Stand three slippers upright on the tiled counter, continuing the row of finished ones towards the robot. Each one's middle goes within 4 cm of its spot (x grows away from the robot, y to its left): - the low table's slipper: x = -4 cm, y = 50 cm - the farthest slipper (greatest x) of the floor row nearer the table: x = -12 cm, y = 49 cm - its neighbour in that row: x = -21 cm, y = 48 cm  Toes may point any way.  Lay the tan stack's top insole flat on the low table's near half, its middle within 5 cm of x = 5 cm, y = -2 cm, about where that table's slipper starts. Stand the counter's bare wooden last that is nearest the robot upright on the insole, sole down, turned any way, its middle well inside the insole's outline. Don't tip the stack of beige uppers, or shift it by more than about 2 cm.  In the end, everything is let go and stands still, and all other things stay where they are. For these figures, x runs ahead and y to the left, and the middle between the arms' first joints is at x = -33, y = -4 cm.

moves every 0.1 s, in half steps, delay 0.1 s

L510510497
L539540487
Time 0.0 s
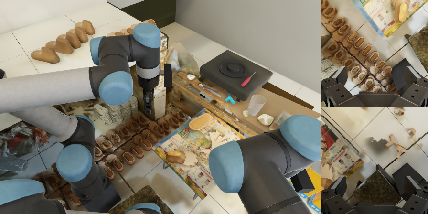C549 R557644292498600501498501400085 L487643374497600502499501400085

L575582472
L610634451498500498500
L632678426
L636710405
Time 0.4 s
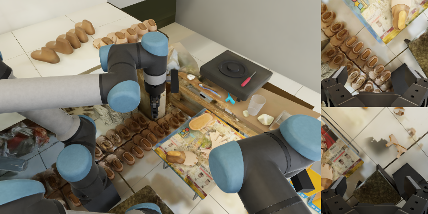C549 R557644292498600501498501400085 L495651371498600502499502400085

L601672418
L586678409498500498500
L566670407
L549662410
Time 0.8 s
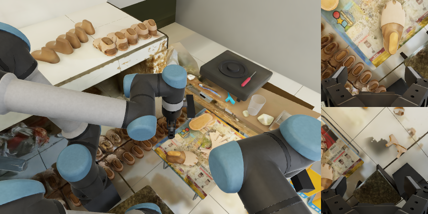C549 R557644292498600501498501400085 L510672361500600501499501400085

L534632425
L518594447
L507558466
L499532482
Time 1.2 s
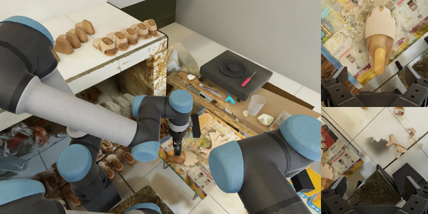C549 R557644292498600501498501400085 L515687353501600501499501400085

L497518490
L494512496
L494508498
L494506498
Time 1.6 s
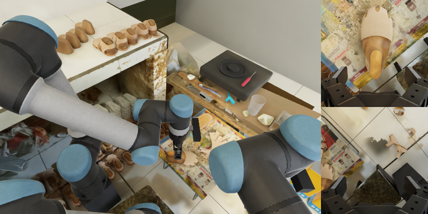C549 R557644292498600501498501400085 L515691351501600500499500400085

L496504500
hold
hold
hold
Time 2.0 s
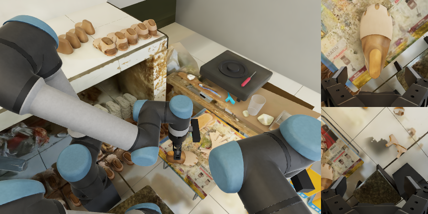C549 R557644292498600501498501400085 L515692350500600500499500400085

hold
L502520500
L502566502498502500500
L496610502
L492620503498504500500
L492596503
L494562504
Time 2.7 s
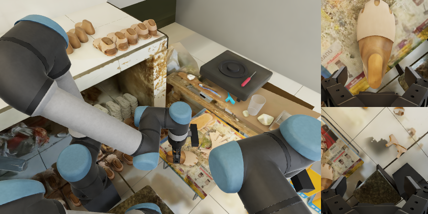C549 R557644292498600501498501400085 L515702350500600500498500400085

L496534502
L498516502
L500508500
L500502500
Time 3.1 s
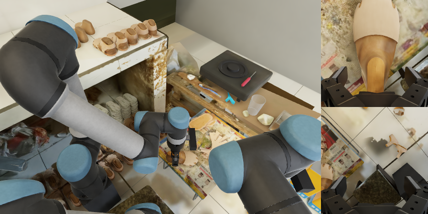C549 R557644292498600501498501400085 L514708351500600499497499400085

hold
hold
hold
L500498500500500500460
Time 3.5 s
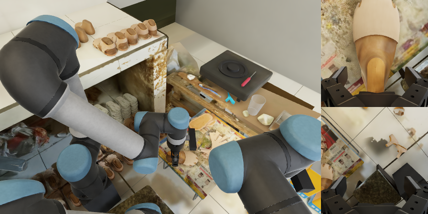C549 R557644292498600501498501400085 L514708351500600499497499400085

L500498500500500500460
L500496500500500500460
L500494500
L500492500500500500460
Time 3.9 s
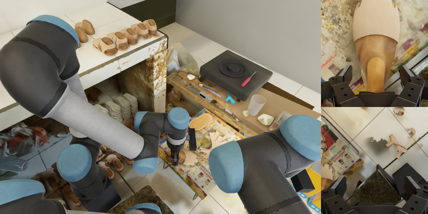C549 R557644292498600501498501400085 L514708351500600499497499400065

L502490500500500498460
L502478500500500498460
L504464500500500498460
L502442506500500498460
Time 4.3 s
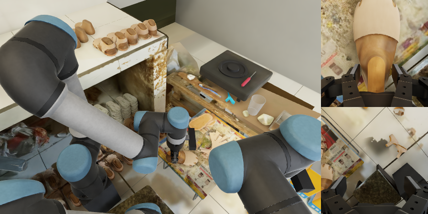C549 R557644292498600501498501400085 L513707351500600499497499400048

L499424510500502500490
L490406523500504500490
L483392535500506500490
L467378556498512500490
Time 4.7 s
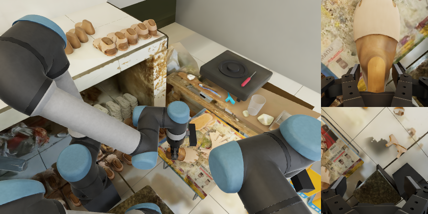C549 R557644292498600501498501400085 L513701351499600499496499400048

L456368573498514500490
L447360590498518500490
L440354599496520498490
L452386578498516498490
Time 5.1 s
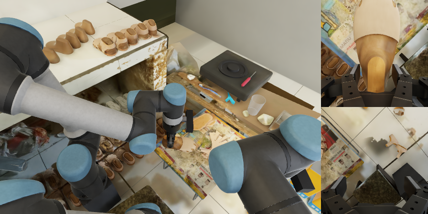C549 R557644292498600501498501400085 L508684360499600499491499400048

L449382582498516498490
L447380586498518500490
L442368596496520500490
L435358603496522500490
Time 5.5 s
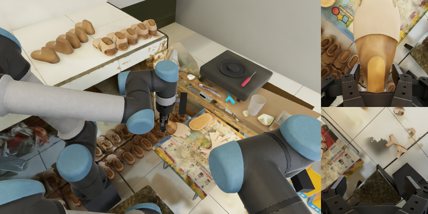C549 R557644292498600501498501400085 L502672369499600498484498401048

L449388582496516500490
L447384584498516498490
L445380586498518498490
L436368593498520498490
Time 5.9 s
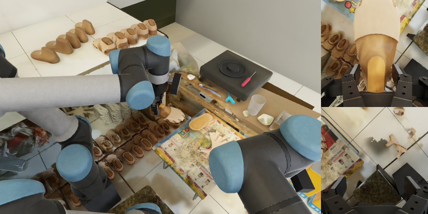C549 R557644292498600501498501400085 L495657380498600496477496403048

L426358598498522498490
L440388577498518498490
L432388575498520498490
L426388576498520500490
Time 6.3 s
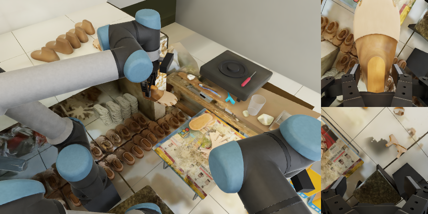C549 R557644292498600501498501400085 L487640392499600496468495405048

L411378579500524500490
L397370582500528498490
L417398563500522498490
L407398561502524498490
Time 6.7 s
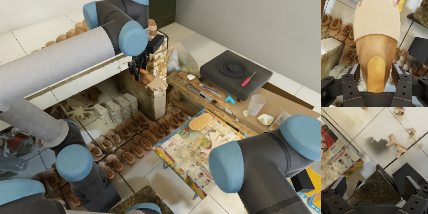C549 R557644292498600501498501400085 L477627401499600495459495409048

L399398560502524498490
L383392561502528498490
L369386562504532498490
L396410546504524498490
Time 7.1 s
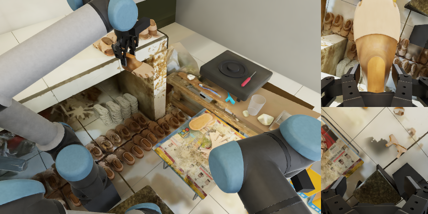C549 R557644292498600501498501400085 L467616407499600496451496413048

L388410543504526498490
L382410543504528498490
L370404546504530498490
L360398547506532498490
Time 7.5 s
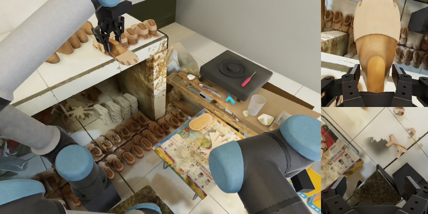C549 R557644292498600501498501400085 L451603414500600497440498420048

L391420537504524500490
L403430532504522500490
L416438527504520500490
L438454521502514500490
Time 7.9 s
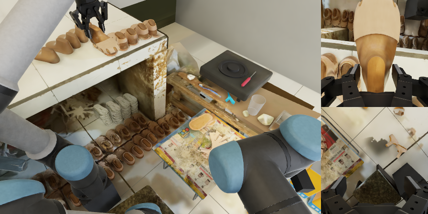C549 R557644292498600501498501400085 L437593418500600499431499427048

L459468515502510500490
L477482510
L489490507
L496496506
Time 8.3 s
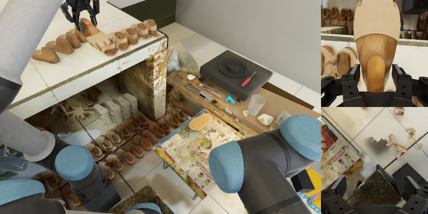C549 R557644292498600501498501400085 L431588420500600500428500431048

L498498504
hold
hold
hold
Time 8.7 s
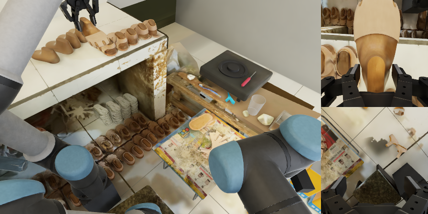C549 R557644292498600501498501400085 L430588421500600500428500431048

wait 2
L495516512
L479558540
L452614572500504500490
L422666594
L404692595500506500490
L407674577500506500490
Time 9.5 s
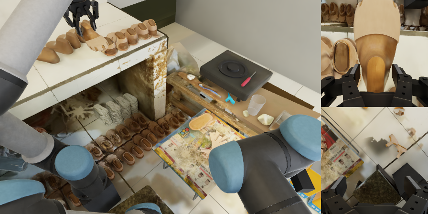C549 R557644292498600501498501400085 L426599428500600500427500432048

L430628550
L456582528
L475546514
L488524505
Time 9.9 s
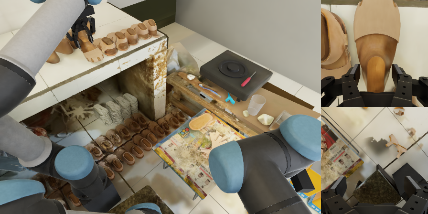C549 R557644292498600501498501400085 L417615436500600500426500433048

L494512502
L498508500
L500504500
hold
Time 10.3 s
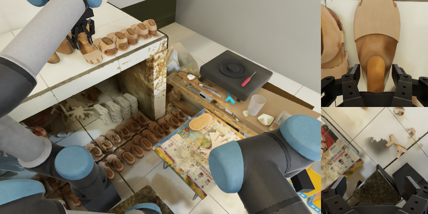C549 R557644292498600501498501400085 L415617436500600500425500433048

hold
hold
hold
L500498500500500500514
L500498500500500500512
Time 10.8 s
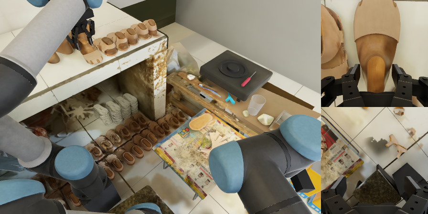C549 R557644292498600501498501400085 L415618436500600500425500433048

L502484498500500500512
L502470498500500500512
L509452493498500498509
L515436489498498498500
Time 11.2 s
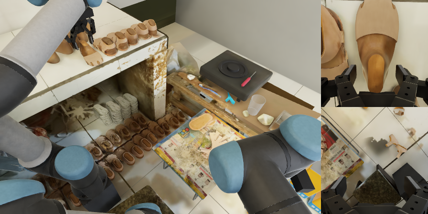C549 R557644292498600501498501400085 L415616436500600500425500433060

L530430480496494494500
L544426473495492492500
L570418459491486485500
L593412445488482481500
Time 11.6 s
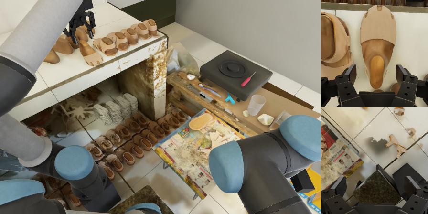C549 R557644292498600501498501400085 L418609434502600499427500432060

L612404435484478477526
L626398426480476472526
L633392420478474472526
L603416438484480479525
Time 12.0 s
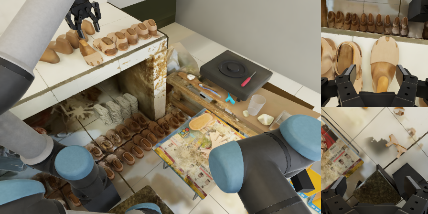C549 R557644292498600501498501400085 L431598427511599493433502426066

L605416436482480478513
L605416436482480478500
L616408431480478478500
L610412435480478478500
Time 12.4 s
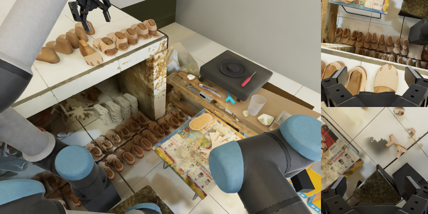C549 R557644292498600501498501400085 L444587419521597487440502420085

L601420440482480480500
L572442456485486487500
L546462472491492491500
L525478484494496496500
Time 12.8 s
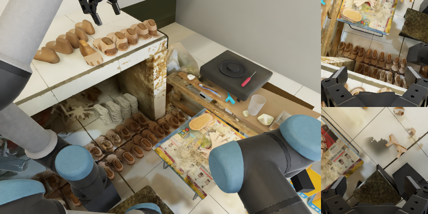C549 R557644292498600501498501400085 L455579413530594482446501416085

L513488491
L506494496
L504496498
hold
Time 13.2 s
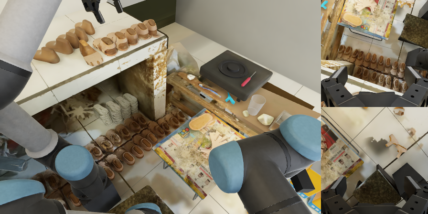C549 R557644292498600501498501400085 L458576411532593480448500415085

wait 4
L502504502
L511514509500496502500
L526528520498492504500
L543546534495488508500
L564566547493482511500
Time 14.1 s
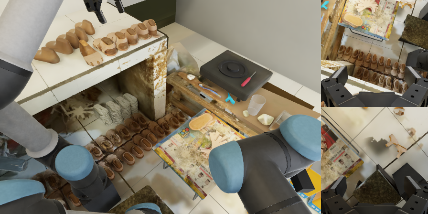C549 R557644292498600501498501400085 L460577412532593481449499414085

L586586557493478517500
L605606565492474519500
L625626566492468523500
L643644566492464525500
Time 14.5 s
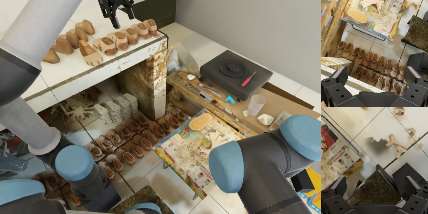C549 R557644292498600501498501400085 L469586418528594480457494410085

L660662559492460527500
L673678550494456528500
L682692537496454530500
L641652523498464522500
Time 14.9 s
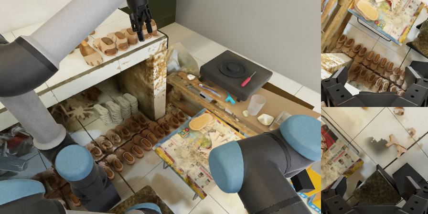C549 R557644292498600501498501400085 L488604426521596481473487405085

L644660512500462522500
L647672498500460522500
L660692485502454524500
L626656484503464518500
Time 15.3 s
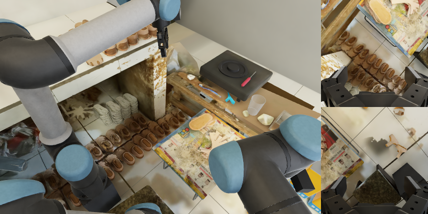C549 R557644292498600501498501400085 L506624428514598483490484402085

L629666470505460518500
L630672458507460519500
L635688443509456519500
L636700431509452519500
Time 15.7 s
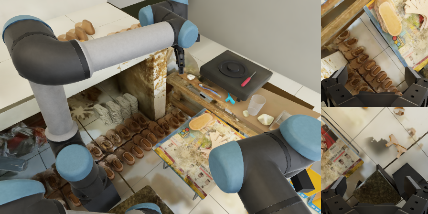C549 R557644292498600501498501400085 L523644425509599487508486401085

L629702420511452517500
L617696413511452515500
L602686410513454513500
L586670409511458511500
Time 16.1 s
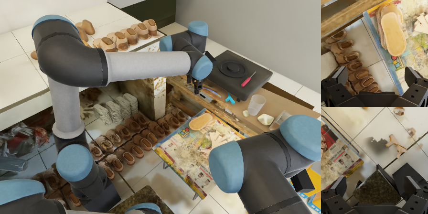C549 R557644292498600501498501400085 L539667416504600492529491405085

L569654413511462509500
L557634420511466507500
L542612431510472505500
L531590444508476505500
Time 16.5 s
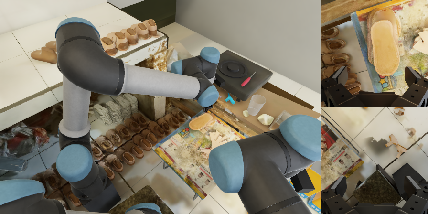C549 R557644292498600501498501400085 L549685405501600497544496410085

L519566459506484502500
L510544475504490502500
L505526486502494502500
L500516494
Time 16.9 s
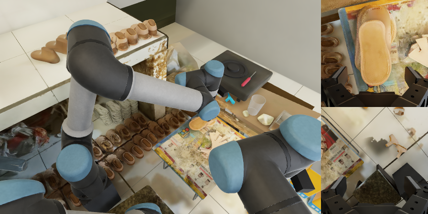C549 R557644292498600501498501400085 L552694400500600499551499414085

L498510498
L498506500
L496504500
L496504500
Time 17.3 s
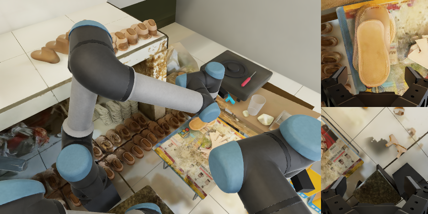C549 R557644292498600501498501400085 L552695399500600499552500415085

hold
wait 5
L496530498
L483586491500496498500
L473614486
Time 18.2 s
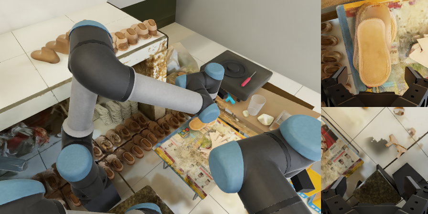C549 R557644292498600501498501400085 L552697399500600500552500415085

L475602486
L481574488
L489542493
L494522496
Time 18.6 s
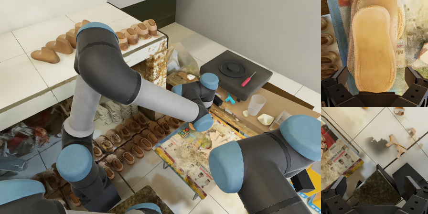C549 R557644292498600501498501400085 L549708398500600500553500415085

L498508498
hold
L502494500
L502492502
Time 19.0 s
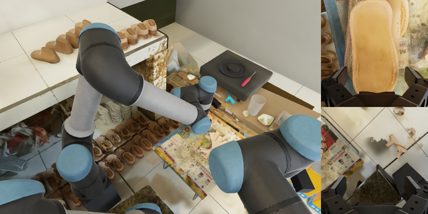C549 R557644292498600501498501400085 L548711397500600500554500416085

L502492502
L502492502
L504492502
L502494502
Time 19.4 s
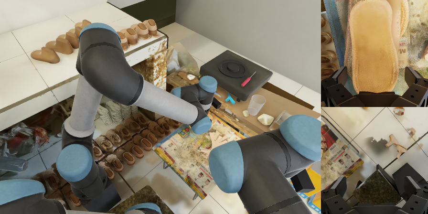C549 R557644292498600501498501400085 L548711397500600500554500416085

L502494502
L502496502
hold
hold
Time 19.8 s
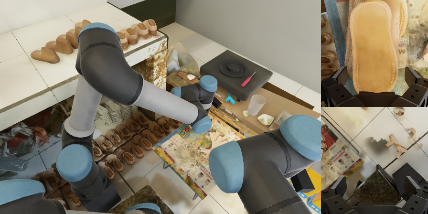C549 R557644292498600501498501400085 L548710397500600500553500415085

hold
hold
L500500500500500500460
L500500500500500500460
L500500500500500500460
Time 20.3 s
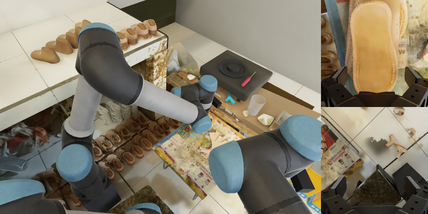C549 R557644292498600501498501400085 L548710397500600500553500415085

hold
L500500500500500500460
L498502498500500502460
L498502498500500502460
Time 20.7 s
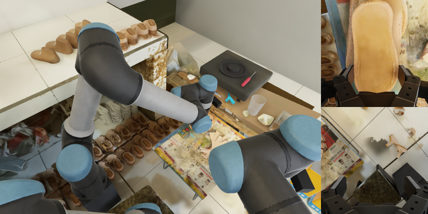C549 R557644292498600501498501400085 L549710397501600500553499416064

L498502498500500502460
L498504498
L498504498
L498504498
L498504498
L498492498
L496478498
L491466491500508500490
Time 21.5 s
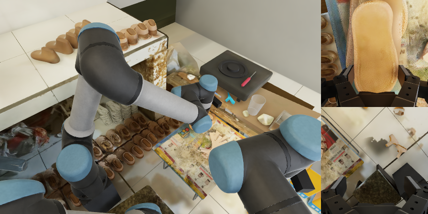C549 R557644292498600501498501400085 L548709397500600500554500416064

L487454485500516500490
L476448472500530500490
L465448461500542500490
L456446452500552500490
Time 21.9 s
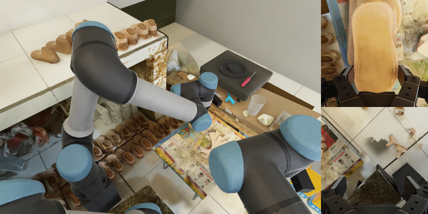C549 R557644292498600501498501400085 L547705396500600500549500413063

L450446448500558500490
L446446445500562500490
L444446443500562500490
L444446443500564500490
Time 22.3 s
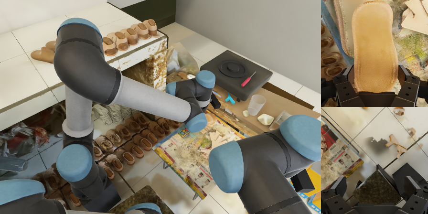C549 R557644292498600501498501400085 L542698390500600500527500404063

L443448441500564500490
L443448441500564500490
L443448441500564500490
L444448443500562500490
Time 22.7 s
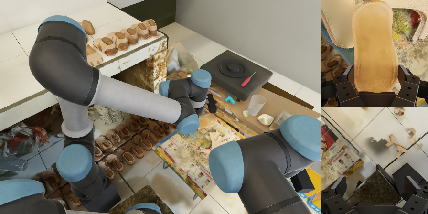C549 R557644292498600501498501400085 L536692384500600500505500400063

L446450445500560500490
L459462459500546500490
L472476472500530500490
L483488483500518500490
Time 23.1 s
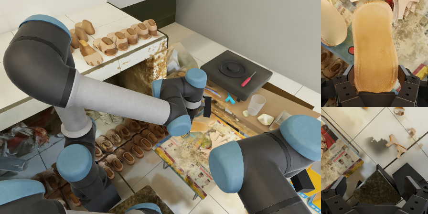C549 R557644292498600501498501400085 L529685377500600500478500403063

L491494491500508502490
L494498496
L496500498
hold
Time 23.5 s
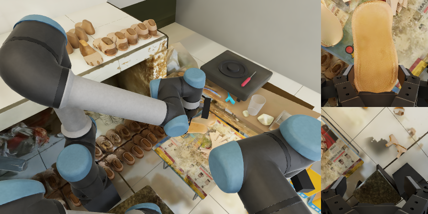C549 R557644292498600501498501400085 L528684376500600500472500404063

hold
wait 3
L501514488500502498490
L499552458500506498490
L489602417500512498490
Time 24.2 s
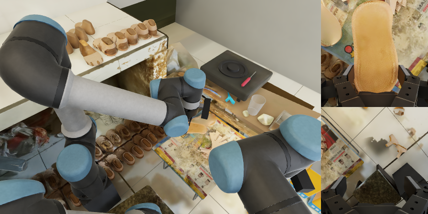C549 R557644292498600501498501400085 L528684375500600500472500404063

L472648379500516500490
L452672356500520500490
L437670358500520502490
L437638385500516502490
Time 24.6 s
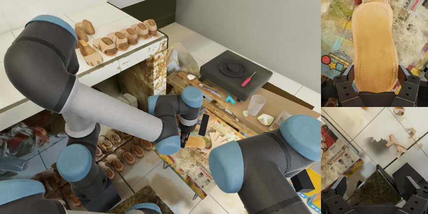C549 R557644292498600501498501400085 L526699363501600500466500406063

L450594422500512502490
L466558453500506502490
L478532476
L487518489
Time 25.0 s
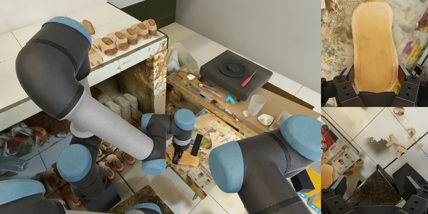C549 R557644292498600501498501400085 L520711352500600500461500408063

L492510495
L494508498
L496506500
L498504500
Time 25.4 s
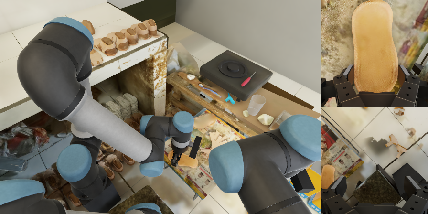C549 R557644292498600501498501400085 L519713351500600500461500408063

hold
hold
hold
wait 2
L500498500500500498516
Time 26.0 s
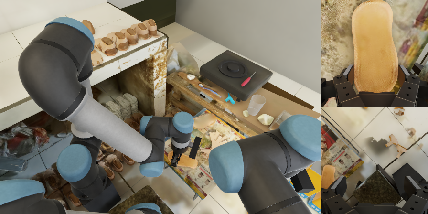C549 R557644292498600501498501400085 L518714350499600500461499408063

L500496500500500498516
L500484500500500498516
L500472502500500500516
L499460510500502498513
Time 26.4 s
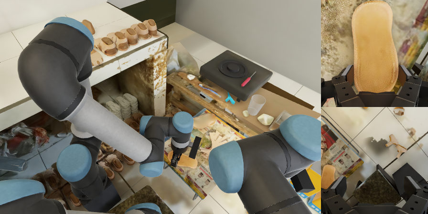C549 R557644292498600501498501400085 L518713350500600500461500408073

L499452518
L494442544500508496500
L493432566500512494500
L488420593501518492500
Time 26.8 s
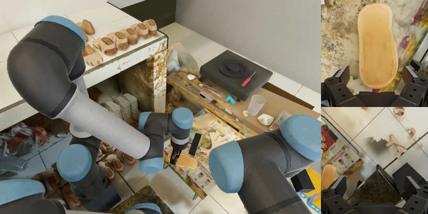C549 R557644292498600501498501400085 L518708353500600500459500409079

L485408615499522490500
L481398633499526490475
L478390645499526488475
L483414613501520490475
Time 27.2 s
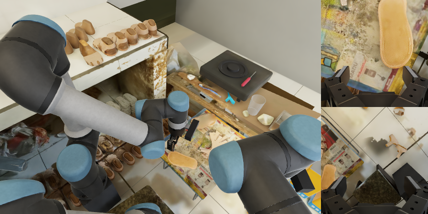C549 R557644292498600501498501400085 L516698365504600499452501412079

L481412615501520490490
L480412617501522490488
L483416611501522490500
L483420605501520492500
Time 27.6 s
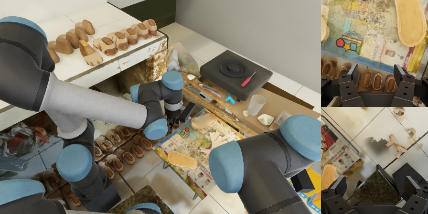C549 R557644292498600501498501400085 L514688380508600499444503417054

L488440577500514494500
L492458552500510496500
L496476530
L499486514
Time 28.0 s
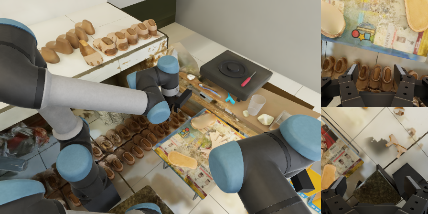C549 R557644292498600501498501400085 L512680390510599498439505421054

L500492506
L500494504
L500496502
hold
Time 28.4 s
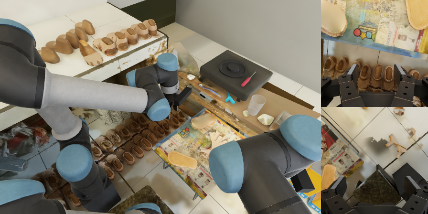C549 R557644292498600501498501400085 L512679391510599498438505422054

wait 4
L506506504
L519520518498502498500
L539544541498504494500
L561576569497508492500
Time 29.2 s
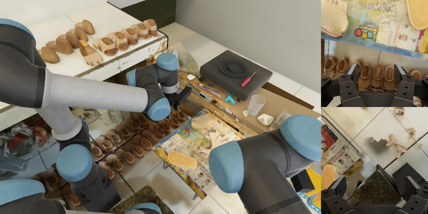C549 R557644292498600501498501400085 L512679392511599498438505422054

L576610600497512488500
L584648627497516486500
L580684649499518482500
L558654621499514486500
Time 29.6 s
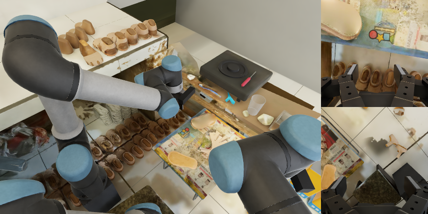C549 R557644292498600501498501400085 L520688400515599496435507424054

L546676630501516484500
L529698635501516482500
L514726644504518480500
L505686615503514484500
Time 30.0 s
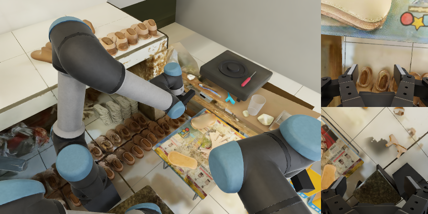C549 R557644292498600501498501400085 L528711419522597495431512429054

L489696609503516484500
L474694598505514486500
L463694589505514486500
L458678577505512486500
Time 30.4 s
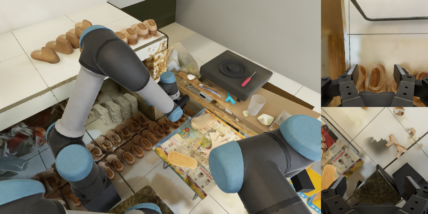C549 R557644292498600501498501400085 L528735433529596495427519434054

L461642557505510490500
L471598536502506494500
L480560518
L489534509
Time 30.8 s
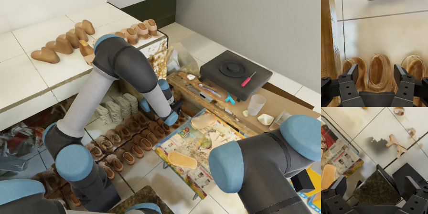C549 R557644292498600501498501400085 L524752441533594496425523438054

L494520504
L496512500
L496510500
L498508498
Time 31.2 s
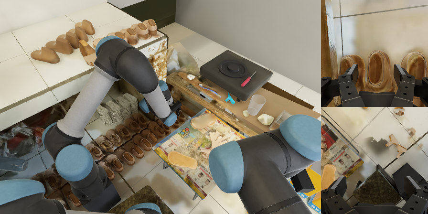C549 R557644292498600501498501400085 L523754441533594496425524438054

L498506498
hold
hold
hold
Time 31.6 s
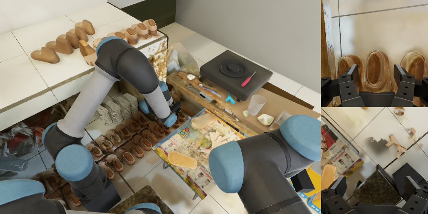C549 R557644292498600501498501400085 L523755441533594496425523438054

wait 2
L507528507502502500500
L517584517
L520614522502504500500
L519602518
L511574513
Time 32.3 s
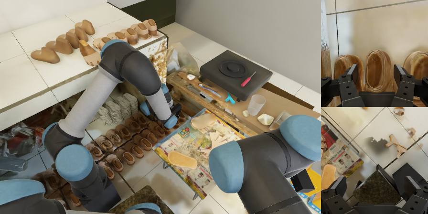C549 R557644292498600501498501400085 L524763443533594496425524439054

L505542506
L504522504
L502510502
L502504502
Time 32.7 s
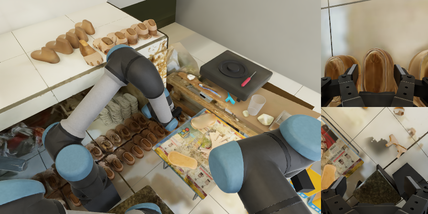C549 R557644292498600501498501400085 L525770444533594496424524439054

hold
hold
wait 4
L500498500
L500496500500500500460
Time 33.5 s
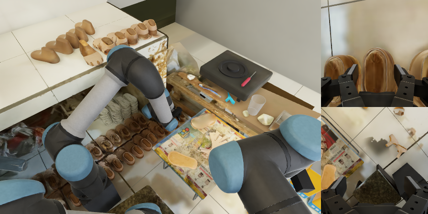C549 R557644292498600501498501400085 L525770444533594496424524439054

L500494500500500500460
L500492500500500500460
L500490500
L500478498500500498460
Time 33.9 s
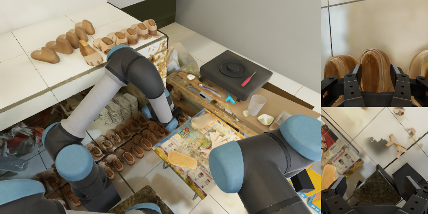C549 R557644292498600501498501400085 L525770444533594496424524439043

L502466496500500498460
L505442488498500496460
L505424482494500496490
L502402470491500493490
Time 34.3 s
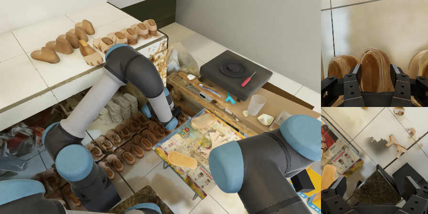C549 R557644292498600501498501400085 L525767443533594496424524439043

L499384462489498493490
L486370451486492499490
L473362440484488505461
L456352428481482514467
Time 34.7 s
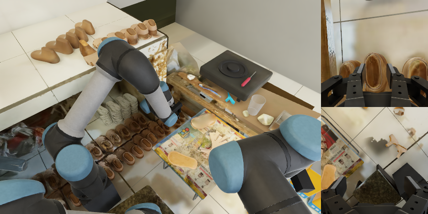C549 R557644292498600501498501400085 L525754439535593492425523438030

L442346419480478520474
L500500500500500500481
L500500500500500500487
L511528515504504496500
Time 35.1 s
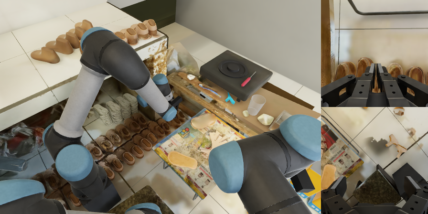C549 R557644292498600501498501400085 L521740433531594488428515432003

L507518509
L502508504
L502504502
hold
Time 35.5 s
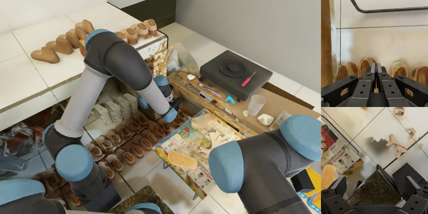C549 R557644292498600501498501400085 L522743434532594489427517433002

hold
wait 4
L504510504500500498540
L505518508500498498540
L509526513500498496540
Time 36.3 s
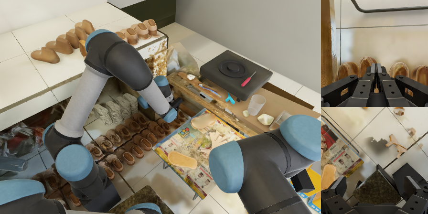C549 R557644292498600501498501400085 L522744435532594489427517433002

L511530515500498496540
L511532515500498496540
L511530515500498496526
L511528513502498496513
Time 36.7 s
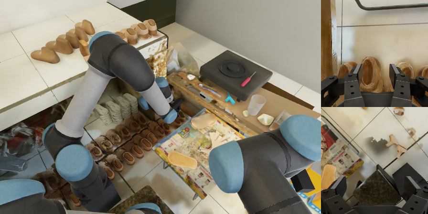C549 R557644292498600501498501400085 L523747436534594490428518433041

L509524513502498498513
L509522511
L507520511
L507518509500498498500
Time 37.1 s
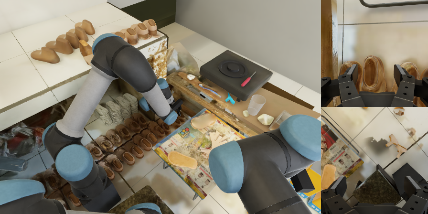C549 R557644292498600501498501400085 L524750438535593491429520433054

L505518508
L505516508
L504512506
L504510504
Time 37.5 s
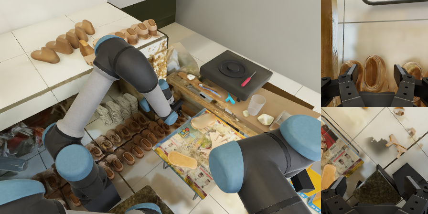C549 R557644292498600501498501400085 L525752439535593491429520432054

L504510504
L504510504
L504508504500498498500
L504508504
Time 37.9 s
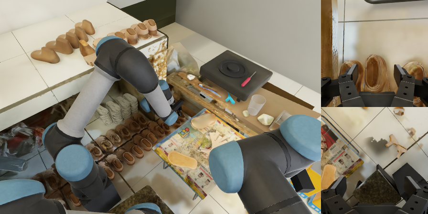C549 R557644292498600501498501400085 L526753440535593491429520432054

L504508502
L502508502
L502506502
L502506502
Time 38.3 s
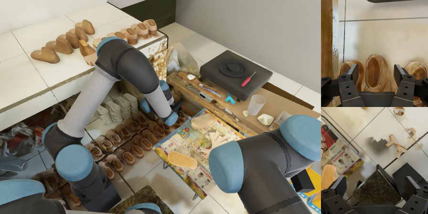C549 R557644292498600501498501400085 L526754440536593492430521432054

L504506502
L504506502
L504506502
L504506502500500498500
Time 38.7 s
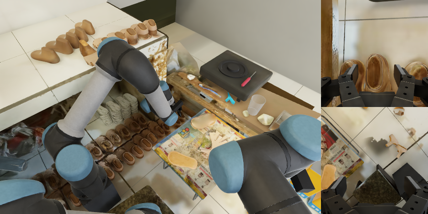C549 R557644292498600501498501400085 L526755441536593492430521432054

L502506502
L502504502
hold
hold
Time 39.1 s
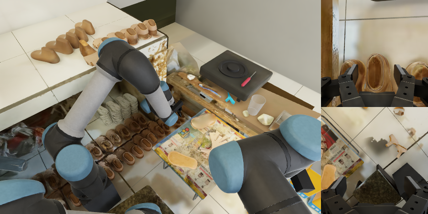C549 R557644292498600501498501400085 L527756441537593492430522432054

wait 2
L504530506502500500500
L509584517502498502500
L510612521504498504500
L509598519
L507572513
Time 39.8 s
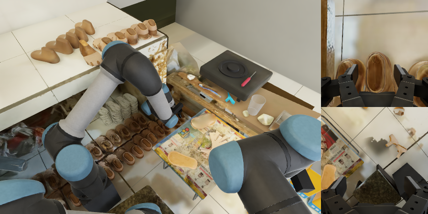C549 R557644292498600501498501400085 L527763443536593493430522432054

L504542506
L502520504
L502510502
L502504500
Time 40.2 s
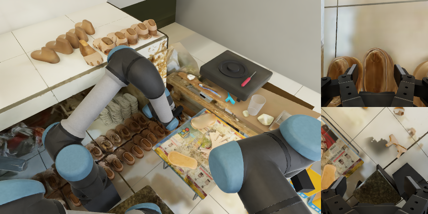C549 R557644292498600501498501400085 L528770444535593494431522431054

hold
hold
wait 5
L498496500
L498494500500500500460
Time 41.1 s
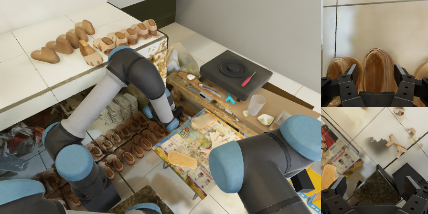C549 R557644292498600501498501400085 L528770444535593494430522431054

L500492500500500500460
L500490500500500500460
L500490500
L502478498500500500460
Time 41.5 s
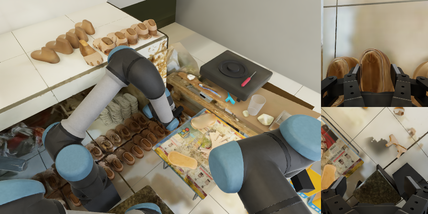C549 R557644292498600501498501400085 L528770444535593494430522431043

L502466498500500500460
L503442492498500498460
L501422488
L496400480494500498490
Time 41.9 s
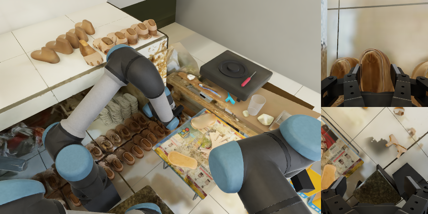C549 R557644292498600501498501400085 L528767443535593494430521431043

L490382471492498497490
L475368458490496503490
L462360445487492507490
L448352430485488515490
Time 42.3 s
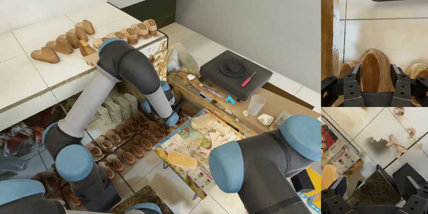C549 R557644292498600501498501400085 L527754440535593491431519430043

L434346418484486519490
L447380434489488517490
L439378431488486519490
L436376429488486521490
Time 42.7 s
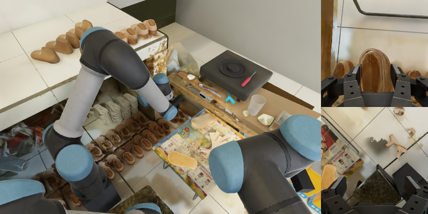C549 R557644292498600501498501400085 L520737432530595487434511426043

L426362426486480521490
L416352421486476523490
L433382438489480517490
L427380440490474519490
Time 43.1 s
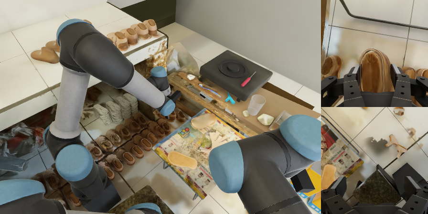C549 R557644292498600501498501400085 L513724424523596484438502422043

L422376442490470519490
L411364441492462521490
L401352438492456521490
L422384452495466516490
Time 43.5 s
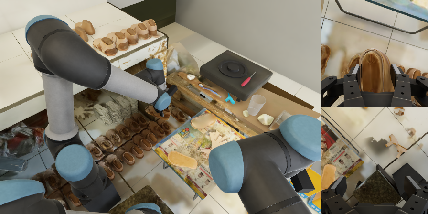C549 R557644292498600501498501400085 L503707416517597482449493414043

L416382453495462516490
L411378455495458516490
L402366452497450518490
L392354451497444518490
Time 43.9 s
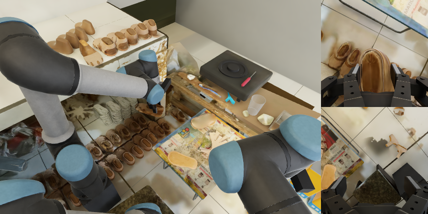C549 R557644292498600501498501400085 L493692410513598482465488407043

L413386463499454514490
L409384462499452514490
L405380462499450514490
L397366460499444516490
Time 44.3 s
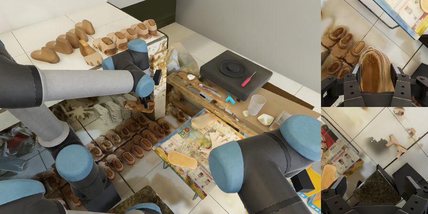C549 R557644292498600501498501400085 L482677405509598483486485402043

L416390467499456512490
L413384465501452512490
L409376464501450514490
L399364460501444514490
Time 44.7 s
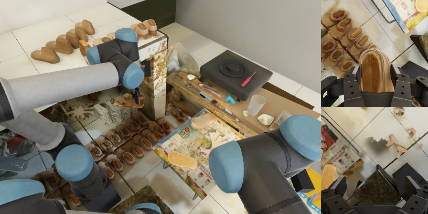C549 R557644292498600501498501400085 L471663400507599484507484402043

L418390469501456512490
L412384467501452512490
L409378464503450512490
L399364460503444514490
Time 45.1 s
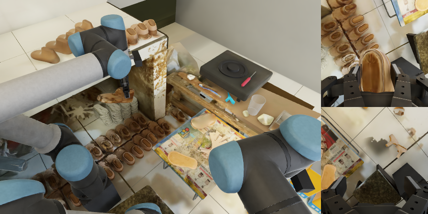C549 R557644292498600501498501400085 L461650397504599486525485404043

L418390467503456510490
L413384465503454510490
L409380464503450512490
L399370462505444512490
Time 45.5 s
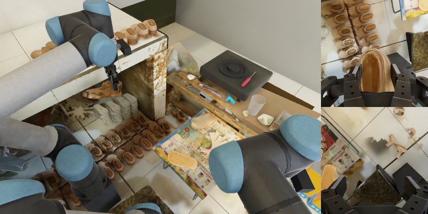C549 R557644292498600501498501400085 L449635392502599487547488413043

L394368465507440515490
L394370471511436517490
L399380480513436517490
L403390486515436517490
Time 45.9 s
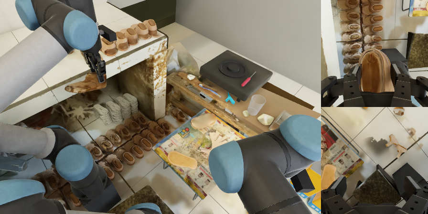C549 R557644292498600501498501400085 L438620388498599490567493426043

L408400493517436517490
L412408497519436518490
L415416503521436516490
L419420507523438516490
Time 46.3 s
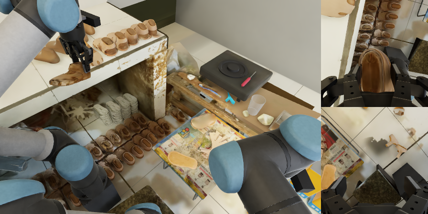C549 R557644292498600501498501400085 L427608387493600495584503447043

L421426512525438516490
L423428514525438514490
L424434518527438514490
L426436518529438512490
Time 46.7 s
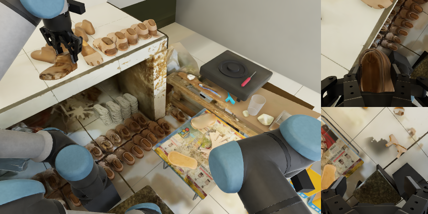C549 R557644292498600501498501400085 L417599388487599502595513471043

L430440522529438512490
L432442523531440513490
L432444525531440511490
L432444525533440509490
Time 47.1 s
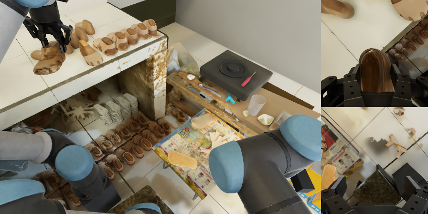C549 R557644292498600501498501400085 L409592391480597510598520498043

L432446525533442509490
L434446525534442507490
L448460520526456504490
L465472513518470503490
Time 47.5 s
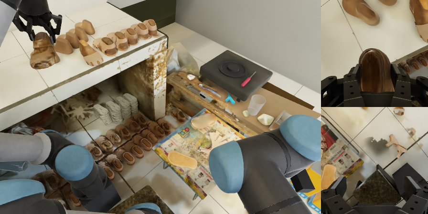C549 R557644292498600501498501400085 L401585394473595517594522524043

L479484508510484501490
L490490505506492500490
L496494504
L498496502
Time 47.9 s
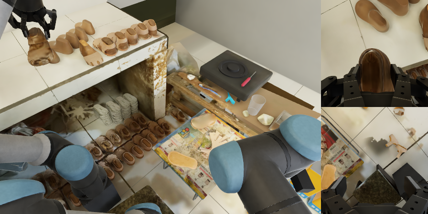C549 R557644292498600501498501400085 L398583395471594520592522534043

hold
hold
hold
hold
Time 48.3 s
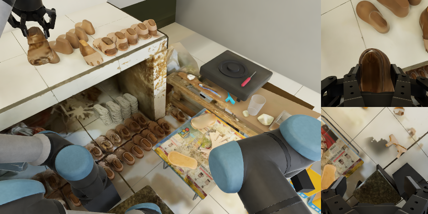C549 R557644292498600501498501400085 L398582395471593520591521535043

hold
L497518508498494500490
L486564527498478500490
L466626545498456500490
L445686554498438500490
L428716550500430500490
L429698534500438500490
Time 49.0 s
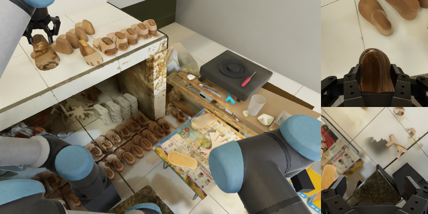C549 R557644292498600501498501400085 L394594400468593515585521548043

L446646520500456500490
L463594507500472500490
L480552502498486500490
L490528499498492500490
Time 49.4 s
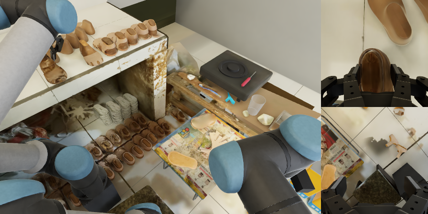C549 R557644292498600501498501400085 L387613403465593509573521565043

L496514500
L498510498
L500506498
hold
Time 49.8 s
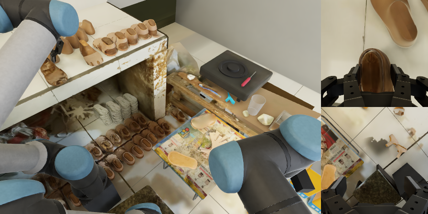C549 R557644292498600501498501400085 L386615404465593507571521567043

hold
hold
hold
hold
L500498500500502500514
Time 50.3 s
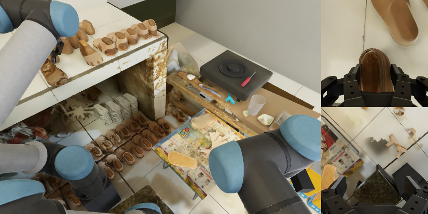C549 R557644292498600501498501400085 L386616403465594507571521567043

L500496500500502500513
L500484504500502500513
L497472508500500500513
L497456518502496496510
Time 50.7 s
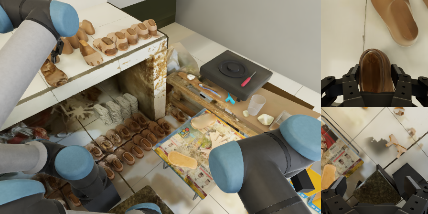C549 R557644292498600501498501400085 L386615403465594507572522566051

L494442528503492492500
L491438541503482484500
L488438551504472474500
L485444561503464468500
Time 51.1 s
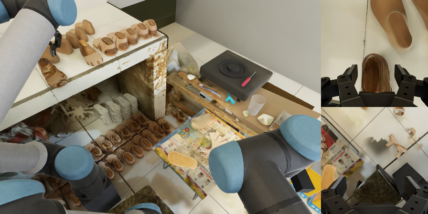C549 R557644292498600501498501400085 L386609406468595507570519569056

L485448567503458462500
L484450571501454460500
L484452573501452460500
L484454571499452460500
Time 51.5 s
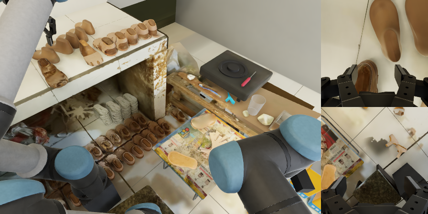C549 R557644292498600501498501400085 L385603414481598503560509579056

L484454571497452462500
L488466553498464470500
L491476537498476480500
L494486522499486488500
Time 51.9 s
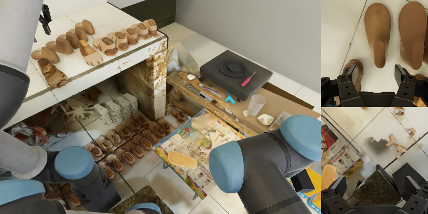C549 R557644292498600501498501400085 L383598421495600501547502588056

L495494512500492494500
L498496506
hold
hold
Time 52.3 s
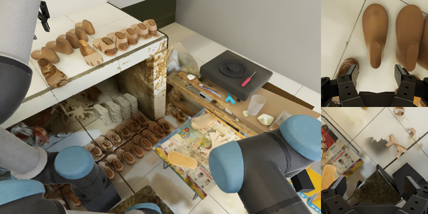C549 R557644292498600501498501400085 L383597423500600500542500591056

hold
hold
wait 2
L498528502
L496588506
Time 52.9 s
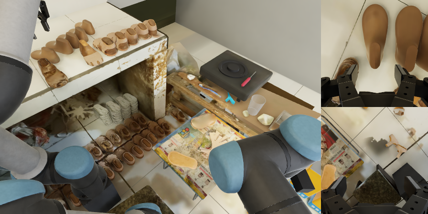C549 R557644292498600501498501400085 L383597424500600501541499591056

L494650504
L492666497
L494634496
L495590492
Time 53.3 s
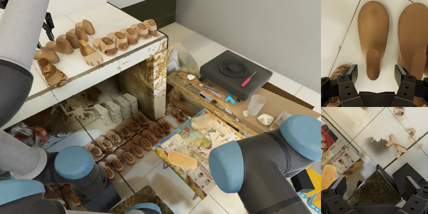C549 R557644292498600501498501400085 L382608425500600501541499591056

L497550492
L498526494
L498512496
L498506496
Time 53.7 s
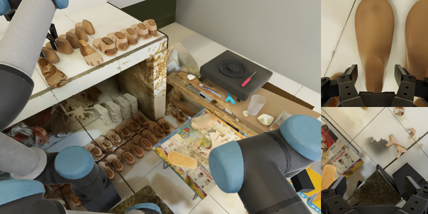C549 R557644292498600501498501400085 L382618424500600501541499591056

L498502496
hold
hold
hold
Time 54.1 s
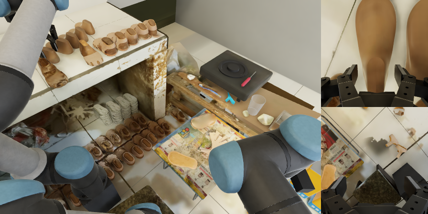C549 R557644292498600501498501400085 L381619424500600500541499591056

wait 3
L502498500
L502496502500500500460
L502494502500500500460
L500492502500500500460
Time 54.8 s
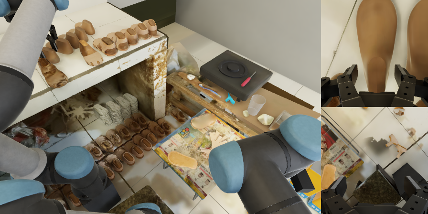C549 R557644292498600501498501400085 L381619424500600500541500591056

L500492502
L500480502500500500460
L500470502500500500460
L504454500500500500460
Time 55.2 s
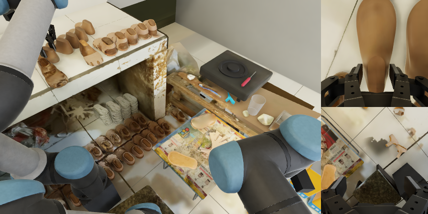C549 R557644292498600501498501400085 L381617424500600501541499591040

L508442501498500500460
L522438496
L535436493
L563430485
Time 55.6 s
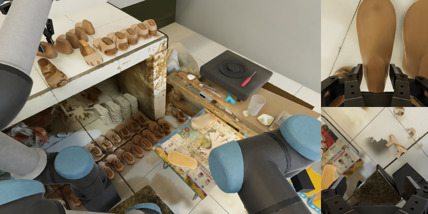C549 R557644292498600501498501400085 L382611423500600500541500591040

L590424479
L615412471
L633404465
L644398459
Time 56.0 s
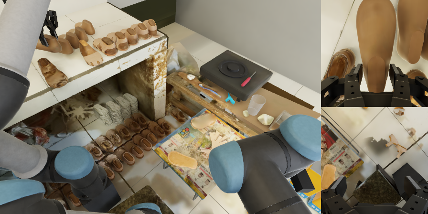C549 R557644292498600501498501400085 L392602421500600499541500591040

L613420467
L615418467
L619416466502498500490
L631408463
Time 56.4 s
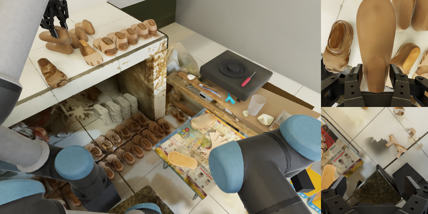C549 R557644292498600501498501400085 L407591417500600499541500591040

L644400459
L611422467
L615420465
L617420467
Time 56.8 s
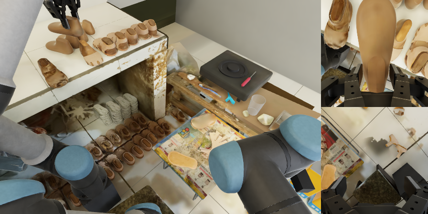C549 R557644292498600501498501400085 L421581413500600500540500592040

L629414466
L623418468
L613426471
L580448478
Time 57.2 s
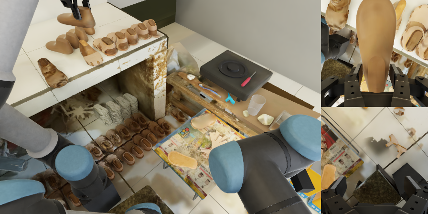C549 R557644292498600501498501400085 L437570409500600500540500592040

L553466486
L531482494
L516492497
L508498501
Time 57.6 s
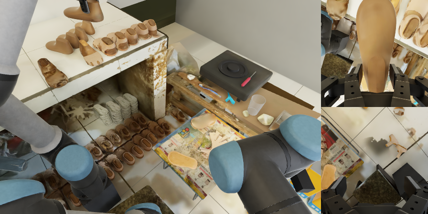C549 R557644292498600501498501400085 L444565406500600500540499592040

L506500502
L504502502
hold
hold
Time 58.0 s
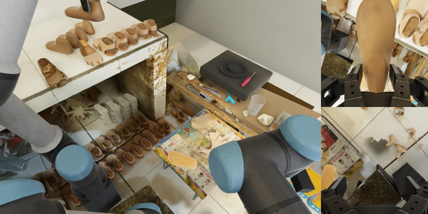C549 R557644292498600501498501400085 L445565406500600500540500592040

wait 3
L506506504
L525518512
L558538525
L599564540
L642594550
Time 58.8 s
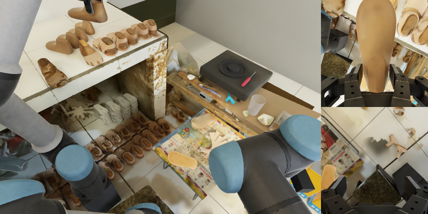C549 R557644292498600501498501400085 L447566407500600500540500592040

L684626551
L721660544
L680632529
L700658512
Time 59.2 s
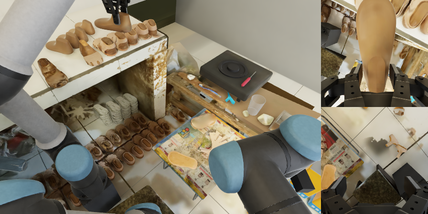C549 R557644292498600501498501400085 L464578414500600500540500592040

L718684490
L676652486
L698686462
L643640463
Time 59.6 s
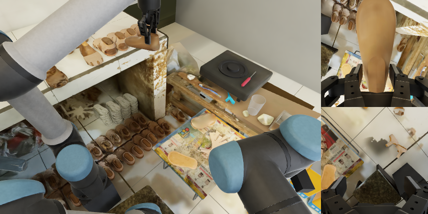C549 R557644292498600501498501400085 L492600415500600500540500592040

L668678437
L682714406500502500490
L647680416
L654712384
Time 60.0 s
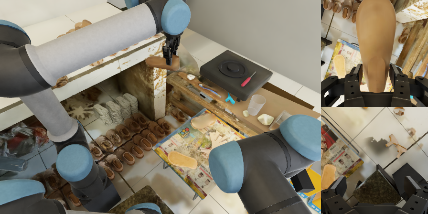C549 R557644292498600501498501400085 L509617410500600500540500592040

L608658408
L610688379
L605716348
L579678372
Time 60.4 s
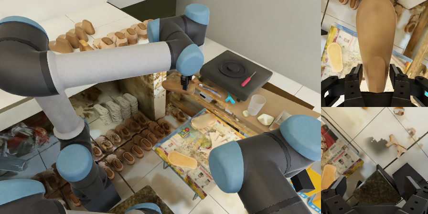C549 R557644292498600501498501400085 L528643396500600500541499591040

L569698347
L550706333
L533664366
L518672355500502502490
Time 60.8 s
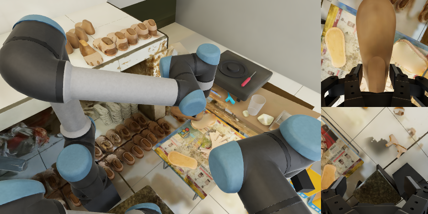C549 R557644292498600501498501400085 L538666378500600500541499591040

L500670352
L484670348
L472662353
L462642371
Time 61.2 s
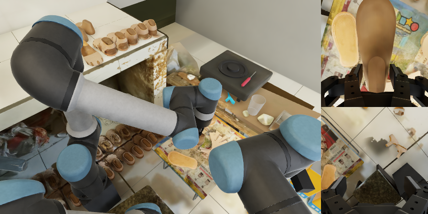C549 R557644292498600501498501400085 L539687361500600500541500591040

L462614397
L468582425
L478552452
L486530473
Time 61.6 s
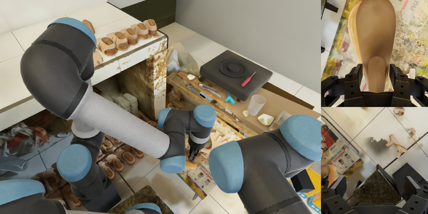C549 R557644292498600501498501400085 L535701347500600500541500591040

L491516485
L495508494
L498504498
hold
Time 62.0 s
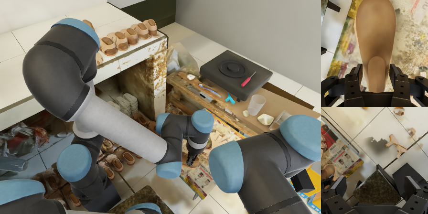C549 R557644292498600501498501400085 L533704345500600500541500591040

hold
hold
hold
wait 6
L500498500500500498518
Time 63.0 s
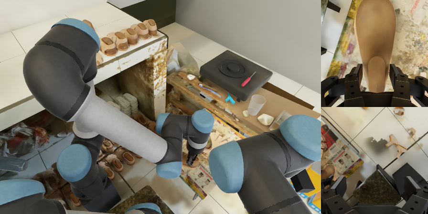C549 R557644292498600501498501400085 L534704345499600500541500591040

L498498498500500498518
L498484500500500498518
L498472500500500500518
L498454502500502500514
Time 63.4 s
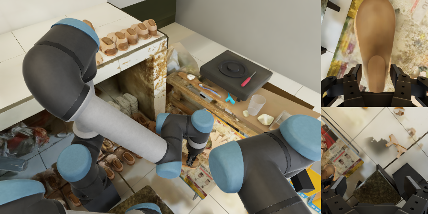C549 R557644292498600501498501400085 L534704345500600500541500591044

L498440504
L497434514500508500500
L494432526500514498500
L486426555500528496500
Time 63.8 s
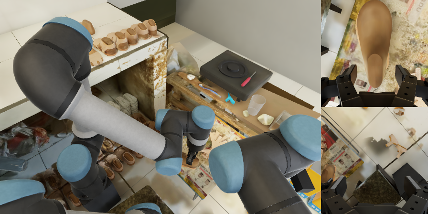C549 R557644292498600501498501400085 L533698345500600500543500590058

L477418580500542494500
L472412602500552494527
L467406616501558492527
L464404621501562492527
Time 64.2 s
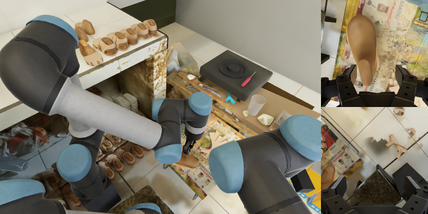C549 R557644292498600501498501400085 L531689354502600500556499583058

L464404625501564492527
L464402627503564492514
L463402629503566492500
L461402629505566492500
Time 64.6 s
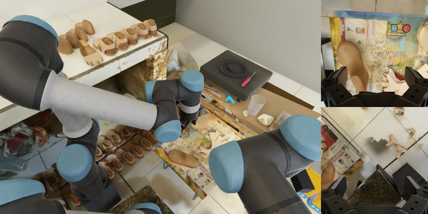C549 R557644292498600501498501400085 L527679367504600500573497568085

L462402627505566492500
L465410616505560492500
L467418606505554492500
L478442574502538494500
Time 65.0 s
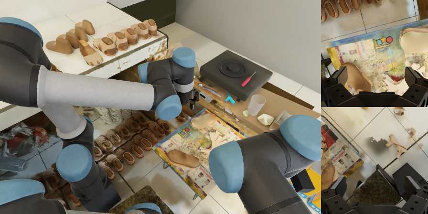C549 R557644292498600501498501400085 L523666384508600500590493543085

L484460549502524496500
L492478527500512498500
L495488514500506498500
L498492506
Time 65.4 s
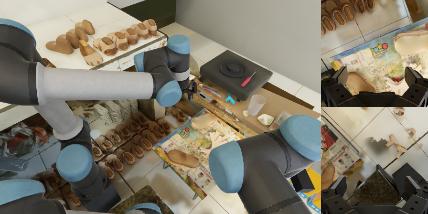C549 R557644292498600501498501400085 L520661391510600499595491531085

L500496502
hold
hold
hold
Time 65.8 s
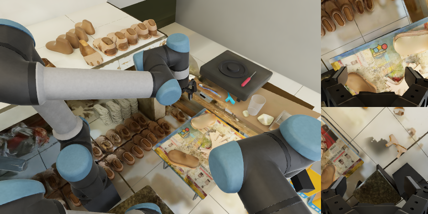C549 R557644292498600501498501400085 L520660391510599499595491530085

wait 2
L502504502
L509512509500504498500
L522524520502512496500
L537542535503520492500
L550562550505528490500
L561584565507534487500
L566602580509542485500
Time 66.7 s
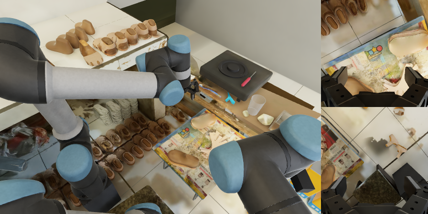C549 R557644292498600501498501400085 L523663394513599500596488525085

L569620592512548481500
L566636602514554479500
L559652611518558477500
L551664616522562478500
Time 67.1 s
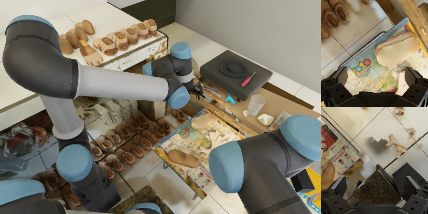C549 R557644292498600501498501400085 L532674404520598501598480507085

L538672621526564476500
L524678620532566477500
L508682619536568477500
L491684614538566479500
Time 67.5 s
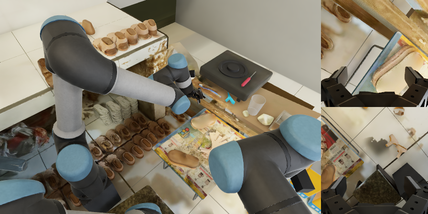C549 R557644292498600501498501400085 L539695420532595504592469476085

L475682606542566481500
L462676597542564481500
L451668586543560483500
L442656574543556485500
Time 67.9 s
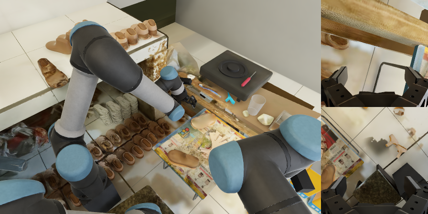C549 R557644292498600501498501400085 L538716434543590509578468447085

L435644561543552489500
L434630551541546491500
L435614539537540493500
L439596529533534495500
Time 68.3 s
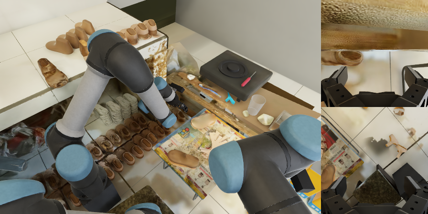C549 R557644292498600501498501400085 L531732442551585515563476426085

L448578520526526496500
L459558511518520497500
L471540506512512499500
L480526500506506500500
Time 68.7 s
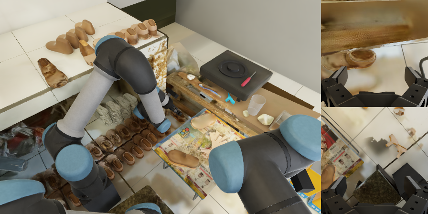C549 R557644292498600501498501400085 L526741446555582519553484417085

L488518499
L490514497
L492512495
L492510495
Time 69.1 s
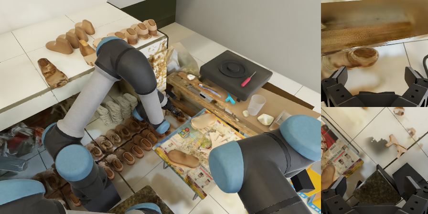C549 R557644292498600501498501400085 L525743446555581519551485415085

L494510496
L496506498
L498504500
hold
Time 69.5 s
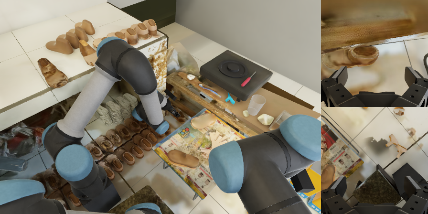C549 R557644292498600501498501400085 L524744445555581519551486415085

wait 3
L511512509502500498500
L532548531508500495500
L558594555517498491500
L575638570523496488500
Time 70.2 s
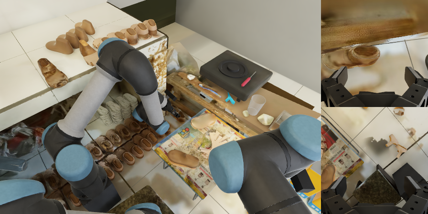C549 R557644292498600501498501400085 L525746447555581520551486415085

L579658571527496486500
L566644556523496486500
L545604536517496489500
L526564520511498493500
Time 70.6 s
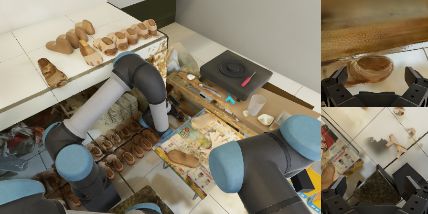C549 R557644292498600501498501400085 L533763455559576529552492415085

L515534509506498496500
L508516503
L506506500
L504502500
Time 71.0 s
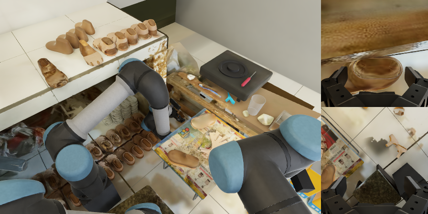C549 R557644292498600501498501400085 L535769457560574532553494415085

L504500498
hold
hold
hold
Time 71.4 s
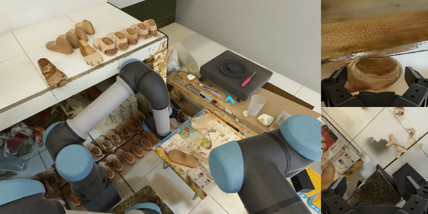C549 R557644292498600501498501400085 L536769457560573532553494415085

hold
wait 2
L500498502500500500460
L500498502500500500460
L500496502500500500460
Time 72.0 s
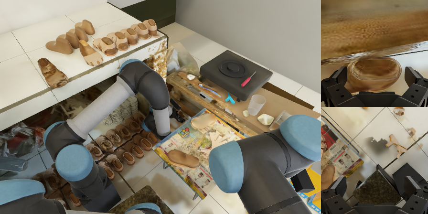C549 R557644292498600501498501400085 L536769457560573532553494415085

L500494500
L496490494498502498460
L491484485496502498460
L486476475494504496460
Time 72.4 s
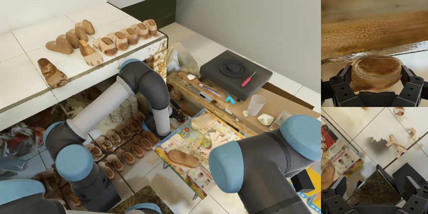C549 R557644292498600501498501400085 L536769457560573532553494415070

L481468466494504496460
L475458456493504493490
L472450448493506491490
L474442450491506491490
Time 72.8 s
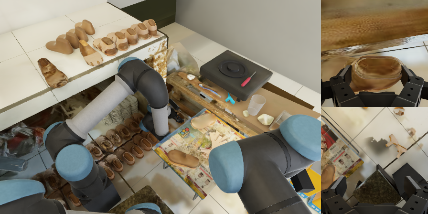C549 R557644292498600501498501400085 L533767452561573529551491415070

L476434454491504491490
L479412462491504493490
L482390468490504495490
L482364468492504495490
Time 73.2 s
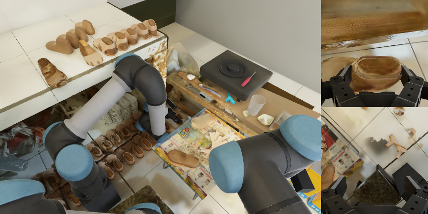C549 R557644292498600501498501400085 L530759446564573524549486414070

L481346464494504498490
L477330460
L480364468
L479358464
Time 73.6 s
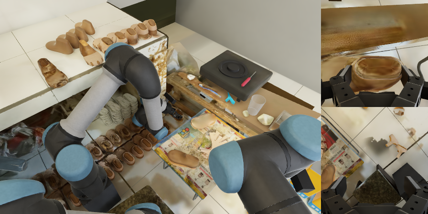C549 R557644292498600501498501400085 L528743442565573521547483414070

L477352460
L476336454500502498490
L474322450
L479360460
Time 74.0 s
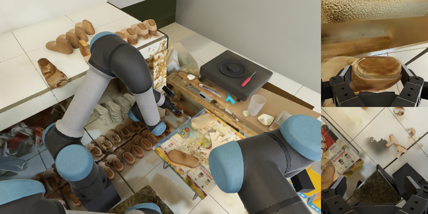C549 R557644292498600501498501400085 L525725438565573521547482414070

L477356460
L477350458502502500490
L474336454
L468322451502506500490
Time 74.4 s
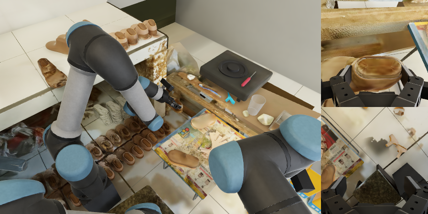C549 R557644292498600501498501400085 L523710433566572520546482413070

L473362460
L469358459502508502490
L457358456502514504490
L446346451503518508490
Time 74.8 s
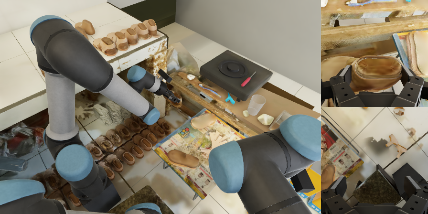C549 R557644292498600501498501400085 L519689428566573519545483412070

L428338448503528512490
L439374459503524510490
L427374458503530512490
L415376459505538514490
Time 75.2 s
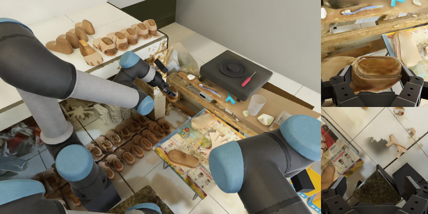C549 R557644292498600501498501400085 L512672422564576514537486408070

L401370458505546516490
L387368457507554517490
L411396465505544512490
L407400464505548510490
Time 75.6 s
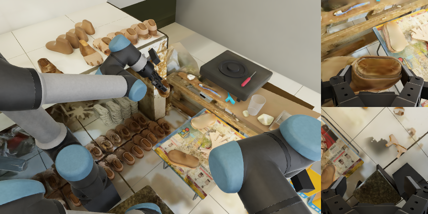C549 R557644292498600501498501400085 L503659418561579506524489403070

L403400464503550510490
L393392461503556510490
L385384461501560508490
L379378458502564506490
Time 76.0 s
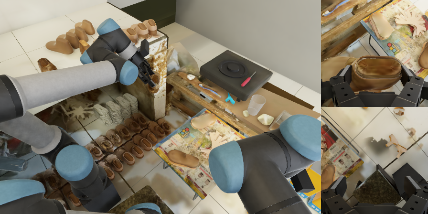C549 R557644292498600501498501400085 L489646413555583493501491400070

L377376456500566504490
L375376456500566502490
L373374454498566500490
L373374454496566498490
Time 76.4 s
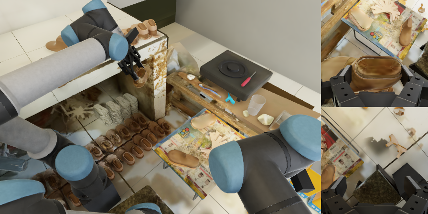C549 R557644292498600501498501400085 L475633408549585479474491404070

L405402464496550496490
L405404464496550494490
L403404464495552492490
L395396463493556489490
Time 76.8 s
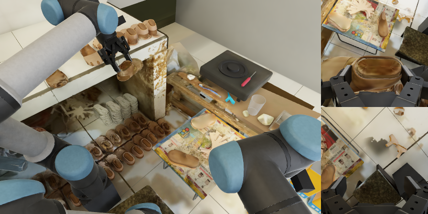C549 R557644292498600501498501400085 L462620404543584466452490413070

L385390461493562489490
L386390465495564490490
L388394469497566490490
L399404478501566490490
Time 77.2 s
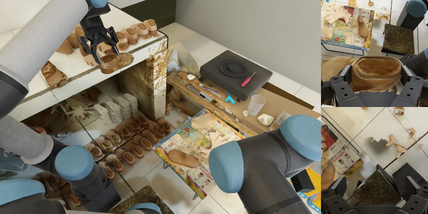C549 R557644292498600501498501400085 L449607399536581454432490428070

L407412484503566492490
L418422493506566495490
L424430498508566495490
L431436504510566497490
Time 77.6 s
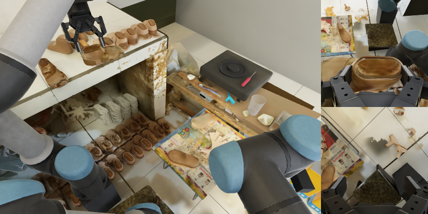C549 R557644292498600501498501400085 L437597397525581446414493449070

L437442509510568497490
L441446511510568499490
L447450514508568501490
L449452516506568500490
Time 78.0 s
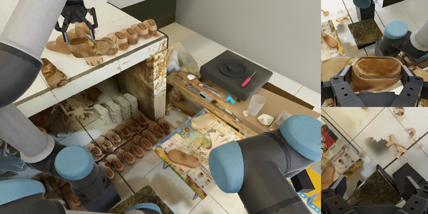C549 R557644292498600501498501400085 L430590397513583445404496471070

L452454518506568502490
L454456520504568502490
L456458521502566504490
L458460523500568504490
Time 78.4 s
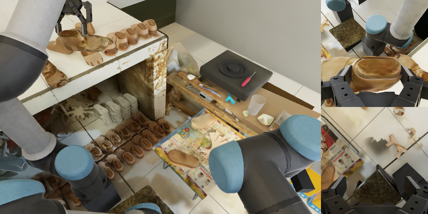C549 R557644292498600501498501400085 L424585399497584446400495499070

L460462523498568506490
L462462525496568506490
L464464525493568507490
L464464527491566507490
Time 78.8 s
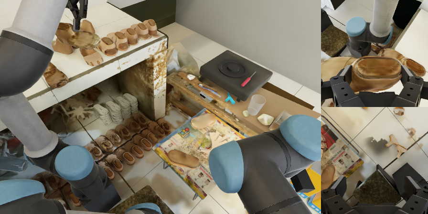C549 R557644292498600501498501400085 L418579402478584450405493530070

L466464527489566509490
L466466527487564511490
L468466527485564511490
L468466527481564512490
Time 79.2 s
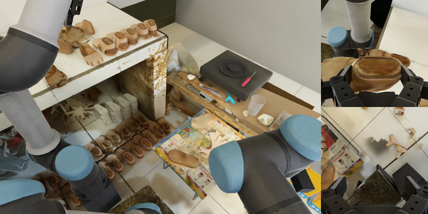C549 R557644292498600501498501400085 L414575405462580454417492555070

L470468530479564512490
L476474522483548511490
L485482517489532507490
L491490511494518505490
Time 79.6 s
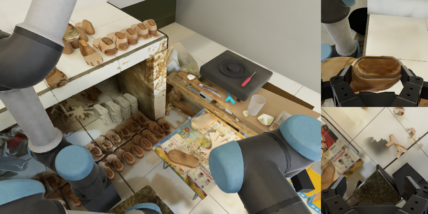C549 R557644292498600501498501400085 L411572407449576459432493573070

L498494506498510502490
L500498504
hold
hold
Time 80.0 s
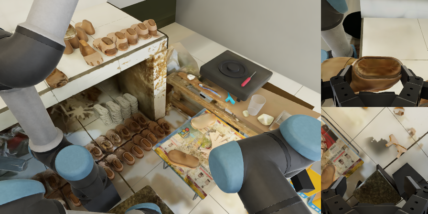C549 R557644292498600501498501400085 L410571408444573461438494578069

hold
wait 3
L500508504
L497532514
L494566530
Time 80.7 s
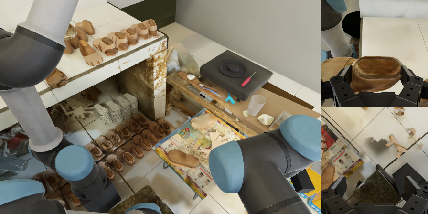C549 R557644292498600501498501400085 L410571409444574462438494579069

L487608541
L478648548
L468678548
L459698541
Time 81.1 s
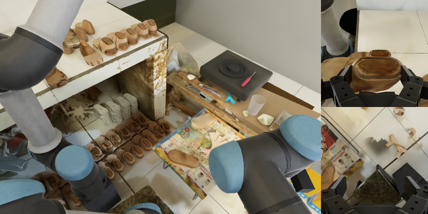C549 R557644292498600501498501400085 L409580413444574462438494578069

L454698528
L453682514
L461644505
L472596500
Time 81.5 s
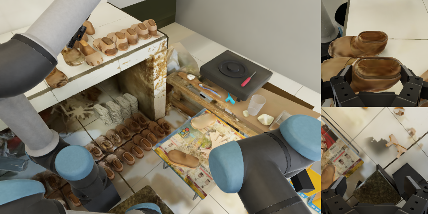C549 R557644292498600501498501400085 L404605418444574462438494578069

L480558496
L488530495
L492514495
L494506496
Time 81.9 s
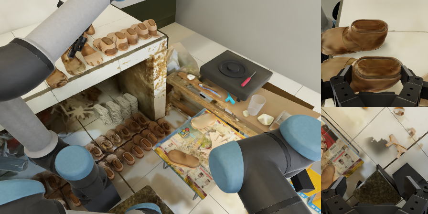C549 R557644292498600501498501400085 L402614418444574462438494578069

L496502496
L496500498
hold
hold
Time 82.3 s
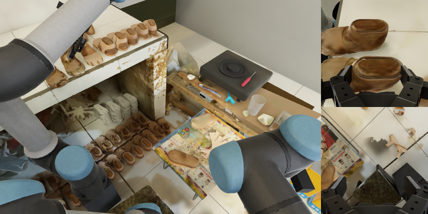C549 R557644292498600501498501400085 L402615418444574462438494578069

hold
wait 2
L502500500500500500516
L502498500500500500516
L506488504500500500516
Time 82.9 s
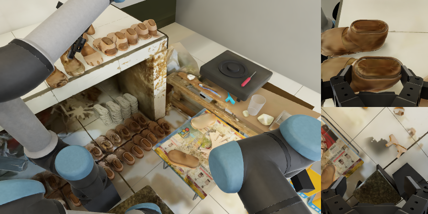C549 R557644292498600501498501400085 L401615418444574462438494578069

L511478507500500500516
L521460514500500500513
L530446521500500498500
L540428527509500487500
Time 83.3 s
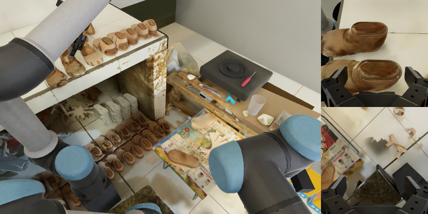C549 R557644292498600501498501400085 L402612419444574462438494578085

L549414534518500477500
L555402537527502466500
L559396541531502460500
L557400539531504458500
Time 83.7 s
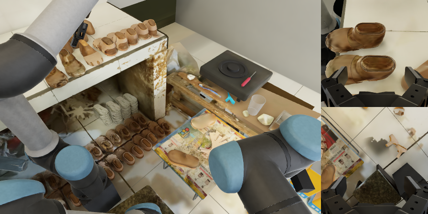C549 R557644292498600501498501400085 L406604421448578465438494578085

L553404536531504460500
L538430527522502472500
L525454518516502481500
L515474509509500489500
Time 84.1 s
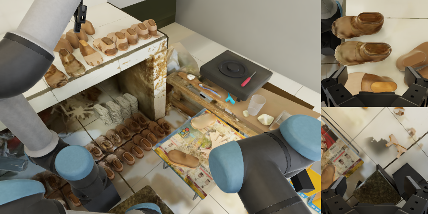C549 R557644292498600501498501400085 L413591426463590478438494578085

L507488507504500494500
L506494502
L504498502
hold
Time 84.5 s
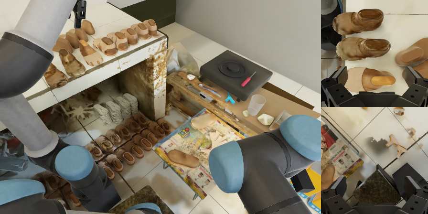C549 R557644292498600501498501400085 L414589427466592480438494578085

hold
hold
hold
hold
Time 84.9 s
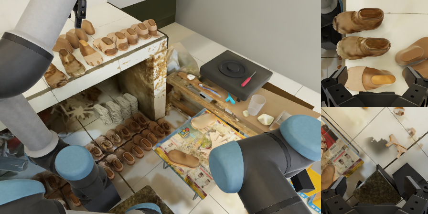C549 R557644292498600501498501400085 L415588427466592481438494578085

hold
hold
hold
hold
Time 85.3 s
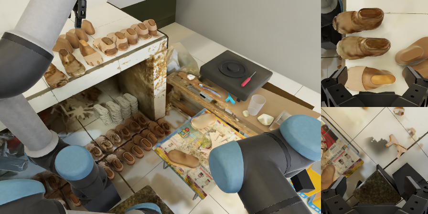C549 R557644292498600501498501400085 L415588427466592481438494578085

hold
hold
hold
hold
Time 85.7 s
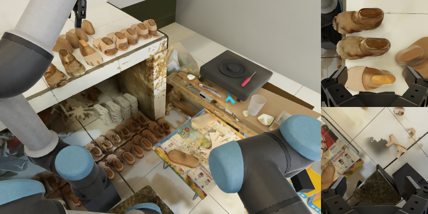C549 R557644292498600501498501400085 L415589427466592481438494578085

done
